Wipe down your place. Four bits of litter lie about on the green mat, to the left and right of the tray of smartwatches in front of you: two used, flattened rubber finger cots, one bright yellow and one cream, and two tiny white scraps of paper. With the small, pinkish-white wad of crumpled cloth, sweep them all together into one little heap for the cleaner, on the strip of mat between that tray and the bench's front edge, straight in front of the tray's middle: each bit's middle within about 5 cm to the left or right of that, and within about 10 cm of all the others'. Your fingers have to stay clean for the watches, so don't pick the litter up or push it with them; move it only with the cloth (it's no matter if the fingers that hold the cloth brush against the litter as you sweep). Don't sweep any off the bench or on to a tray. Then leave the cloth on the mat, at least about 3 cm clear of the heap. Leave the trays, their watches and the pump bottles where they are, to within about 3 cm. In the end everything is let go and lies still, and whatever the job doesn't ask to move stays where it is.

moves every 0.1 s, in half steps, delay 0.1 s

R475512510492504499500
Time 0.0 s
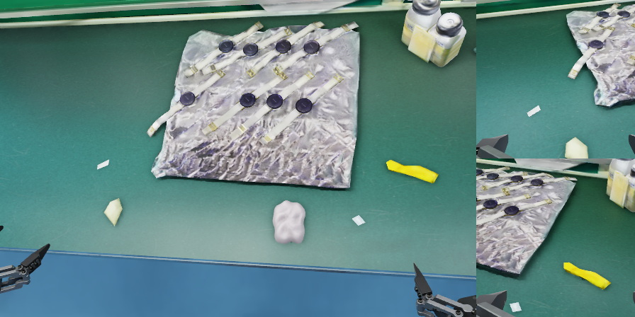C564 R540668284484556581598502518103e522630139 L373671300529558576593500465102e359622153

R449522523485508497500
R427516534485506497500e625460517
R448504524492502499500e648430509
R441526507482500497500e684414539
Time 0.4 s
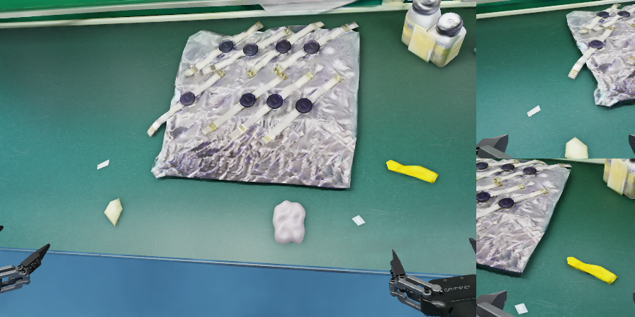C564 R533671289491563577599502511103e532630143 L373671300529558576593500465102e359622153

R433532513482502497500
R421532517482502497500
R444518514489500499500e605486598
R446514513489500499500e573508600
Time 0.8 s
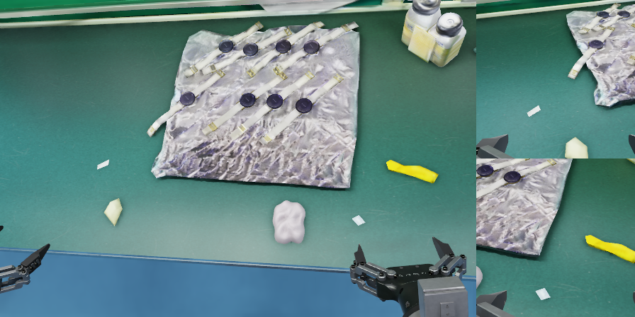C564 R521678292495572569600501506103e563623160 L373671300529558576593500465102e359622153

R442524514486504499500
R428524522486504499500
R450516517490502500500e522538598
R450516517493502501500e500544582
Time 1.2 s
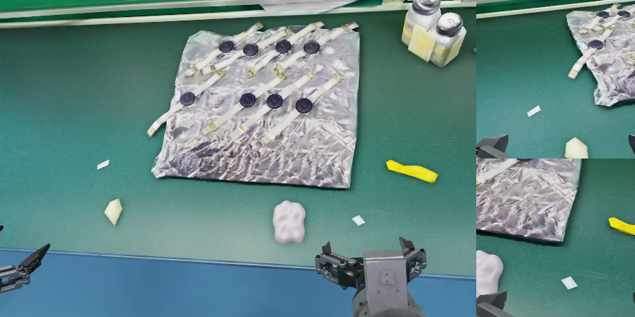C564 R511682294498579562600501502103e570630178 L373671300529558576593500465102e359622153

R447528514489508499500
R429532517487508503500
R449518513493504503500e480540570
R453520512491504502500e479532563
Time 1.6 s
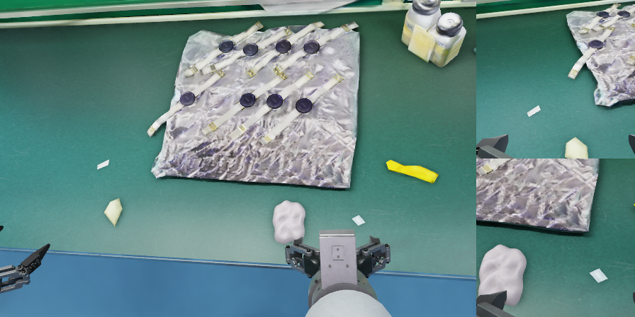C564 R501688296501583555600501496103e564643193 L373671300529558576593500465102e359622153

R448530509489506499500
R434532510490506503500
R453524505493504503500e473524553
R463520505494504502500e524482581
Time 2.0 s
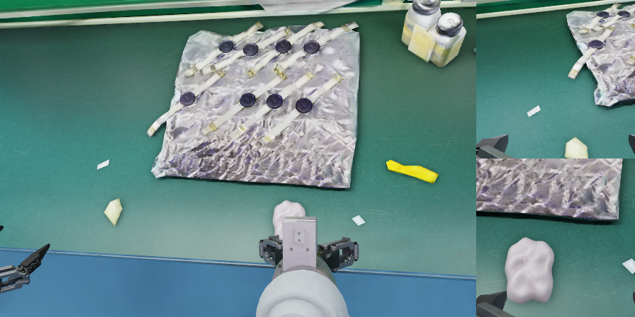C564 R491693297503587549600502492103e558650206 L373671300529558576593500465102e359622153

R471518505494504499500
R477516506495502497500e559416656
R483512508496500495500e536428628
R492508512499498496500
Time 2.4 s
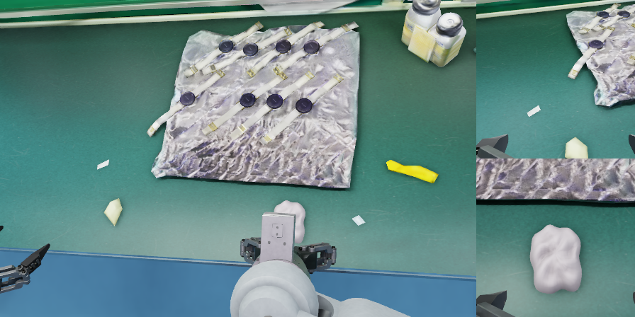C564 R483697298502589545599503488103e565641228 L373671300529558576593500465102e359622153

R487510503497500500500
R486508499e498480542
R488506502497502500500e499476547
R491506505
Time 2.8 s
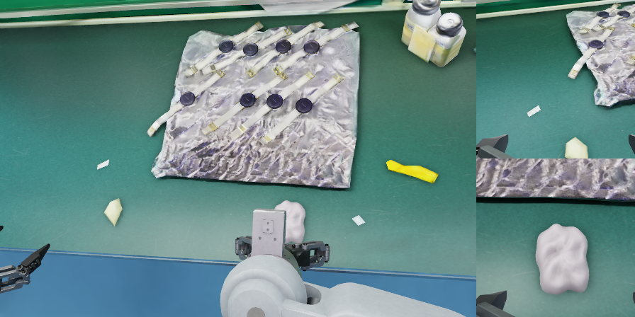C564 R481698298503590543599503488103e566636238 L373671300529558576593500465102e359622153

R490506503
R490506500497502500500
R494504499e499488524
R498500504
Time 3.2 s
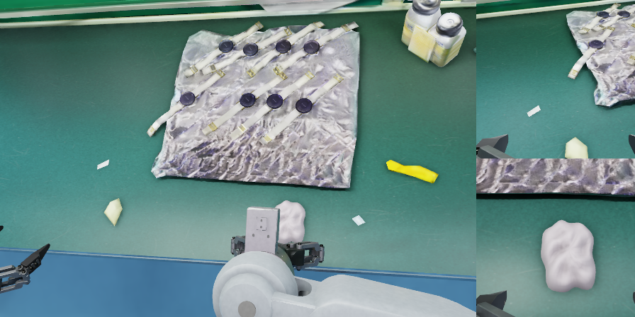C564 R479700298504591542599502487103e565634243 L373671300529558576593500465102e359622153

hold
hold
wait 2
R505516525500500500484
R508532548500500500484
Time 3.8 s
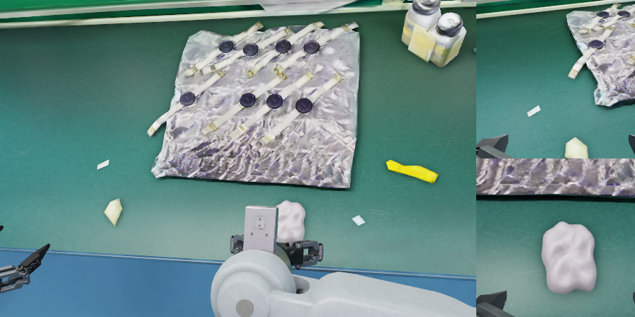C564 R479700299504591542599502487101e564634244 L373671300529558576593500465102e359622153

R511538555502502499488
R508528542
R505528525500500500489e498490517
R501530514500500500490e500490516
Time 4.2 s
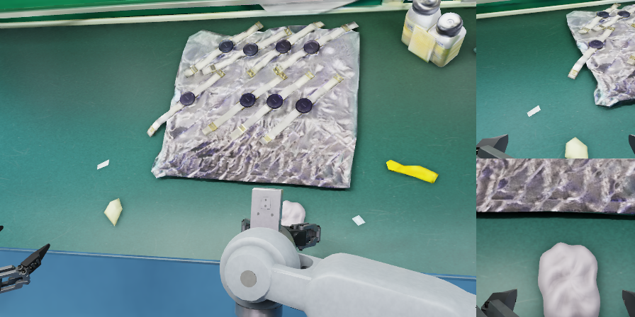C564 R480707308504591542599502486086e564633246 L373671300529558576593500465102e359622153

R503530507500500500493
R502524506
R501520504
R501518502
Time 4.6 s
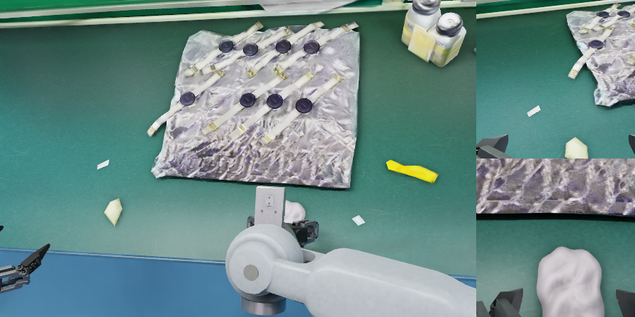C564 R481712310504590542599502486078e563632247 L373671300529558576593500465102e359622153

R498514501
R500514500e497492513
R498510501e500490516
R501508502
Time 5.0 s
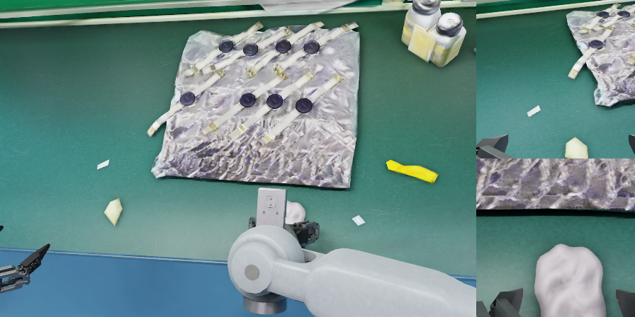C564 R481715310504591542599502486078e563632248 L373671300529558576593500465102e359622153

R498510501
R499508498500500500468
R499504498500500500468
R497502497500500500477
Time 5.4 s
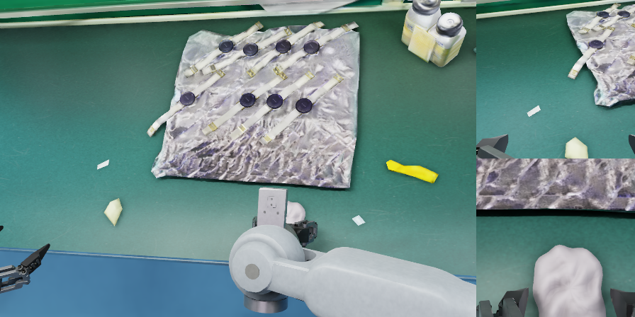C564 R481716310504590542599502486064e563632249 L373671300529558576593500465102e359622153

R497502497500500500488
R499502498500500500488
R499502498500500500488
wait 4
R519480498499484498490
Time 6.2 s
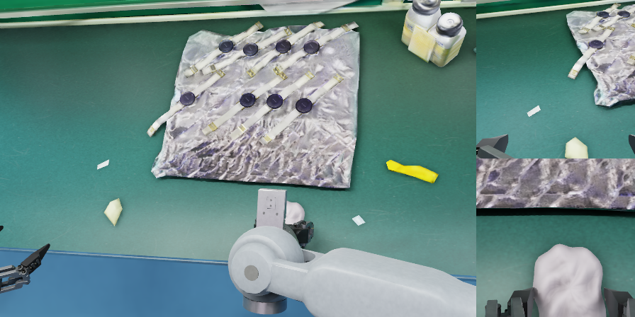C564 R481716310504590543599502486058e564631248 L373671300529558576593500465102e359622153

R535458495499468498490
R550454501502464499490
R545462502501464502490
R548476499502464499490
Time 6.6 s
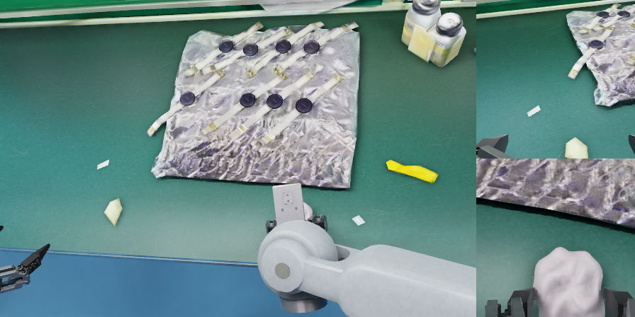C564 R486710309494591541600502509058e573622244 L373671300529558576593500465102e359622153

R551482503503464497490
R548492499502464499490
R551494500500464500490
R554496500500466497490
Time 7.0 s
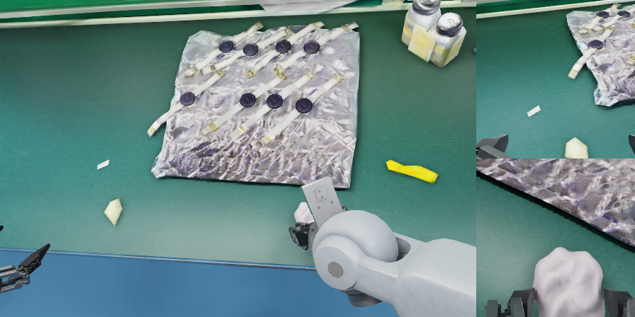C564 R494708308482590539593502537058e582610237 L373671300529558576593500465102e359622153

R555496502502466496490e525438483
R551498500500466497490e521438488
R557498503500466497490
R555498504500466497490
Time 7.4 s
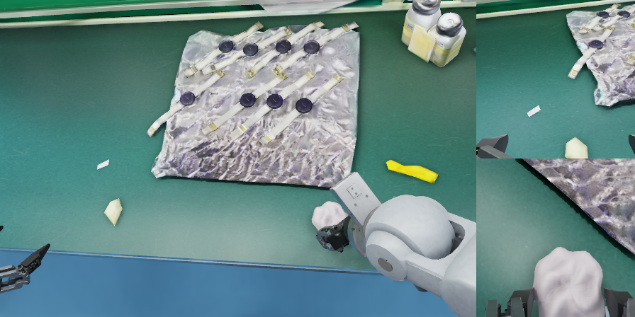C564 R504708307472590532577502563058e587598232 L373671300529558576593500465102e359622153

R555498502502466499490
R554498503502466499490
R555500502500466497490e504466499
R552500504502466499490e502472506
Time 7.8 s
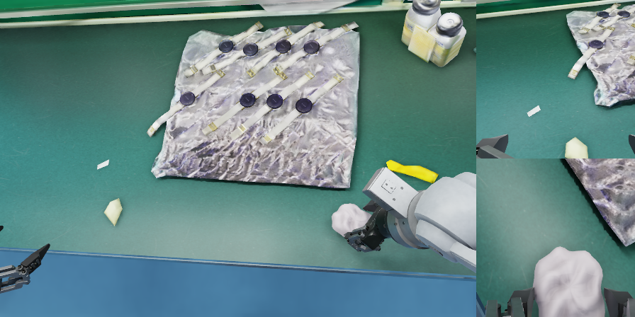C564 R513708305465591523557501582058e589592230 L373671300529558576593500465102e359622153

R553502506502464499490
R549504504502468499490
R543504506502474499490
R534504504502480499490
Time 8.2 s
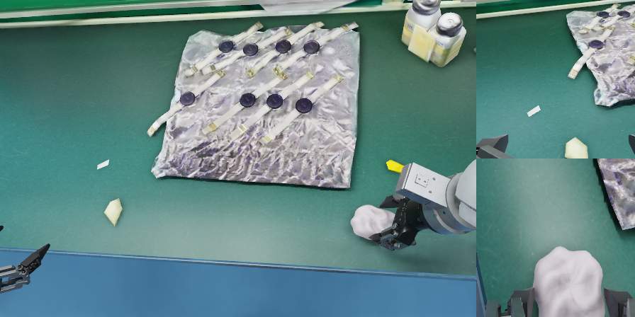C564 R521709305460590515538501593059e589589231 L373671300529558576593500465102e359622153

R521502506502490499490
R514502504502492499490
R513500503500488500490
R515500503500488500490
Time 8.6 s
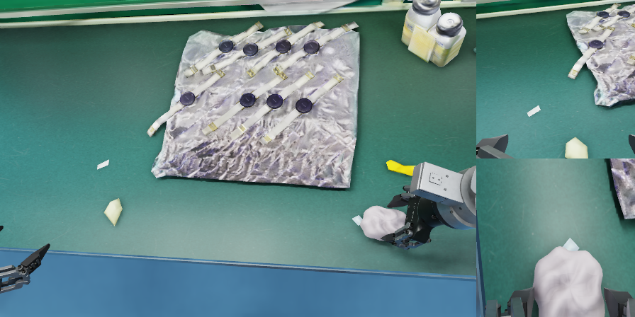C564 R525710305459590512528500596059e589589232 L373671300529558576593500465102e359622153

R517500505502490499490
R515502503502490499490
R513502503500490500490
R511500504500492500490
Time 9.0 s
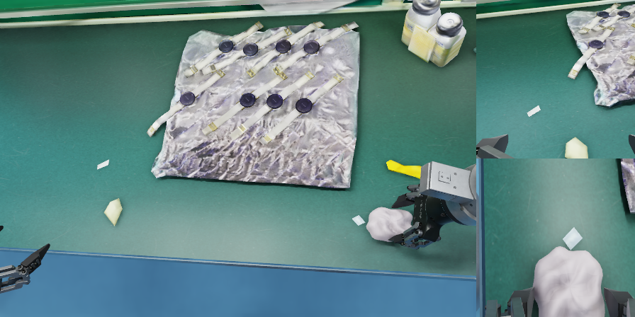C564 R527711304458591508521500598059e589588233 L373671300529558576593500465102e359622153

R509498505
R504498505
R503498503
hold
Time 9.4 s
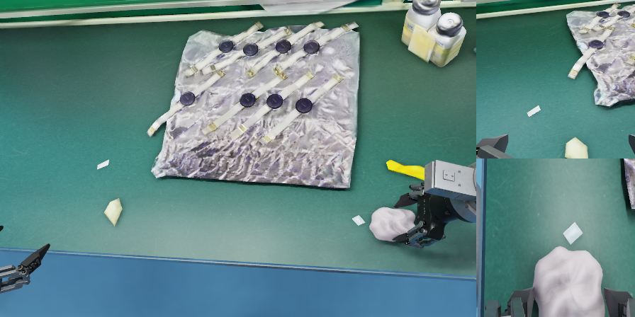C564 R528711305458591507518500598059e588589234 L373671300529558576593500465102e359622153

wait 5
R483518504
R467538506
R472534500
R492522496
R477510503
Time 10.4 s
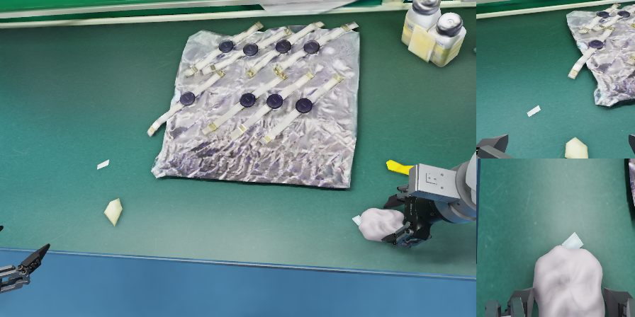C564 R524715306458591508517500598058e587591238 L373671300529558576593500465102e359622153

R448506506
R427504508
R408504510
R412506499e483532527
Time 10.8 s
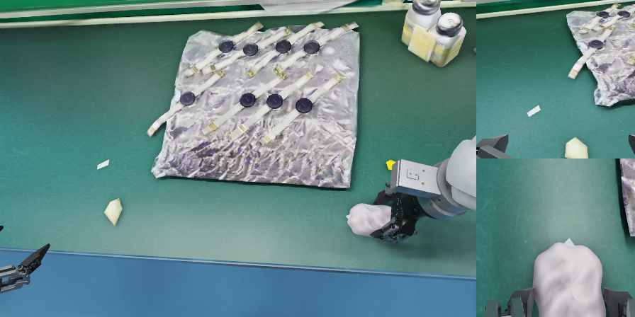C564 R518716309460591509520499598058e585592242 L373671300529558576593500465102e359622153

R415506497e483534524
R418506494
R414504495
R414504492
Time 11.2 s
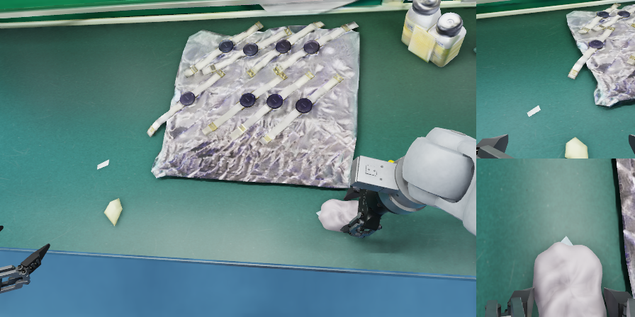C564 R503716312460591509519498598058e581597248 L373671300529558576593500465102e359622153

R416506491
R418506494
R418506494
R418504494
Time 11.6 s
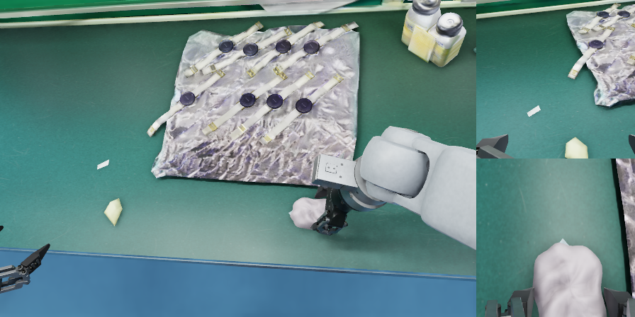C564 R491716314460591509519499598058e577600254 L373671300529558576593500465102e359622153

R420504493
R420506493
R424506495
R426506498
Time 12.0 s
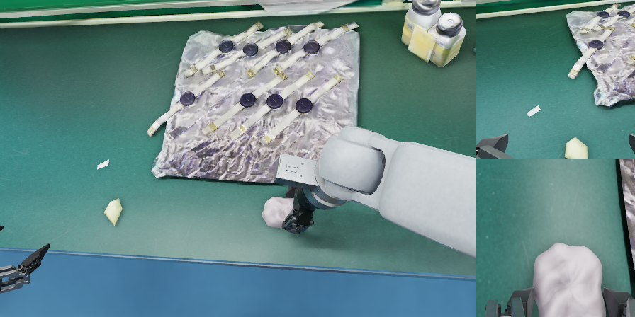C564 R477716315459591509519499598058e571604261 L373671300529558576593500465102e359622153

R423506498
R451486493
R477468490
R533448512500504500490e522450495
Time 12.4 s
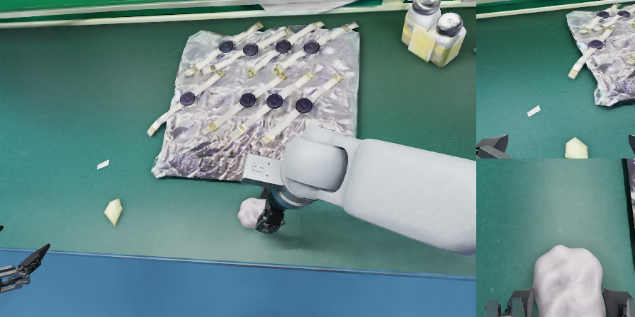C564 R466715315459591507518500598058e566605266 L373671300529558576593500465102e359622153

R569436531500506500490e537432483
R586460536502506499490
R574482531502506499490
R571496525499506498490
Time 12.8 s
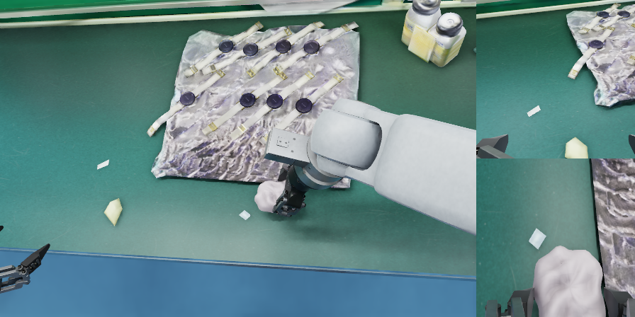C564 R478705320458591509521500598058e572597263 L373671300529558576593500465102e359622153

R544496519
R548500521500506500490
R556502522e511480491
R576502531500506497490e513478487
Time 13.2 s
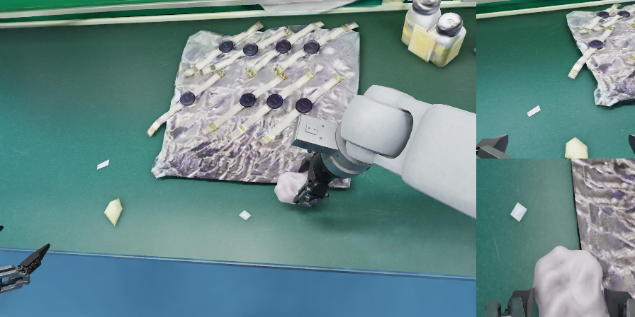C564 R488704324458590509523501597058e574594260 L373671300529558576593500465102e359622153

R549500519500506497490
R546502519500506500490
R556502522
R576502531499508498490
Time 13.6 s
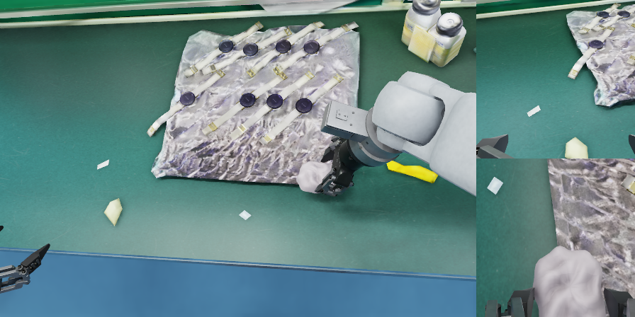C564 R499704328459590510526501597058e576592258 L373671300529558576593500465102e359622153

R550502521500506500490
R548502521500506500490
R559502522
R574502528500506497490
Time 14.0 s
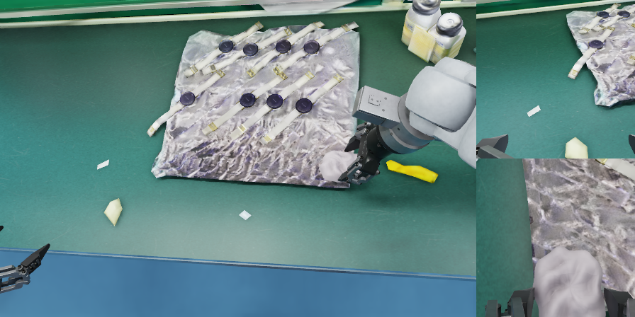C564 R510704333459590511529501596058e578591256 L373671300529558576593500465102e359622153

R549500519502506499490
R546500519500506500490
R557502523
R572502529500506500490
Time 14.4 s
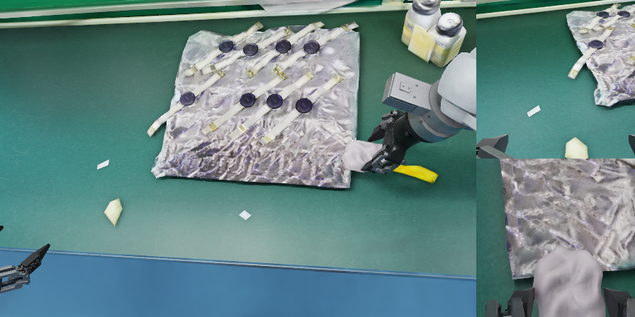C564 R521704337459590513532501595058e578591255 L373671300529558576593500465102e359622153

R548502518e502512493
R548504518499506498490e501516494
R554504523500506500490
R565504530500506500490
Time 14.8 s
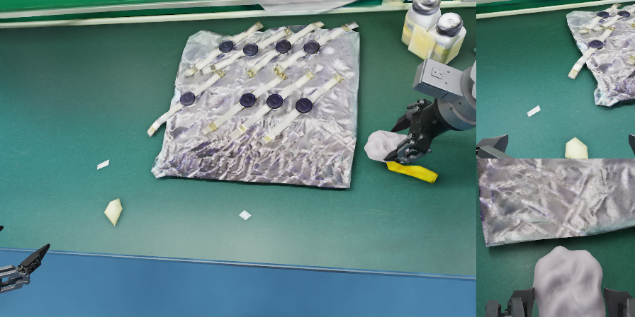C564 R532704341460591514535501594058e578592255 L373671300529558576593500465102e359622153

R544502519
R533510515500504500490
R526518513
R526520510500504500490
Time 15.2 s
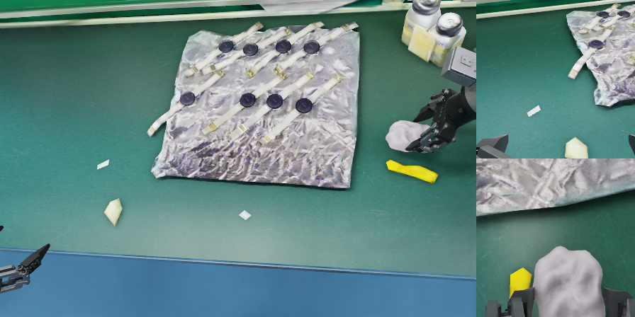C564 R541706345461591515537501593058e577593256 L373671300529558576593500465102e359622153

R520516509
R516512507
R511510507
R509508505500502500490
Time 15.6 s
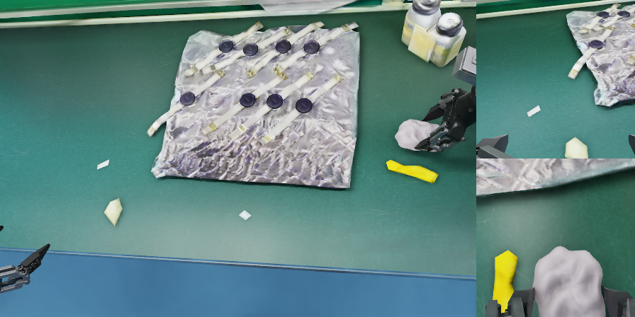C564 R546708347461591515538501593058e576595258 L373671300529558576593500465102e359622153

R507508505
R507508505
R507508505498502501490
R505506503
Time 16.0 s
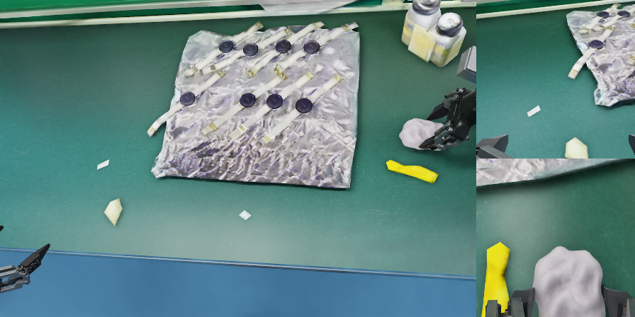C564 R548710347462591515538501592058e575596259 L373671300529558576593500465102e359622153

R500504503
hold
R496500501
hold
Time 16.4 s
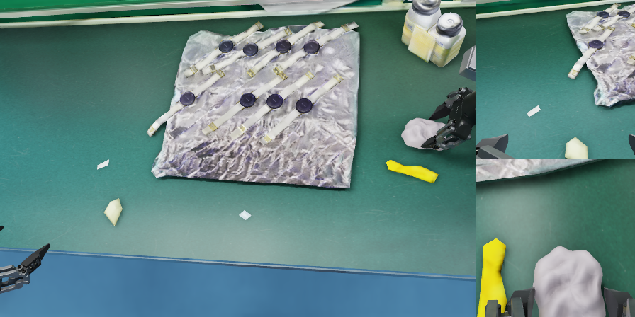C564 R549710348462591515539501592058e574597259 L373671300529558576593500465102e359622153

R496500501e502508493
Re502508493
hold
hold
hold
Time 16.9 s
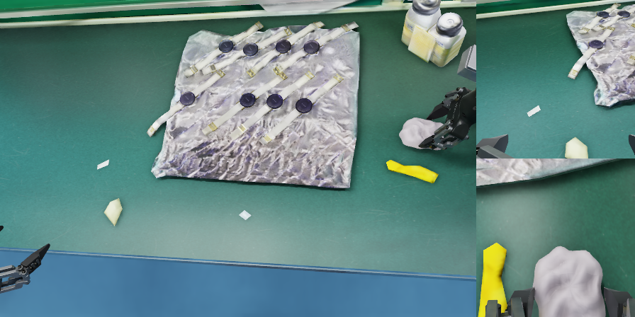C564 R548710348461591515539501592058e574598259 L373671300529558576593500465102e359622153

hold
hold
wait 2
R501516492 L508504507498500501500
R501530486 L516506513494500502500
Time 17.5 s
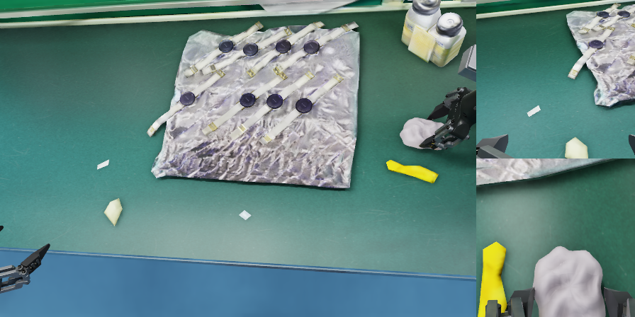C564 R548711348461591515539501592058e574598259 L373671300529558576594500465102e358622153

R501530489 L524504517494500502500e456498525
R502520496 L522502518494502502500e449490526
R488510476 L524508511493502503500
R475504450 L523506515494500502500
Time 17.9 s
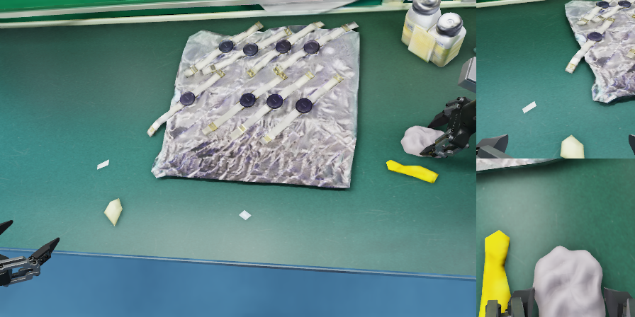C564 R548715346461591516539501592058e575600257 L377673303527563573594500465102e350622158

R469502433 L527504514494502502500e457494532
R466500432 L523504515494502502500e427468541
R474500439501514502490e536498433 L523508510493502503500
R483500444501530502490e537502421 L525510508493500503500
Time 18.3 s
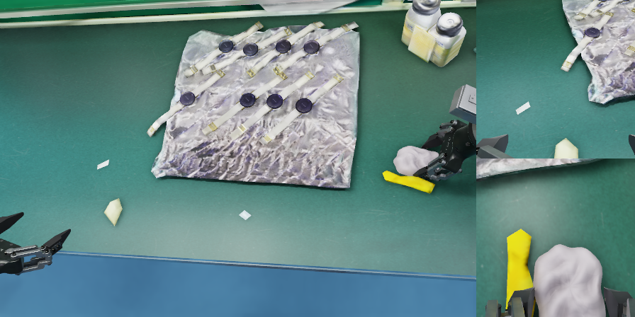C564 R544716334462591517542500591058e581598248 L381674307526566570594500465102e341621165

R482500445500536503490 L526508507494502502500
R474502446497536503490 L525508508494502502500
R470500447498534501490 L523508510493500503500e436462567
R468500448498534501490 L526506510493502503500e438464573
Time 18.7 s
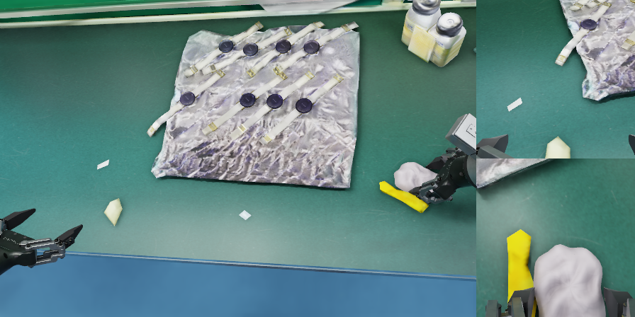C564 R542716325468591527565500576058e587597234 L385675309525570567594499466102e329615176

R466502448500536503490 L526508507493502503500
R463502451500536503490 L523508510494502502500
R460502450498534501490 L526506510494502502500e466482569
R457500453498534501490 L523508510493500503500e465478575
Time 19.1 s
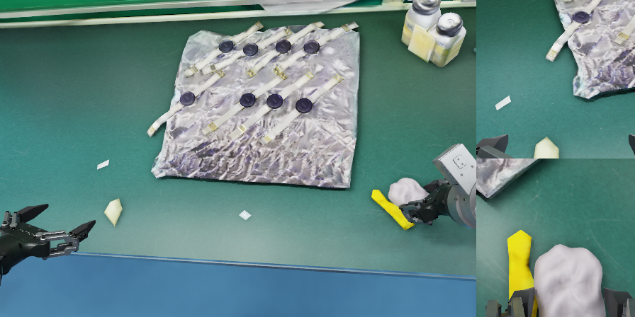C564 R538716317477591536584500554058e589597224 L390677311524574563594499465102e320612189

R454500455498534504490 L523506510494500505500
R452502459500534503490 L524506511495500504500
R451502465498536501490 L526508510494502502500e475470580
R445502464497536503490 L525508508494502502500e469450592
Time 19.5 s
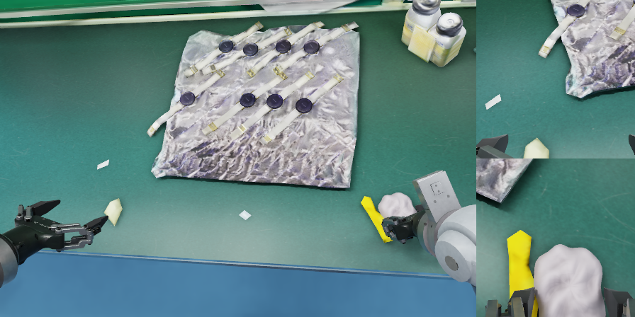C564 R532716310488590541596499529058e590599220 L395678312522577560594499466102e316610203

R440500467498534504490 L520508509494500505500
R440500471500534503490 L523508507493500503500
R440502477500534503490 L525506508494500502500e499494565
R438502481500534503490 L525508508494500502500e503506557
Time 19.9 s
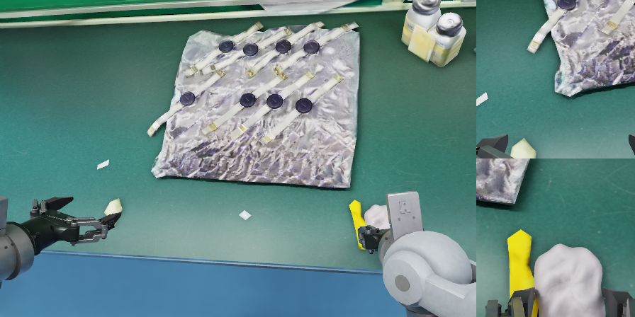C564 R523716305500590543600500501058e587605224 L401680314521580556594499466102e313607218

R427502489500520503490 L522508508494502505500
R413502498 L526508507494500502500
R440502499 L518504506e507514528
R443502503 L517504505496500501500e505502535
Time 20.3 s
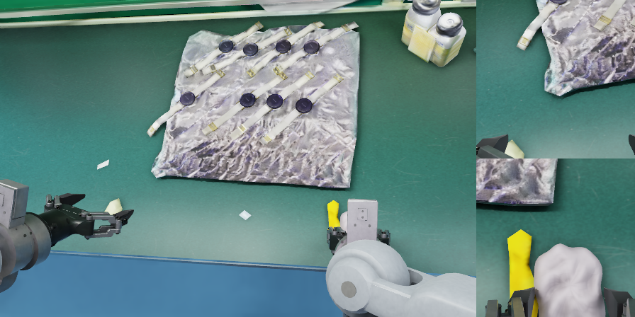C564 R511716304505590543599500489058e582615231 L405681315519583552594500466102e315613226

R437502505 L518506506495500504500
R441500504e471542521 L518504506
R446502503498500501490e468544518 L518506503496500501500e506502533
R442502508 L521506504494500502500e509500549
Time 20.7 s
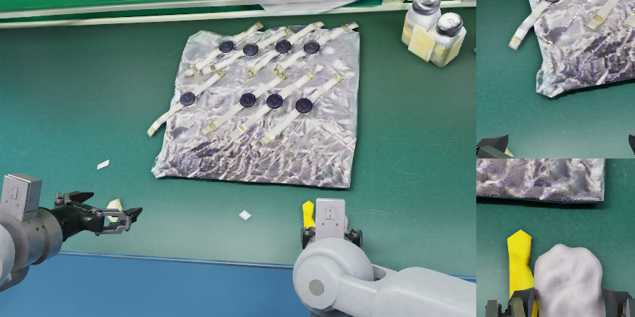C564 R501716305504590542599500489058e577621237 L409682315518585550594500466102e317616232

R444500507 L512502506
R448502503498502501490 L517504505496500501500
R441502507 L521508504494500502500e517516540
R443500505 L518504506e509498536
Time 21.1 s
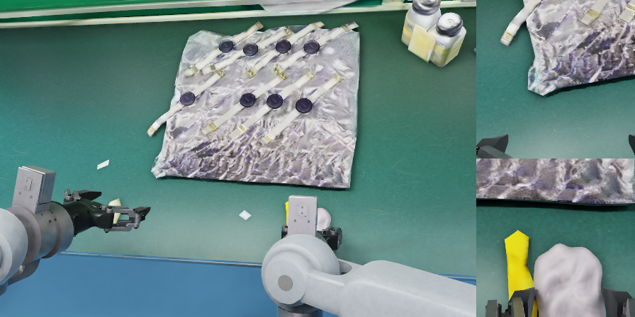C564 R491716307505591542599500487058e570628242 L412683316517587547594500466102e319617239

R454502504500502503490 L514504504496500501500
R458502506 L515506503
R448502506 L518504503496500501500
R471502503 L510504500e504484533
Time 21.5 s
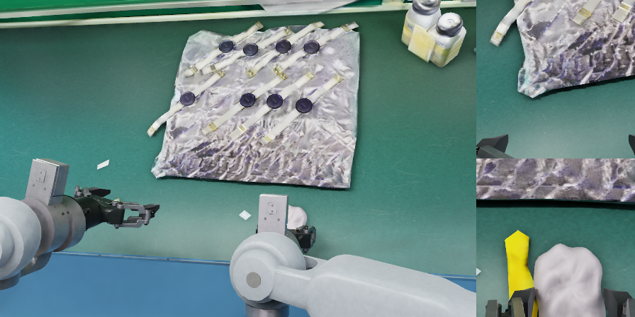C564 R479716308504591542599501487058e563633247 L416685316516589543594500466102e322618245

R502502499499504498490 L508502504e499474534
R519502498499508498490 L504504502498500504500
R522502498500508500490 L508504501
R522502498500508500490 L510502502e503484523
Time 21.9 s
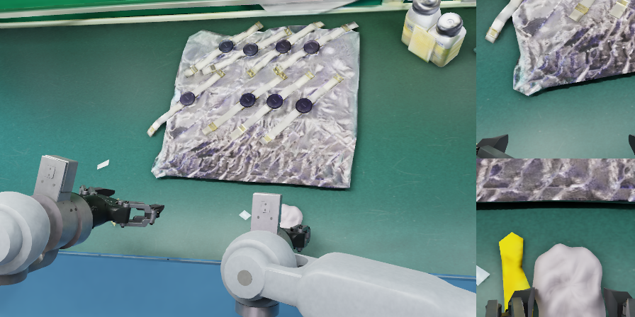C564 R480716309506591542599501484058e561634248 L418685317515589543594500466102e322617250

R519502498e511484507 L506502501e497472525
R517502496499504498490e509482511 L501500502498500501500
R519502498499504498490 L503502500
R516502497 L504502502
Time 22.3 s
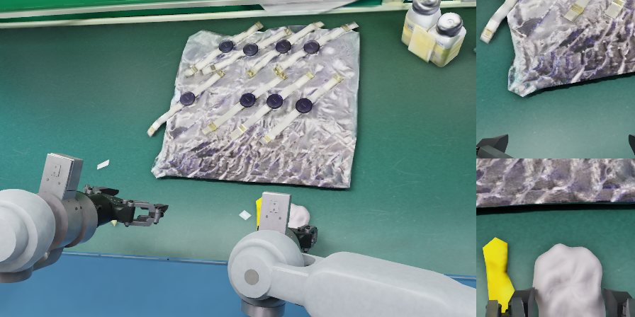C564 R483716309507590542598502480058e563632248 L419685317515589542594500466102e323614253

R516502497499504498490 L506502501e500478523
R513502497 Le499476521
R509502498 L495500504
R506502498
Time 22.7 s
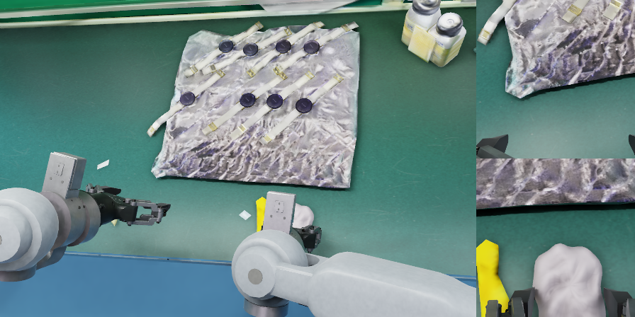C564 R485716308508591542598501479058e564631248 L420685317515589542594500466102e323612256

R504502499
R504502499
hold
hold
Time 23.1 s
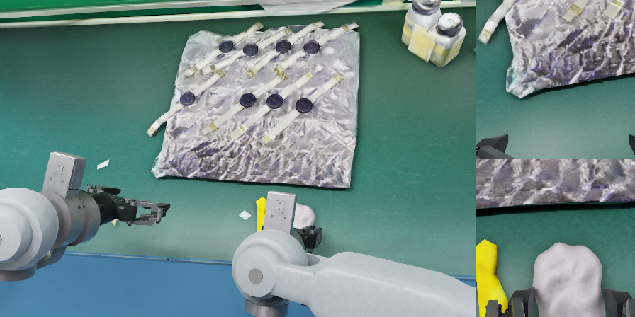C564 R485716308508591542598501479058e564631248 L420685317515590542594500466102e323612256

hold
hold
R502502499500502500522
R502502499500502500522
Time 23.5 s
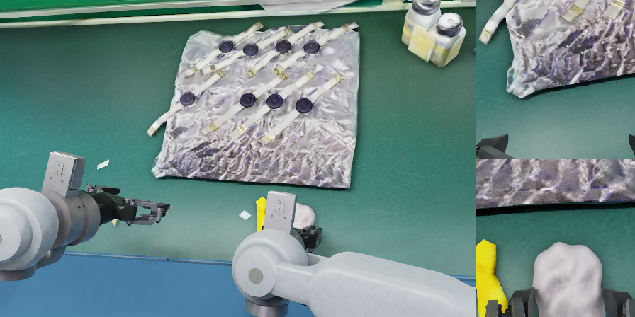C564 R485716308508591541598501478059e564631248 L420685317515590542594500466102e323612256

R499500498500500500517
R494498499500498500505
R494498499
R496498501
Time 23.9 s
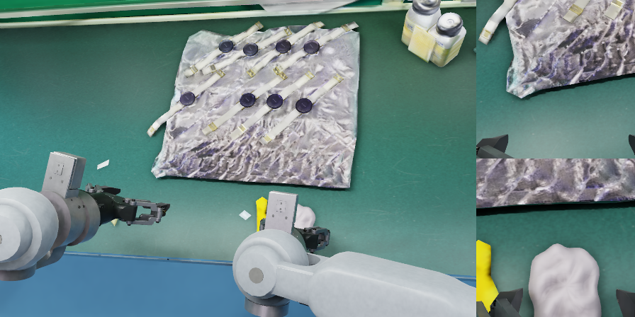C564 R486716308509591541597500478078e564631248 L420685317515590542594500466102e323612256

R496498501
R496468495
R498440491
R497426497
R515430496504498502500 L527504491498498501500e518500532
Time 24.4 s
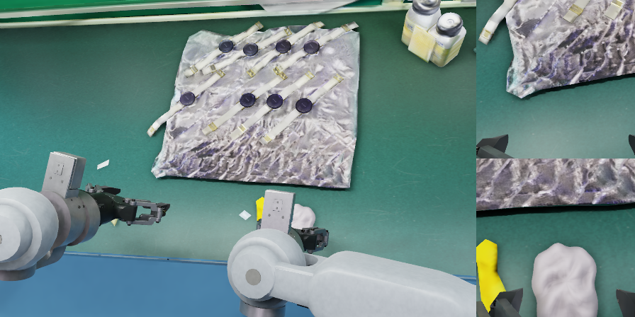C564 R486709306509591540598500478078e566629248 L420685317515590542594500466102e324612257

R531434493504494502500 L553510483498496501500e538518554
R542440492503494500500e547444485 L568510479499498498500
R552452494504492499507e553438473 L562510478
R563464495506490498507 L557510482498498501500
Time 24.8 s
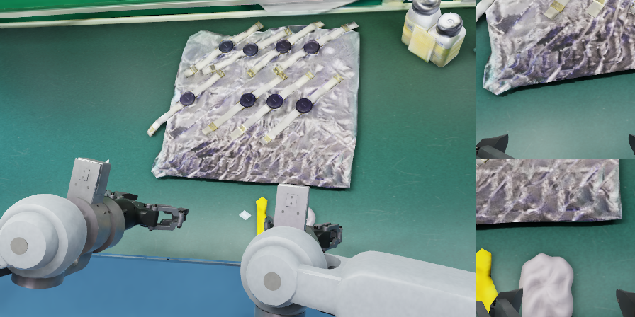C564 R492697305507590542598501482079e573621245 L429687314514590541595500469102e330616264

R572474491504492499505 L559510481498496501500e554522551
R549482494 L541506487e535498544
R550480495503494497505 L540506489
R556474496504490499505 L550510485500498500500
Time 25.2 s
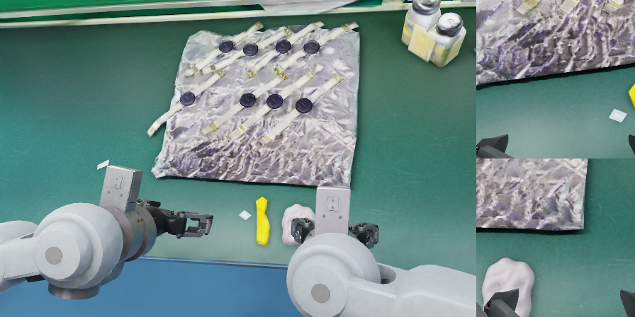C564 R503693303505589545599501487085e583610234 L439689311512590541596500471102e340620273

R576472495506492498500 L563510480500496500500
R550480498504494499500 L537508485e542500536
R552480497503494497505 L540510483e540490540
R559474496504490499505 L548508489500498500500
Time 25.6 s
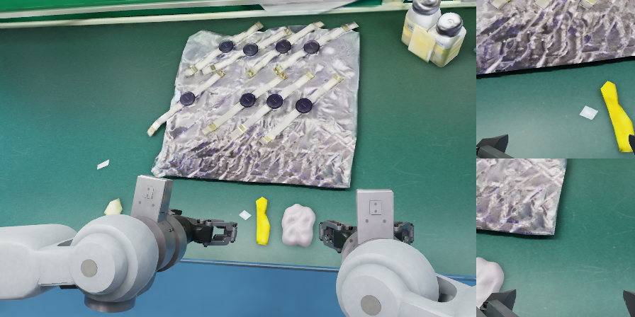C564 R514689301502588547600501494089e589600221 L449690308511590541596500473102e350624279

R576472495506492498500 L562510481
R553480496 L538506490500498500500e547468549
R553480496503496497505 L538506490501498502500e553464550
R559476496504490499505 L548508489501496502500
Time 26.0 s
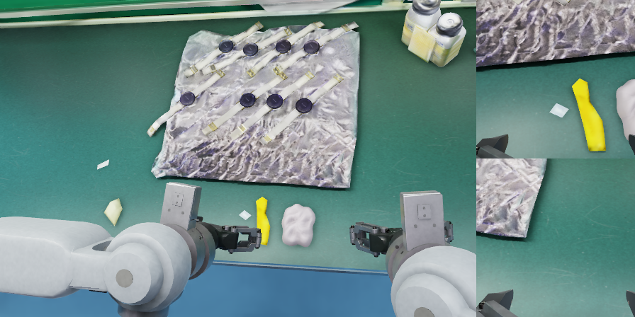C564 R525685300500587549600501500094e592589208 L458692305511591541597500475102e360621288

R579472495504492499500 L559512481
R559482496 L535508492e552472533
R559480496503496497505 L535512495e551476528
R559478496504492499505 L545514495501498502500
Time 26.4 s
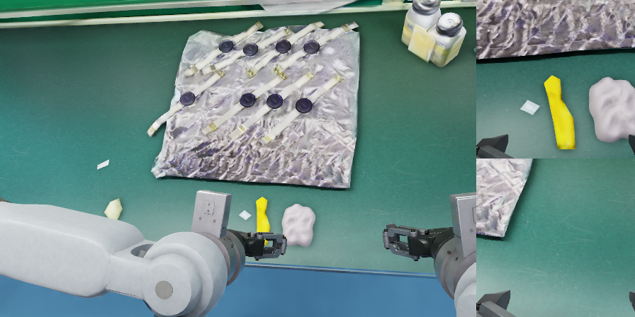C564 R536680298496586551600501506098e591580195 L467694302510591541597500477102e372617295

R572476496505494496500 L550516488
R559482496503496497500 L536514491e548482518
R536490499 L529514495e545470520
R517496502e497482500 L528510500
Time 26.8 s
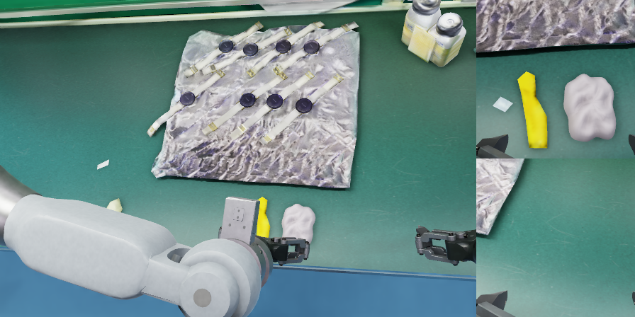C564 R546677297494585552599501511102e589573186 L476697300509591541597500478102e383616298

R503496503e499486506 L524512498
L520510496e533474515
L517508496e532464518
L514502501
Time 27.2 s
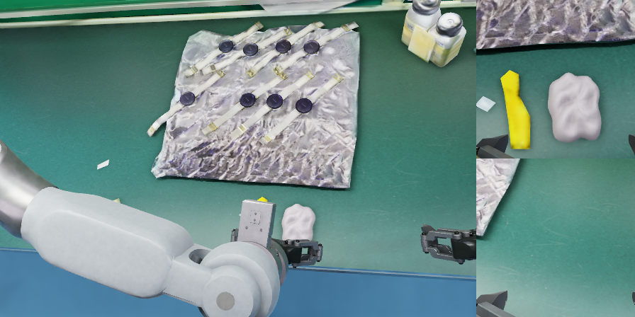C564 R547676297494585553599500510102e589571186 L481699300509591541597500478102e390611301

L512504498
L513506497e523478510
L515506496e527470511
L511502501
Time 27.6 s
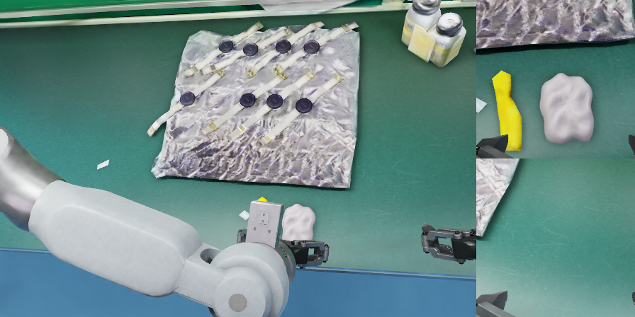C564 R547676297495585553599500510102e589571186 L482700299509591541598500478102e393608302

L507502499
L503500497
L503500497
L503500497
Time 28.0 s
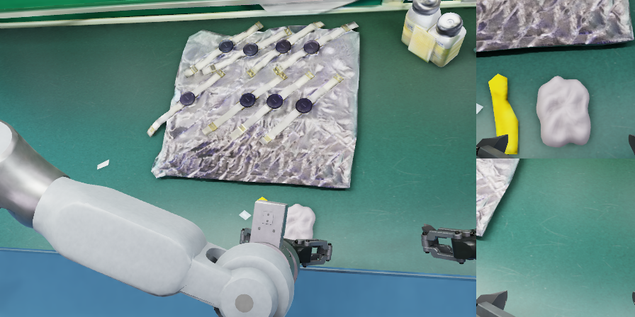C564 R547676297495585553599500510102e589571186 L483700300509591541597500478102e395606303

L503500497
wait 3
L504520520500500500483
L506538539500502500483
L498544545500500500487
L495532535
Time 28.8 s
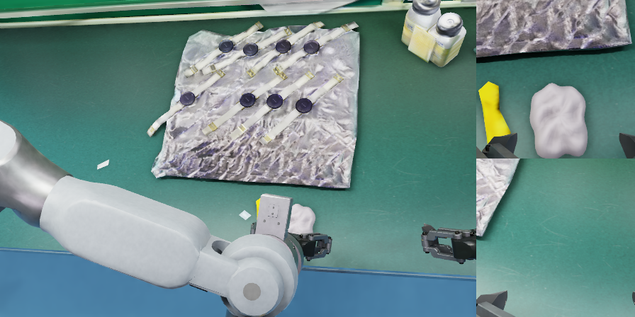C564 R547676297495585553599500510102e589571186 L485705304511591541597500476086e395608302

L494530521501500502490
L498532510501500502491
L495530504498500501494
L500524503
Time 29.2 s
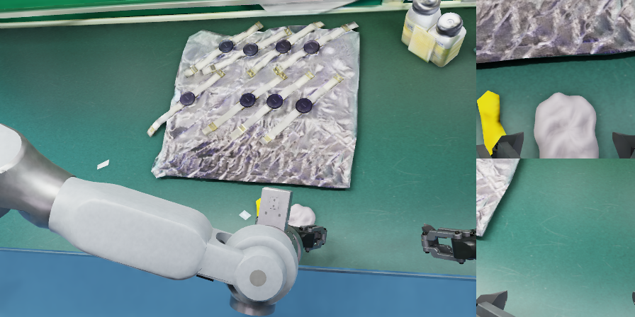C564 R547676297495585553599500510102e589571186 L485711308510591541597500476077e395610302

L497518505
L495516504
L498514501
L498514501
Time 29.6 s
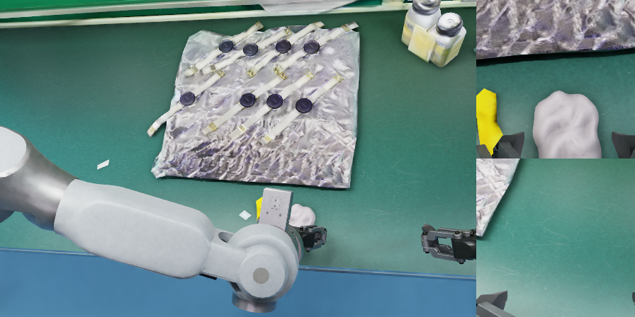C564 R547676297495585553599500510102e589571186 L485714308510591541597500476076e395611301

L500514500
L500514500
L499510498
L497504500500500500468
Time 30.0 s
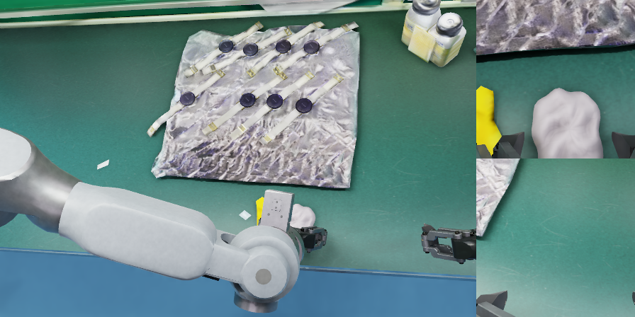C564 R547676297495585553599500510102e589571186 L485717308510591541597500476076e395612301

L498500501500500500468
L498500501500500500478
L498500501500500500486e496510495
L498500501500500500486e496510495
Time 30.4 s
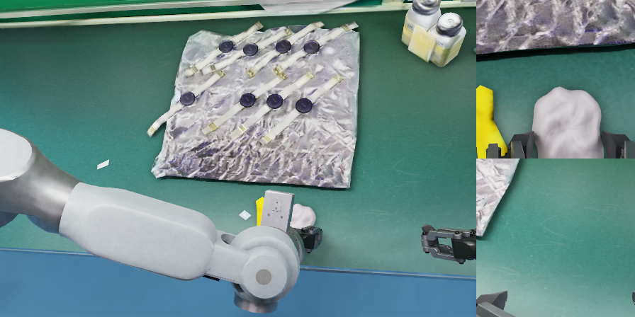C564 R547676297495585553599500510102e589571186 L485717308510591541597500476059e395613301

L499502498500500500486
hold
hold
hold
hold
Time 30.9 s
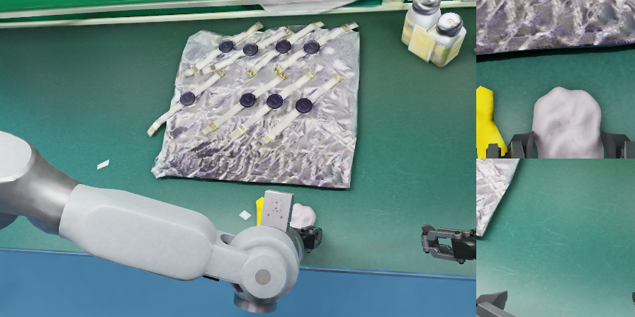C564 R547676297495585553599500510102e589571186 L485717309510591541597500476059e394613300

L487458500
L477416503
L462428510
L447464507
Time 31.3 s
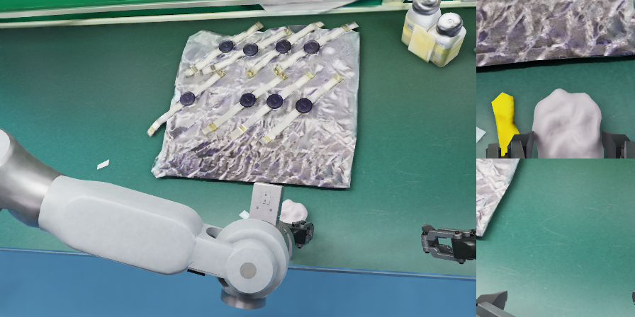C564 R547676297495585553599500510102e589571186 L480708309510591541597500476059e390609302

L431484507
L463488505
L460494504500500500490
L444498507
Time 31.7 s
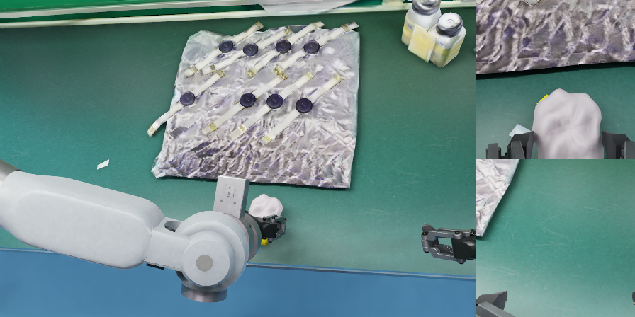C564 R547676297495585553599500510102e589571186 L470705311510591541597500476059e378604301

L426500514
L455498505
L457496507
L445496508502500499490
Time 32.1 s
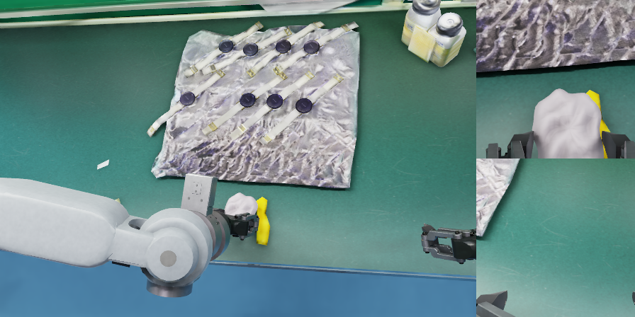C564 R547676297495585553599500510102e589571186 L458705312510591540597500477059e367601299

L426500514
L457498504
L454496507
L444496510
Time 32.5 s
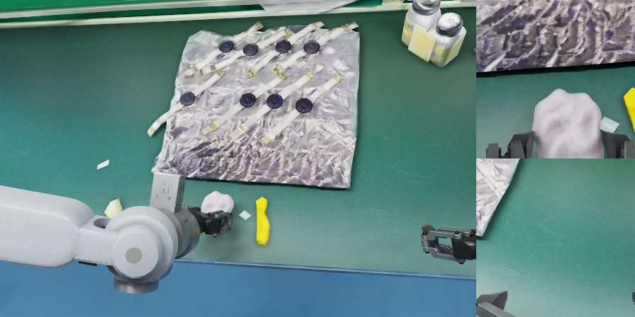C564 R547676297495585553599500510102e589571186 L446705314510591541597500477059e356598295

L425500512
L457498507
L454498507501498502490e458498470
L444498510e445496457
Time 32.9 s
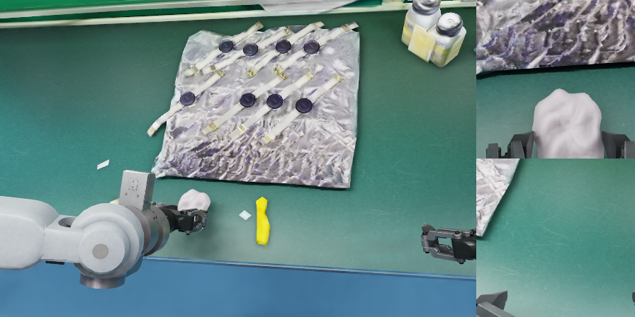C564 R547676297495585553599500510102e589571186 L434705316509591541597500477059e345595289

L428502509
L457498507
L454498507
L444496510
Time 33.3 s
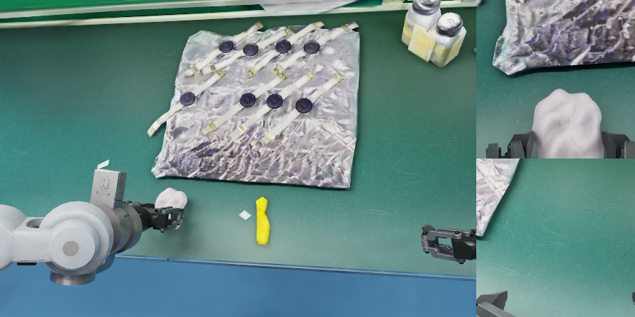C564 R547676297495585553599500510102e589571186 L423705318509591541598501478059e335593281

L425500512
L454498509e464498459
L454498509e468500457
L442498511500498500490
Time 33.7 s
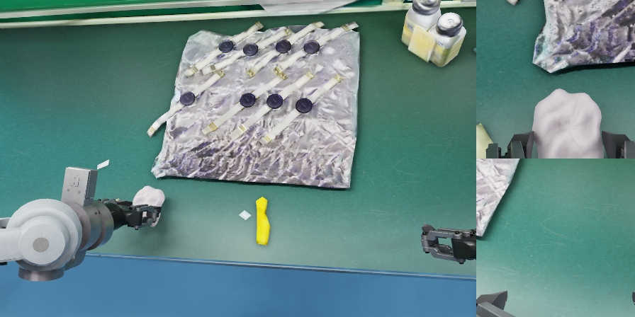C564 R547676297495585553599500510102e589571186 L411705320509591542597501478059e327590272

L426500514
L453500512
L450500512
L440498512
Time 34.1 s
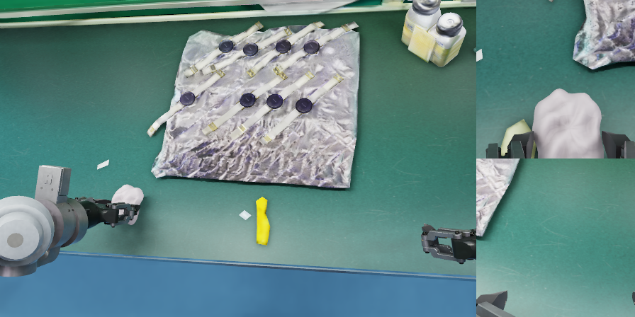C564 R547676297495585553599500510102e589571186 L400705321508591541598501478059e320588262

L420500516e468492438
L450500512e480500460
L450500512
L442498514
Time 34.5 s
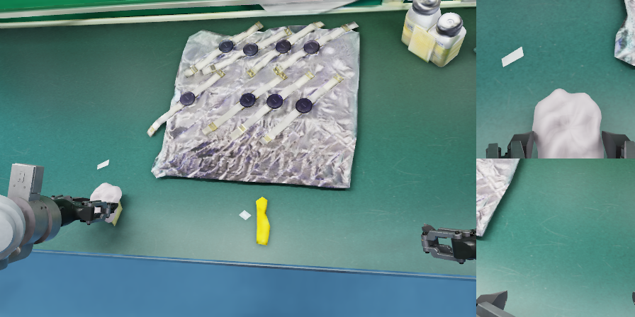C564 R547676297495585553599500510102e589571186 L388705323508591541598501478059e315586253

L426500516501496502490
L449500513
L462510507
L468516508
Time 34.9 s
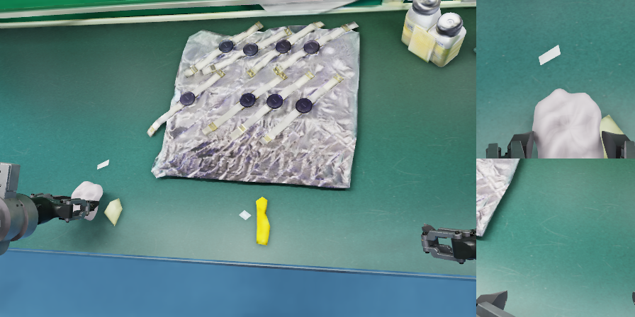C564 R547676297495585553599500510102e589571186 L376705325508590542598501479059e313584246

L468520505
L474518503
L478514502
L481512502
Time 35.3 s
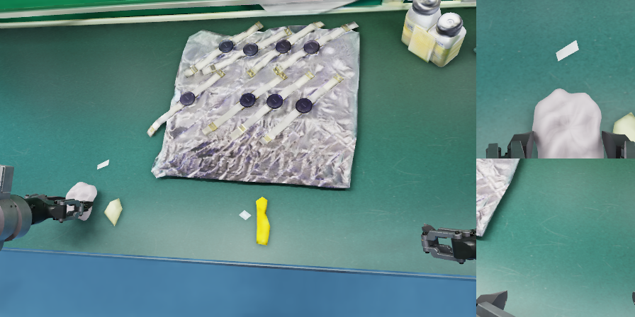C564 R547676297495585553599500510102e589571186 L372708326508590542598501479059e312584245

L484510503
L486508501
L487508503
L487508503
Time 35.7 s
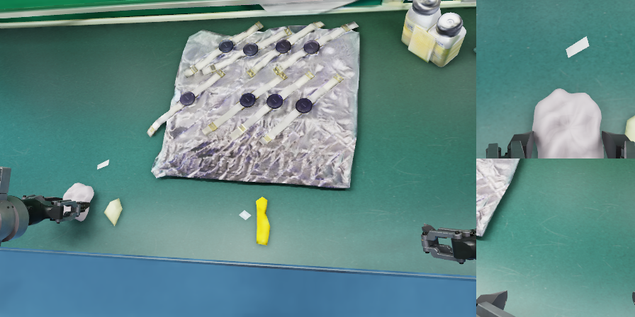C564 R547676297495585553599500510102e589571186 L369710326508590542598501479059e312584245

L488508502
L493504501
L497502500
hold
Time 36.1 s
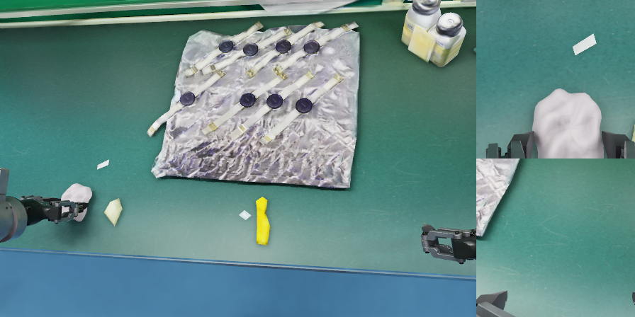C564 R547676297495585553599500510102e589571186 L368711326508591542598501479059e312584245

hold
L509518498
L517534496
L518530493
L510520497
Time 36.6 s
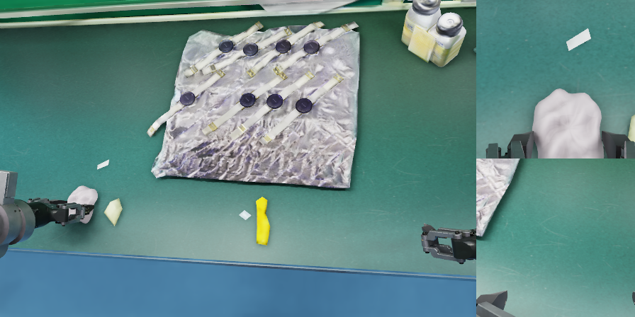C564 R547676297495585553599500510102e589571186 L370715326508590542598501479059e313585248

L533510494
L560504488
L554500487
L560500485
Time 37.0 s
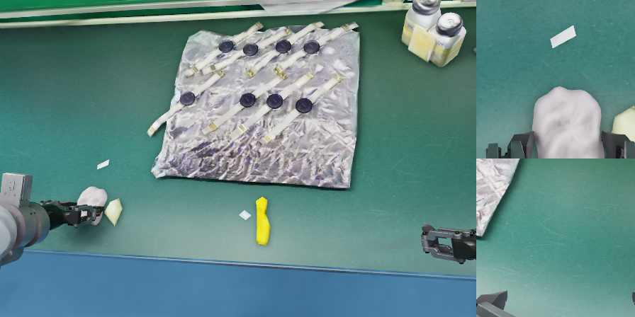C564 R547676297495585553599500510102e589571186 L376717325506590542598502480059e315587253

L563500485
L558500486
L559500483e511524517
L561500487e516532523
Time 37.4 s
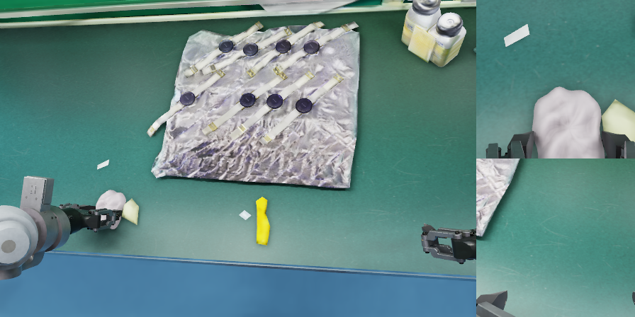C564 R547676297495585553599500510102e589571186 L385717323507590542598502480059e318590258

L557500487
L560500485
L563500485
L570500485
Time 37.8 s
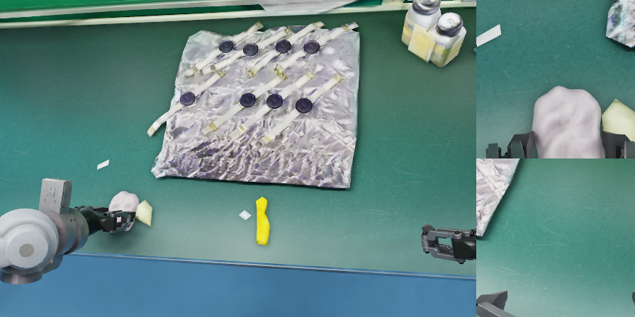C564 R547676297495585553599500510102e589571186 L395717321506590543598503481059e321595262

L567500481
L569500483
L572500481e527536524
L566500483e528540521
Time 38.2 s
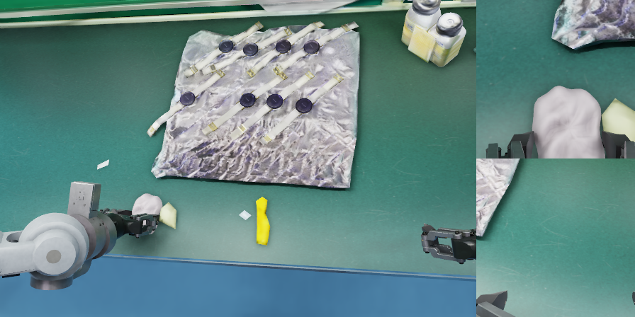C564 R547676297495585553599500510102e589571186 L408717318507590542598502480059e327600269

L568500486
L570500485
L563500485
L567500484
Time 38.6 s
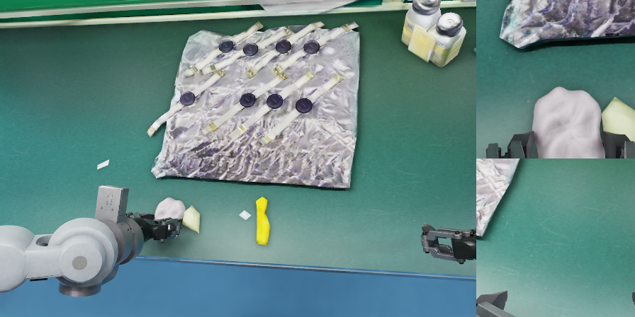C564 R547676297495585553599500510102e589571186 L420717316507590542598502480059e334607275

L564500484
L560500488e537540514
L564500490e545546515
L564500487
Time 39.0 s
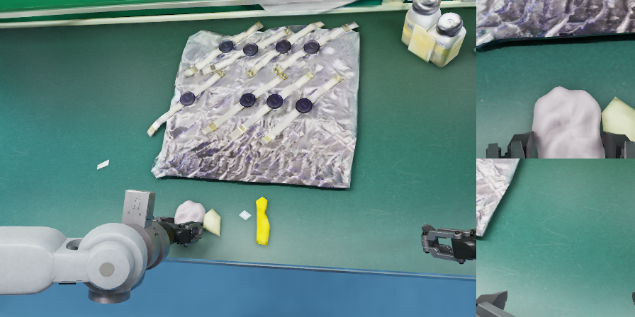C564 R547676297495585553599500510102e589571186 L432717313507590542598502480059e342613279

L560500488
L564500490
L564500487
L503486500
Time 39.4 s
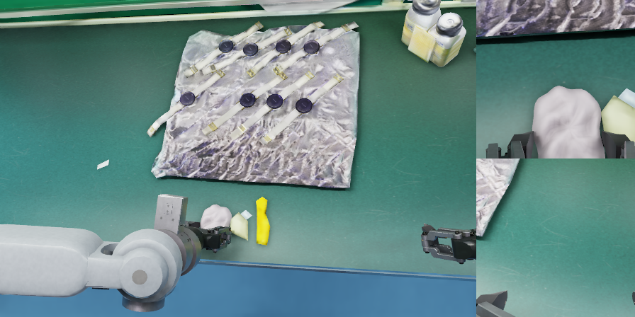C564 R547676297495585553599500510102e589571186 L445717310508591542598501479059e350619283

L458474511
L440468521
L444470522
L440472525
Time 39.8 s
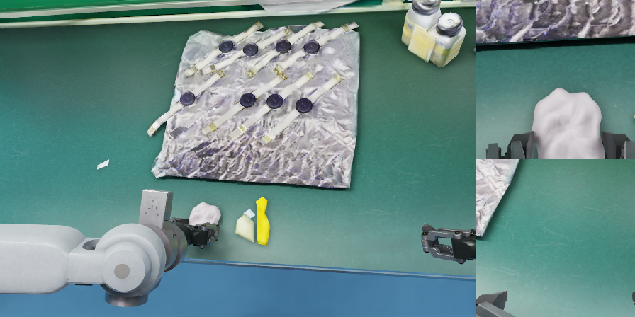C564 R547676297495585553599500510102e589571186 L437713312507591542598502480059e345615281

L442474527
L441476529e447474460
L441476532500498500490e450476458
L442482534
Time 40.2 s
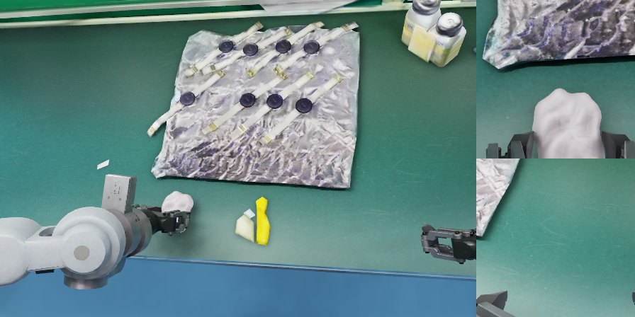C564 R547676297495585553599500510102e589571186 L424709318507591542598502480059e334608274

L445484540500498497490
L441484545
L442486552503496500490
L448490553
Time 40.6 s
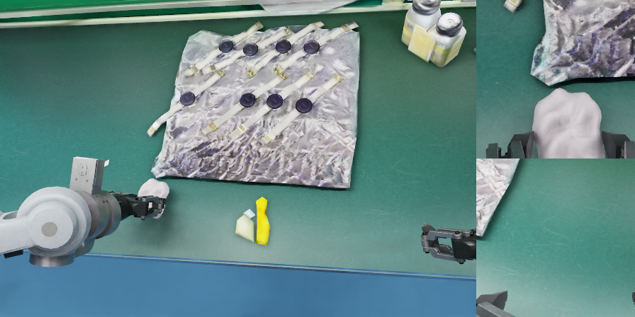C564 R547676297495585553599500510102e589571186 L412706325508591541598501481059e326602268

L447490556500496500490
L447494558500494500490e489494483
L449494564503494500490e493500488
L450500559
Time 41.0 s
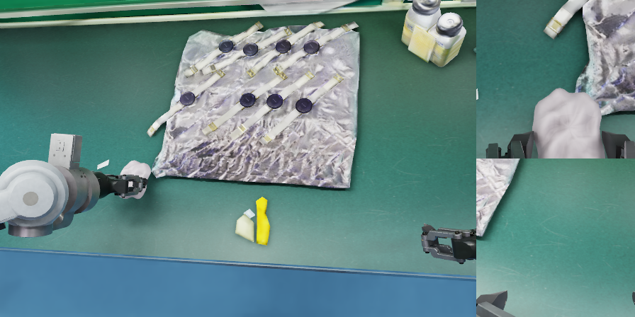C564 R547676297495585553599500510102e589571186 L402705335507591541599500483059e323599264

L451500560500494500490
L449498564500494500490
L450496566
L452498565503494500490
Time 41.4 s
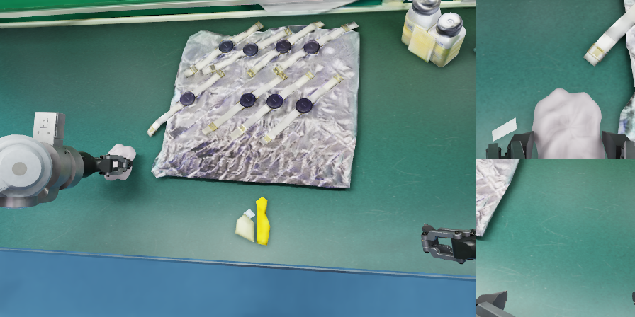C564 R547676297495585553599500510102e589571186 L393705346506591541599500485059e323598264

L454498563503494500490
L461498557
L471496541
L482506532500496500490
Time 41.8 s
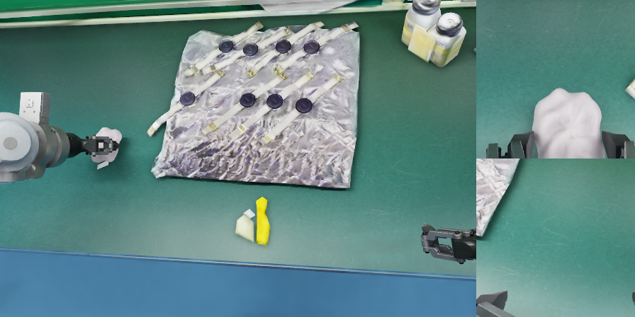C564 R547676297495585553599500510102e589571186 L384706357505591542599501488059e324598266

L490514529
L492516525e512492521
L489514519e509488518
L491510518
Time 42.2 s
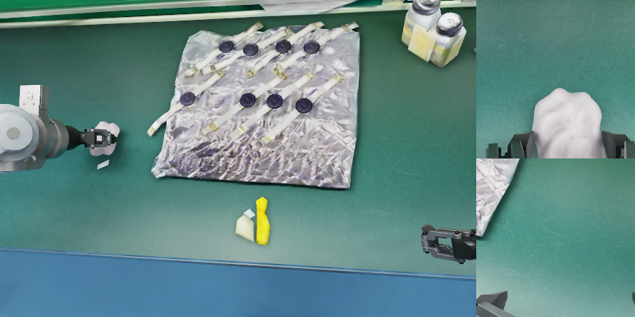C564 R547676297495585553599500510102e589571186 L381709362504591542599500489059e326598268

L494506515
L496506514
L499506511
L498506510
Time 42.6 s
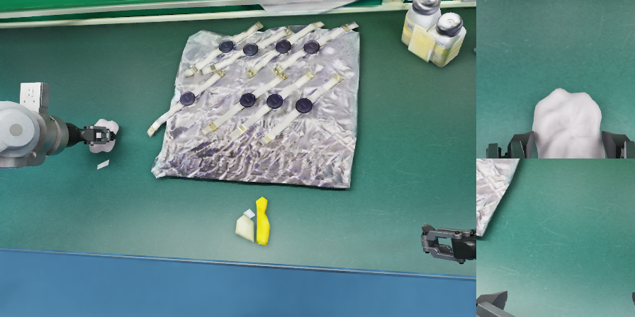C564 R547676297495585553599500510102e589571186 L380710364504591542599500490059e327598270

L496508508e507486515
L498506507e507484515
L501500507
L504498505
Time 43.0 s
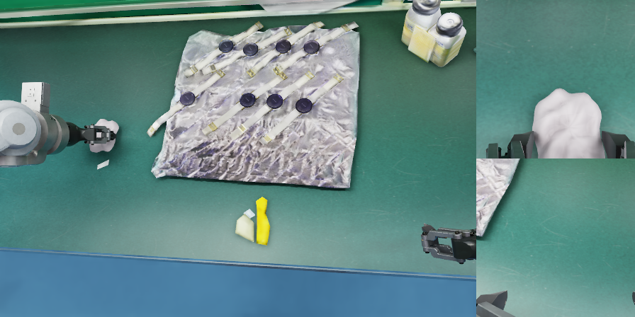C564 R547676297495585553599500510102e589571186 L379712365504591542599501489059e328596272

L504498502
L504498502
L504498502
L504498502
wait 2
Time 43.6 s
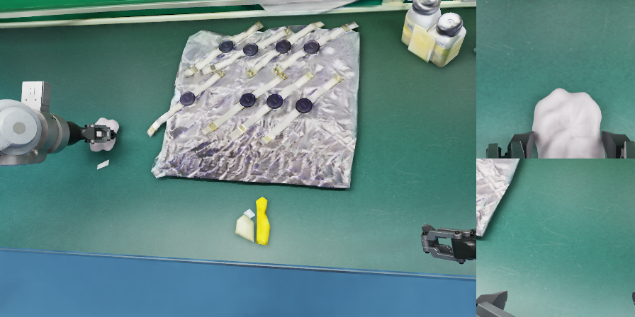C564 R547676297495585553599500510102e589571186 L379712366504591542599500489059e328596272

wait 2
L500520500
L500538500
L496538495
L492524496
L493510482
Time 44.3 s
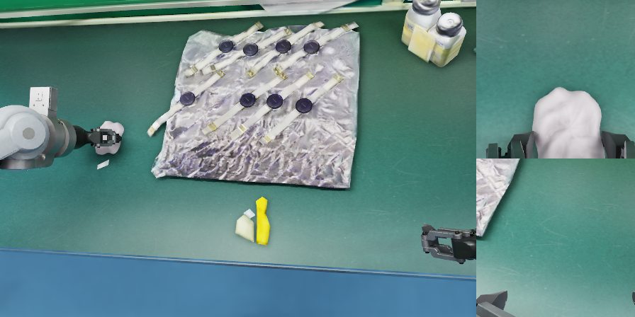C564 R547676297495585553599500510102e589571186 L380717366505591542599500489059e329598273

L491506461
L492506445
L493506444
L496506444
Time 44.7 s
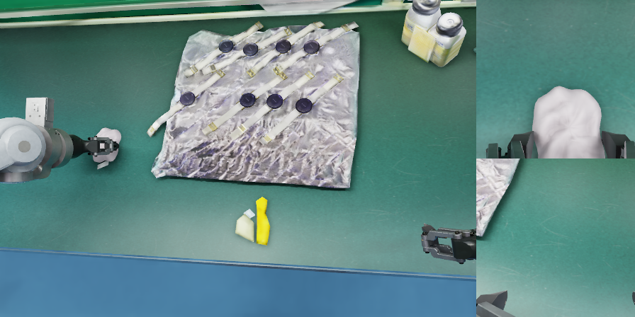C564 R547676297495585553599500510102e589571186 L379717360504590543599500490059e326597270

L494506445
L494506445
L494506445
L493508444
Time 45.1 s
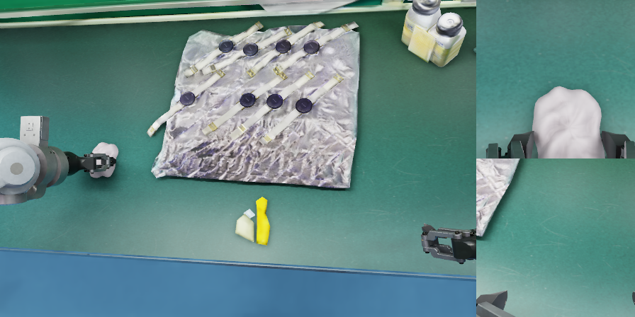C564 R547676297495585553599500510102e589571186 L378717351504590543599500490059e323596265

L495508443
L495506443
L495506443
L493506444
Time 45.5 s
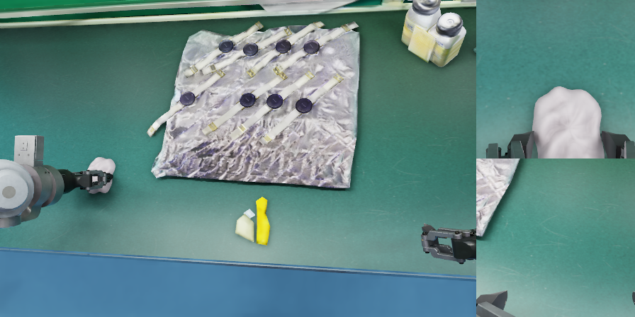C564 R547676297495585553599500510102e589571186 L377717342504590543599500490059e319594259

L493508444
L497488461498504501490
L498468478497512500490
L492472493500524500490
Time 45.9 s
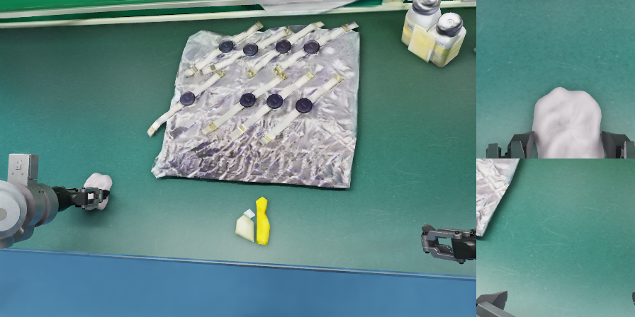C564 R547676297495585553599500510102e589571186 L376715333505591542599500487059e317592254

L486486499503532500490
L478500492498534501490
L474500493498534501490
L473498496500534500490
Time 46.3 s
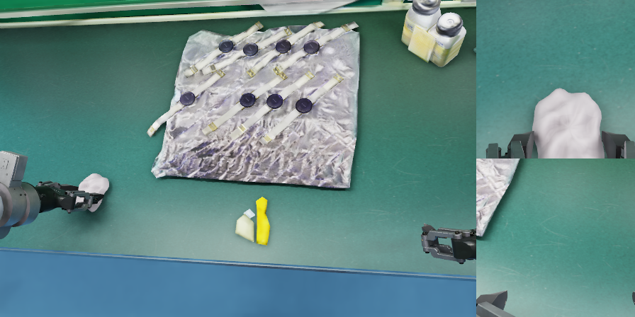C564 R547676297495585553599500510102e589571186 L376712332516591539593500463059e314588249

L472500494498534501490
L471500495500534503490
L473500496501534502490
L472500494501534502490
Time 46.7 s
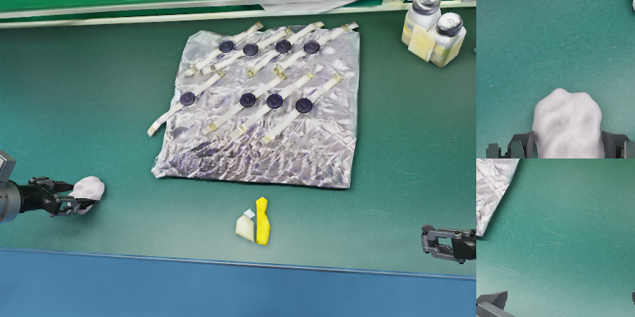C564 R547676297495585553599500510102e589571186 L372712331526591533579500439059e313586247

L473500496501534502490
L473498496500534500490
L473500496498534501490
L473500499500532503490
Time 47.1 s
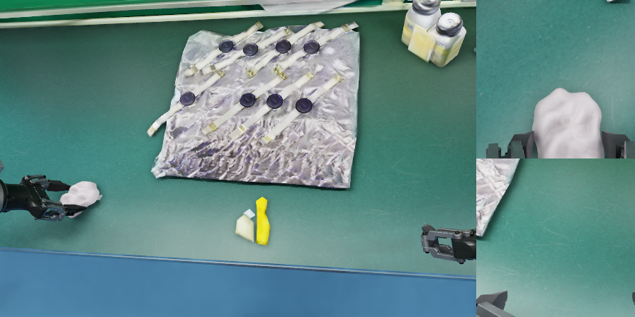C564 R547676297495585553599500510102e589571186 L368712328535591524557499418059e313586246

L477500498501534502490e503510503
L476500496501536502490e503512503
L476500496500534500490
L479498499500534500490
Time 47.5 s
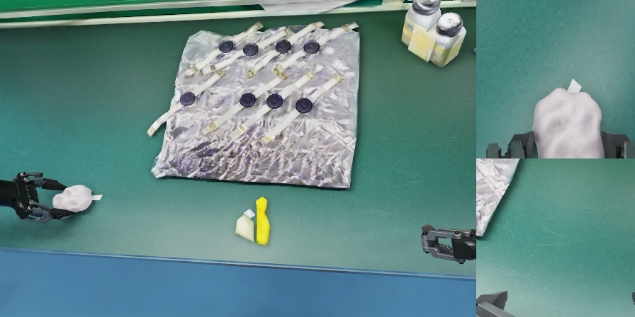C564 R547676297495585553599500510102e589571186 L366712327540591515536500407059e313587248

L476498499501534502490
L479500499501530502490
L480502498500526500490
L483500498500522500490
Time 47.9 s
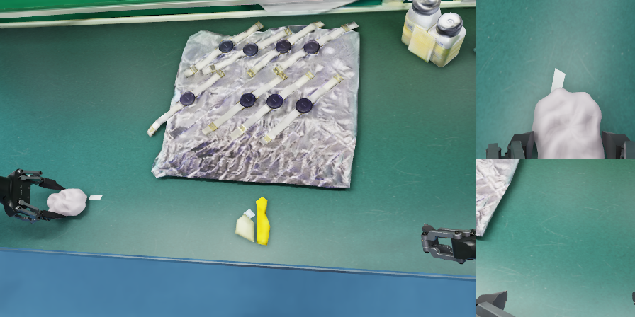C564 R547676297495585553599500510102e589571186 L363711326543590505512500401059e315588251

L482500499500520503490
L485500497500524503490
L487500500500524500490
L488500502500512500490
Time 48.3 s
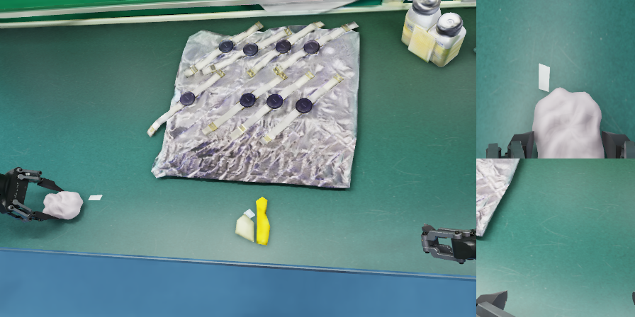C564 R547676297495585553599500510102e589571186 L360711325543590497494500400059e316589255

L491502502
L496500498
L497500500
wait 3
L512508524500508500490
L527516550500516500490
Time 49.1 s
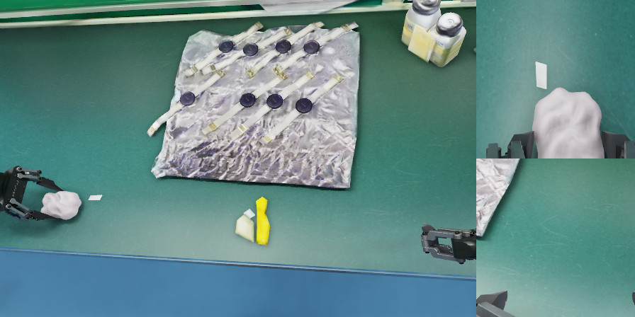C564 R547676297495585553599500510102e589571186 L360711326542591495490500401059e318590257

L532516556503516500490
L515518531501508502490
L505524509
L504524499
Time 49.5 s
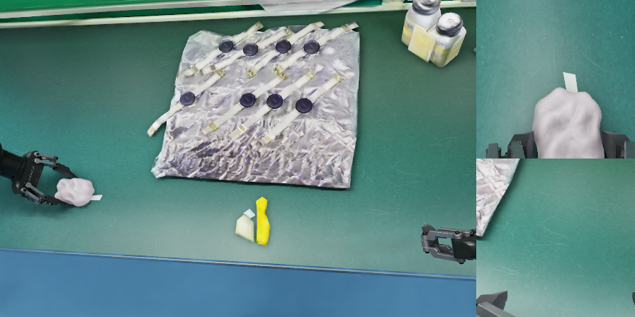C564 R547676297495585553599500510102e589571186 L365715333541591492481500402059e323593266

L502518496
L526508494
L552506491
L577504487e500514497
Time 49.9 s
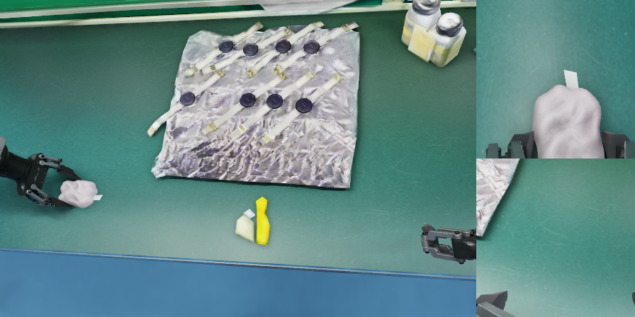C564 R547676297495585553599500510102e589571186 L365717333540591492483500402059e324594267

L597504483501504494490e503518500
L595506477499504496490
L584506476
L587506474497506497490
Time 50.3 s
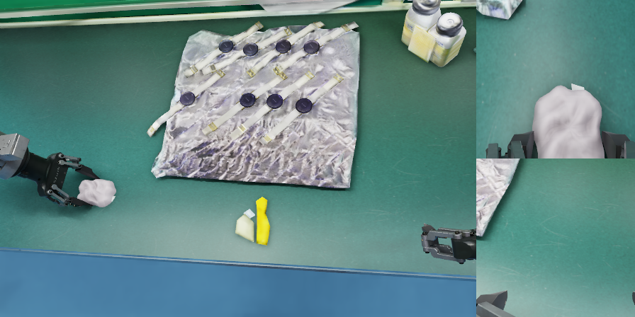C564 R547676297495585553599500510102e589571186 L378717333540592494484501401059e324596267

L594506473498506494490
L595506472496506495490
L587506471497504497490
L587506471497506497490e513524510
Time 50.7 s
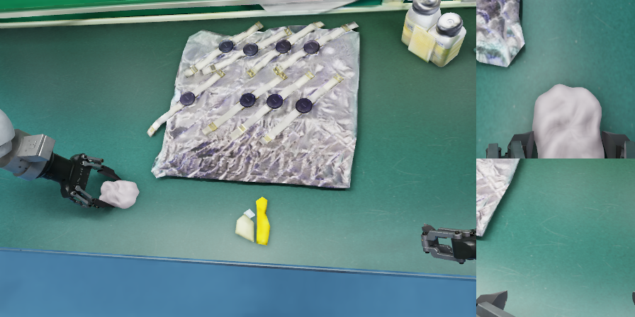C564 R547676297495585553599500510102e589571186 L391717331540591494484501401059e326597269

L589506470497506497490e517528512
L581504473
L581504473
L583506472
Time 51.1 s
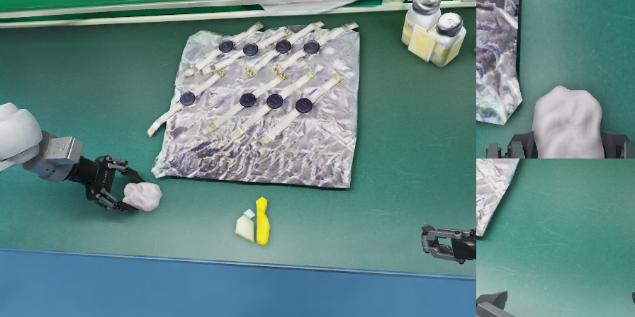C564 R547676297495585553599500510102e589571186 L405717328541591494483501401059e328600271

L578506473
L578504473
L583504472
L578506473e527534514
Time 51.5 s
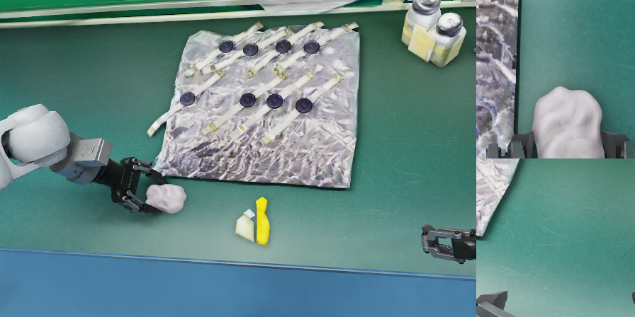C564 R547676297495585553599500510102e589571186 L419717326541591494483501402059e332603275

L574506474e526534513
L574504474
L580504471
L577504471
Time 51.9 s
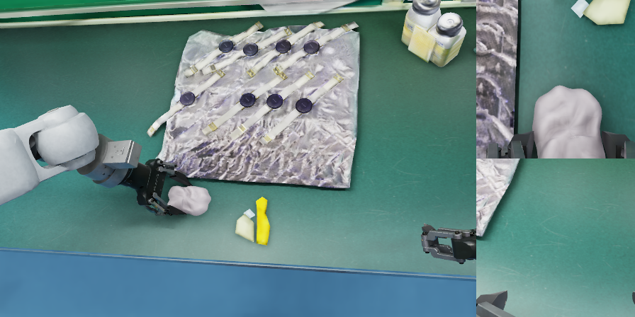C564 R547676297495585553599500510102e589571186 L432717324541591494483502402059e338608278

L574504474
L575504475
L575504475
L546484478
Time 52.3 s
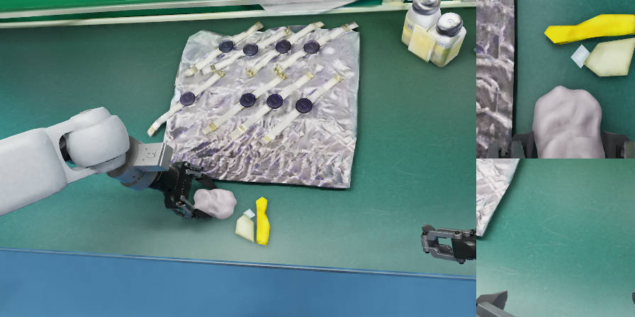C564 R547676297495585553599500510102e589571186 L445717322541591494482501402059e343611282

L520466484
L472470497
L443482500
L433496497
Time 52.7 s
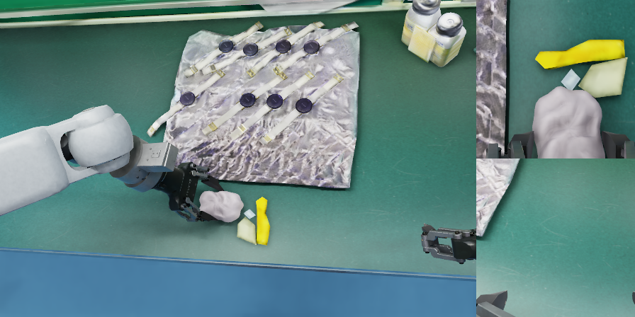C564 R547676297495585553599500510102e589571186 L445712319542591493481501402059e343610282

L444496494
L449496495
L451498496
L462496495
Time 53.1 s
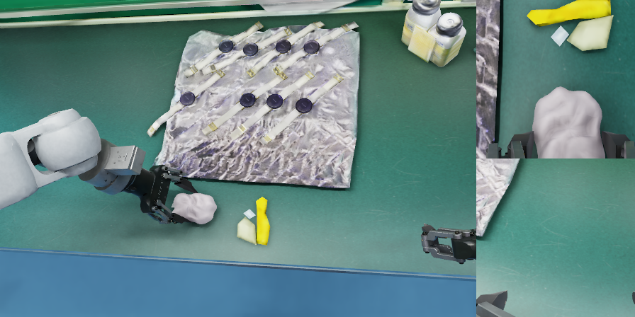C564 R547676297495585553599500510102e589571186 L433712319542591493481500402059e335606277

L479498496
L489506499
L490514498
L486518499
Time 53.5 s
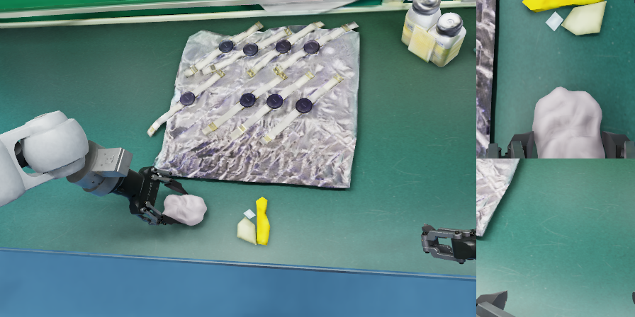C564 R547676297495585553599500510102e589571186 L429712318542591493481501402059e333605275

L486518499
L489514499
L490512498
L490512498
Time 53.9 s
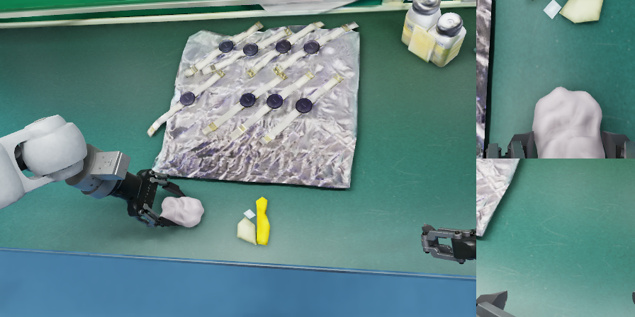C564 R547676297495585553599500510102e589571186 L427715318542591492481501402059e332605274

L490512498
L492510499
L494506499
L497504500
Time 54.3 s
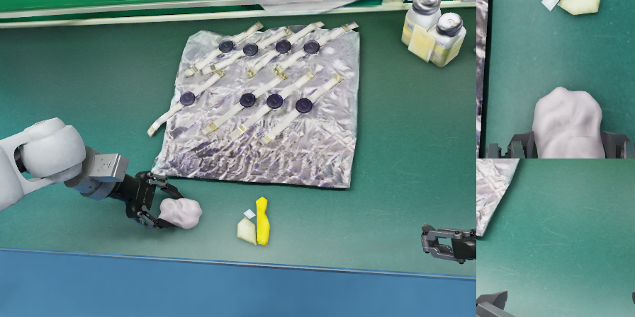C564 R547676297495585553599500510102e589571186 L425716318542591492481501402059e332605273

L499504498
hold
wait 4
L471480508500498500490
L440458518500496500490
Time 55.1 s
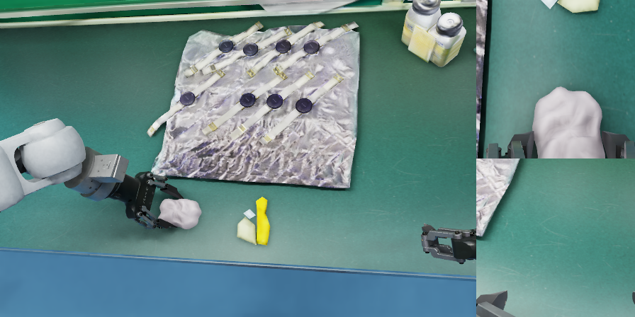C564 R547676297495585553599500510102e589571186 L424716318542591492481500402059e331605273

L439466526500494500490
L464484519
L473498511500498500490
L474498513
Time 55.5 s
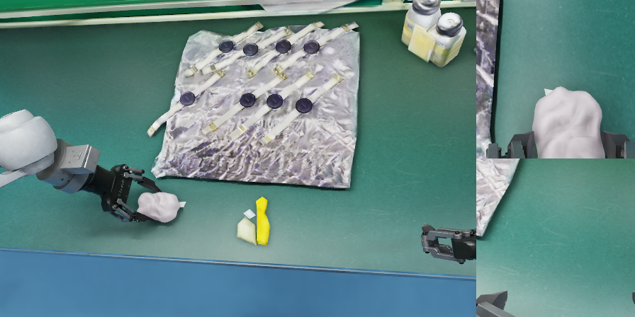C564 R547676297495585553599500510102e589571186 L414712321542591493484500401059e327601269

L480496511500498500490
L485496510
L486496509
L488496507502498499490e495506491
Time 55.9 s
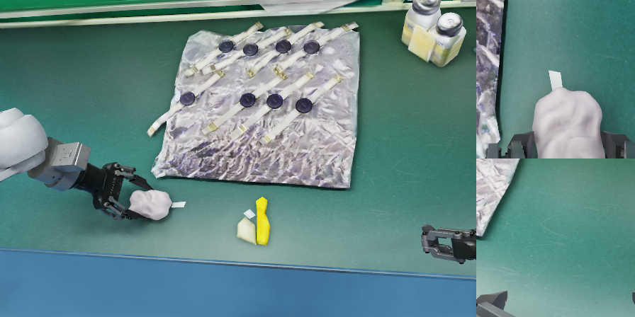C564 R547676297495585553599500510102e589571186 L410712322542591493485500401059e326601268

L488496507e494506489
L488498504
L492498506500498500490
L494498505
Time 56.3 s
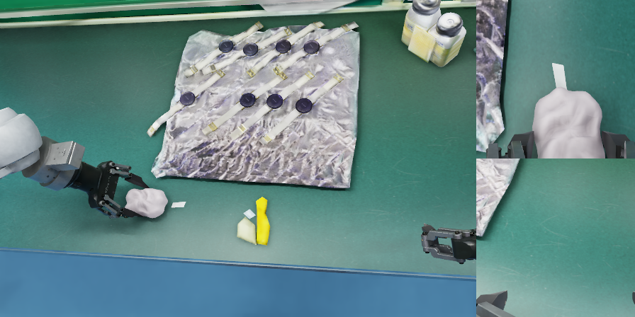C564 R547676297495585553599500510102e589571186 L408712323542591494485500401059e325601267

hold
hold
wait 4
L501510502
L503516503
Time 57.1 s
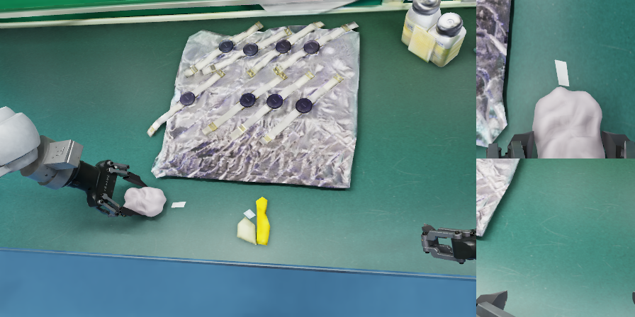C564 R547676297495585553599500510102e589571186 L407712324542591495486500401059e325601266

L503518503
L503516503
L501516502
L503516500
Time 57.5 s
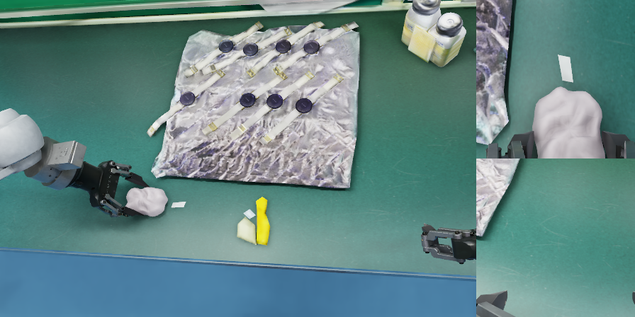C564 R547676297495585553599500510102e589571186 L407715325542591495487500401059e326602267

L503516500503502500490
L503510500
L503504497500502500514
L503502497500502500513
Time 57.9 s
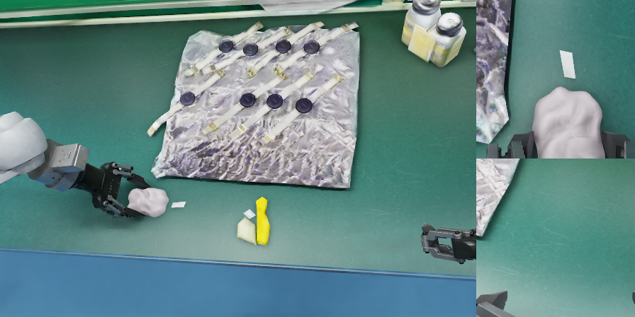C564 R547676297495585553599500510102e589571186 L407716325542591495486501401060e327603267

L503502497500502500510
hold
hold
hold
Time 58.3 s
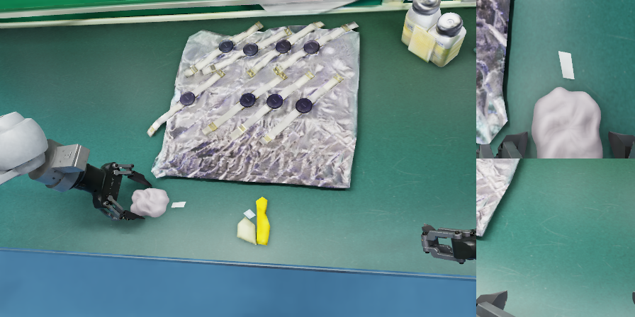C564 R547676297495585553599500510102e589571186 L408717325542591495486501401071e327603268

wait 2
L501498502
L500498500500500500474
L498498501500500500474
L498498501500500500481
L500498500500500500486
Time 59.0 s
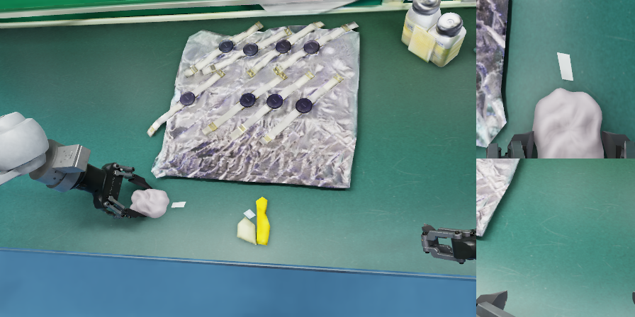C564 R547676297495585553599500510102e589571186 L408717325542591495485501401059e327603268

L500500500500500500486
L500500500500500500486
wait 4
L519502498
L537504495497500500490
L558502492
L565502488
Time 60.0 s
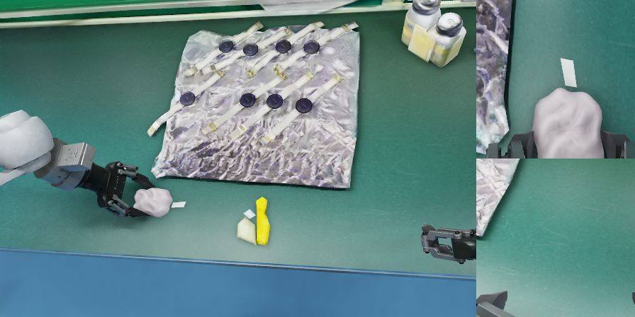C564 R547676297495585553599500510102e589571186 L412717325541591495486500401059e329604270

L567502484
L570502482
L569502480
L563502482e522528511
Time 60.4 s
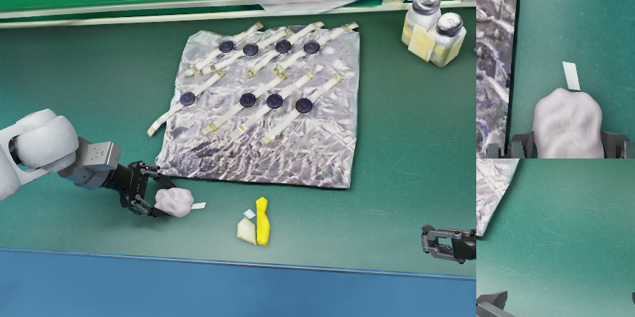C564 R547676297495585553599500510102e589571186 L423717324541591495486501401059e333607273

L561502484e523528510
L563502482
L563502482
L561502484
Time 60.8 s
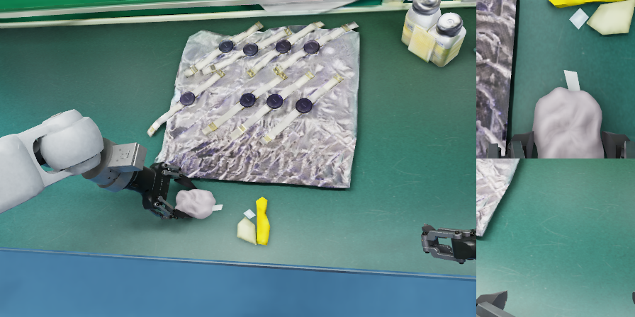C564 R547676297495585553599500510102e589571186 L434717323541591495486501401059e337611276

L563502482
L561502484
L560502485
L560502485
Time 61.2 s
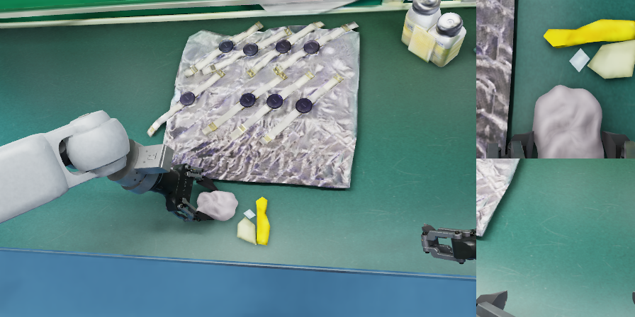C564 R547676297495585553599500510102e589571186 L446717321542591494486500401059e343614280

L536484491
L512464496
L470468501
L443482500
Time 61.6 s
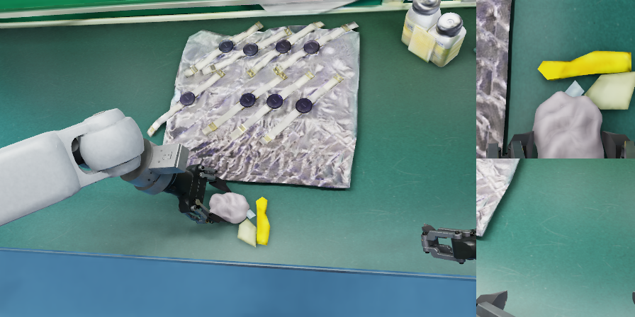C564 R547676297495585553599500510102e589571186 L451713319542591494485500401059e345615281

L432496496
L440496492
L444498494
L449498495
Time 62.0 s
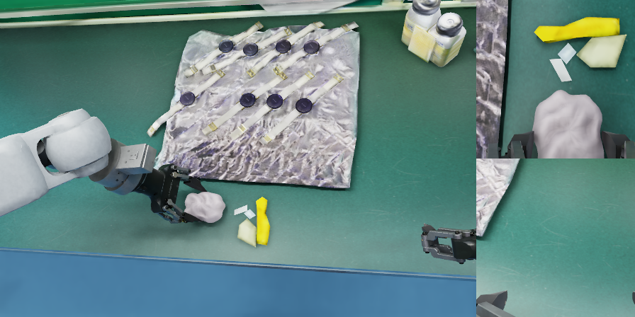C564 R547676297495585553599500510102e589571186 L438711319542591494485500401059e337610276

L459500494
L478500495
L486510496
L489516493
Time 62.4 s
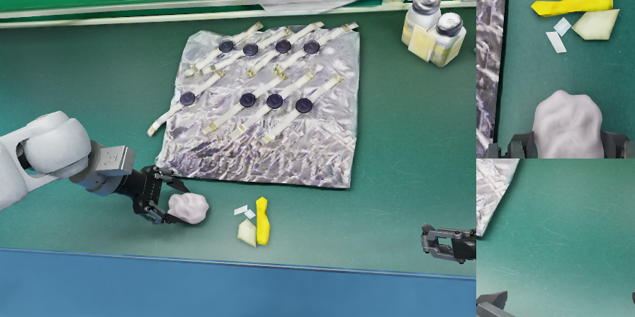C564 R547676297495585553599500510102e589571186 L431711319542591494485500401059e333608273

L483520495
L486516499
L489514499
L489514499
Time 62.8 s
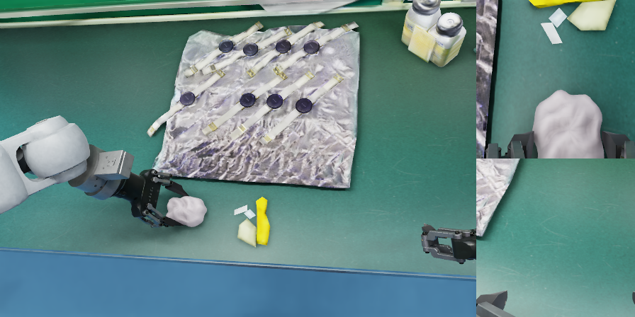C564 R547676297495585553599500510102e589571186 L429714318542590494485500401059e332608272

L489514499
L489512499
L492510499
L494508499
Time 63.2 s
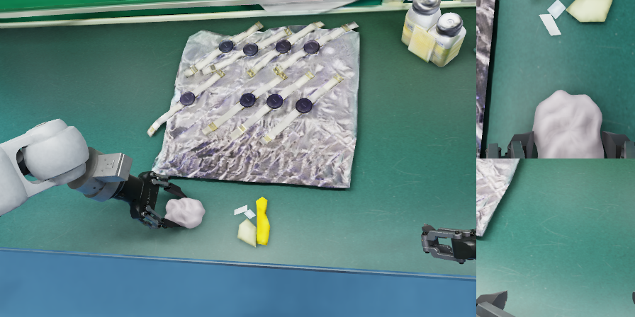C564 R547676297495585553599500510102e589571186 L428715318542590494485500401059e332609272

L496504498e500492503
L497504500e500492503
L497500503
hold
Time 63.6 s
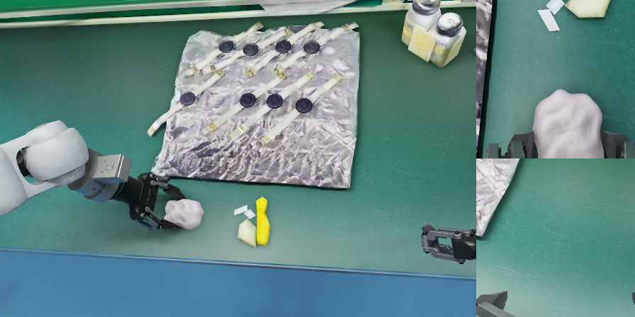C564 R547676297495585553599500510102e589571186 L427716318542591494485500401059e332608272

hold
hold
hold
hold
hold
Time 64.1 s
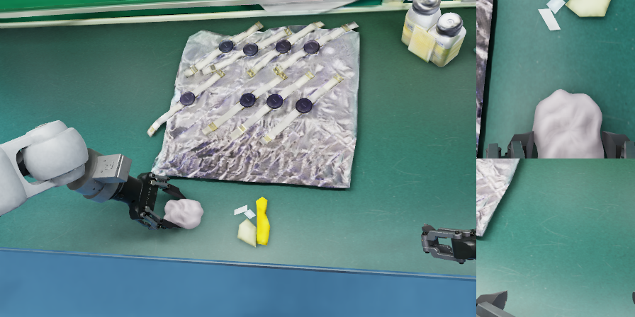C564 R547676297495585553599500510102e589571186 L427716318542591494485500401059e332608272

L500500500500500500521
L500500500500500500521
L500500500500500500517
L500500500500500500505
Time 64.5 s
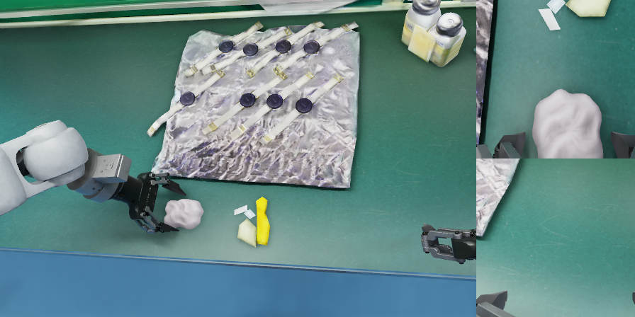C564 R547676297495585553599500510102e589571186 L427716318542591494485500401077e332608272

hold
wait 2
L488464502500500500507
L477428503500500500507
L475408507503500500513
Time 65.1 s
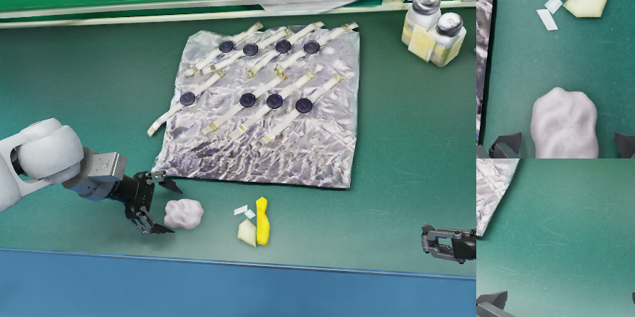C564 R547676297495585553599500510102e589571186 L425712318542591493485499401083e330606271

L480406504502500499509
L480406504502500499513
L477408506502500499509
L488446502500502500506
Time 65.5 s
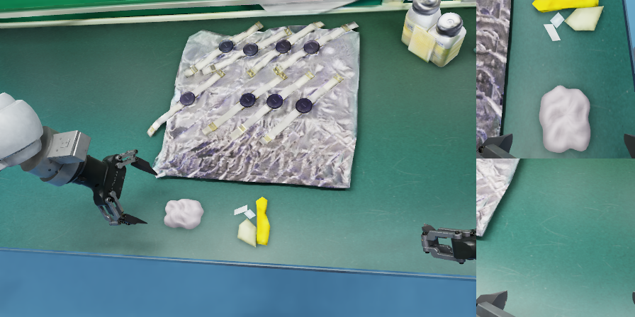C564 R547676297495585553599500510102e589571186 L419693319542591494486500401097e324598267

L498482501
L505500496e500510497
L504500499e500510497
L505500496
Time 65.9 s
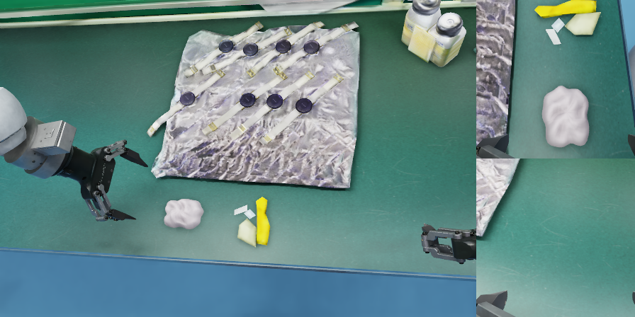C564 R547676297495585553599500510102e589571186 L418689319541591494486500401101e323596265

hold
hold
hold
hold
hold
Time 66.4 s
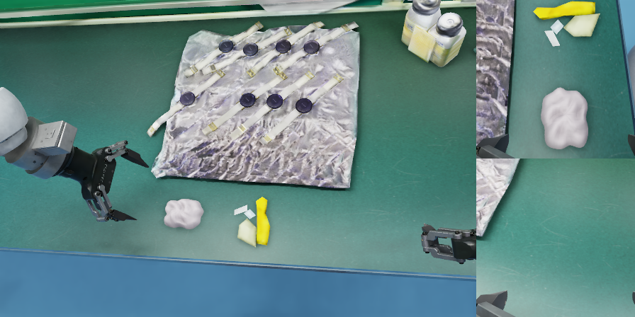C564 R547676297495585553599500510102e589571186 L418689319542591494485500401101e323596265

hold
hold
hold
hold
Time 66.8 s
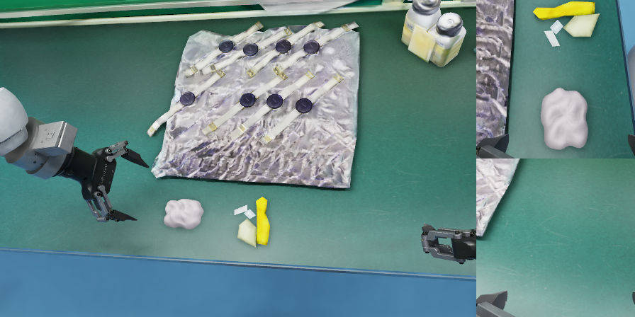C564 R547676297495585553599500510102e589571186 L418689319542591494485500401101e323597265

hold
hold
hold
hold
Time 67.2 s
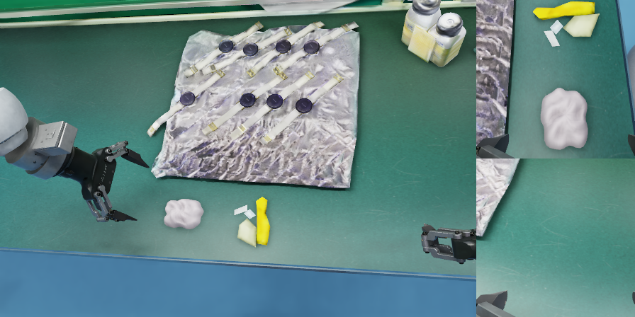C564 R547676297495585553599500510102e589571186 L418689319542591494485500401101e323597265

hold
hold
hold
hold
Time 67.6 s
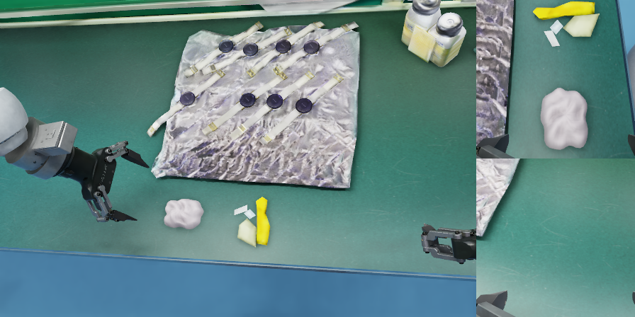C564 R547676297495585553599500510102e589571186 L418689319542591494485500401101e323597265

done
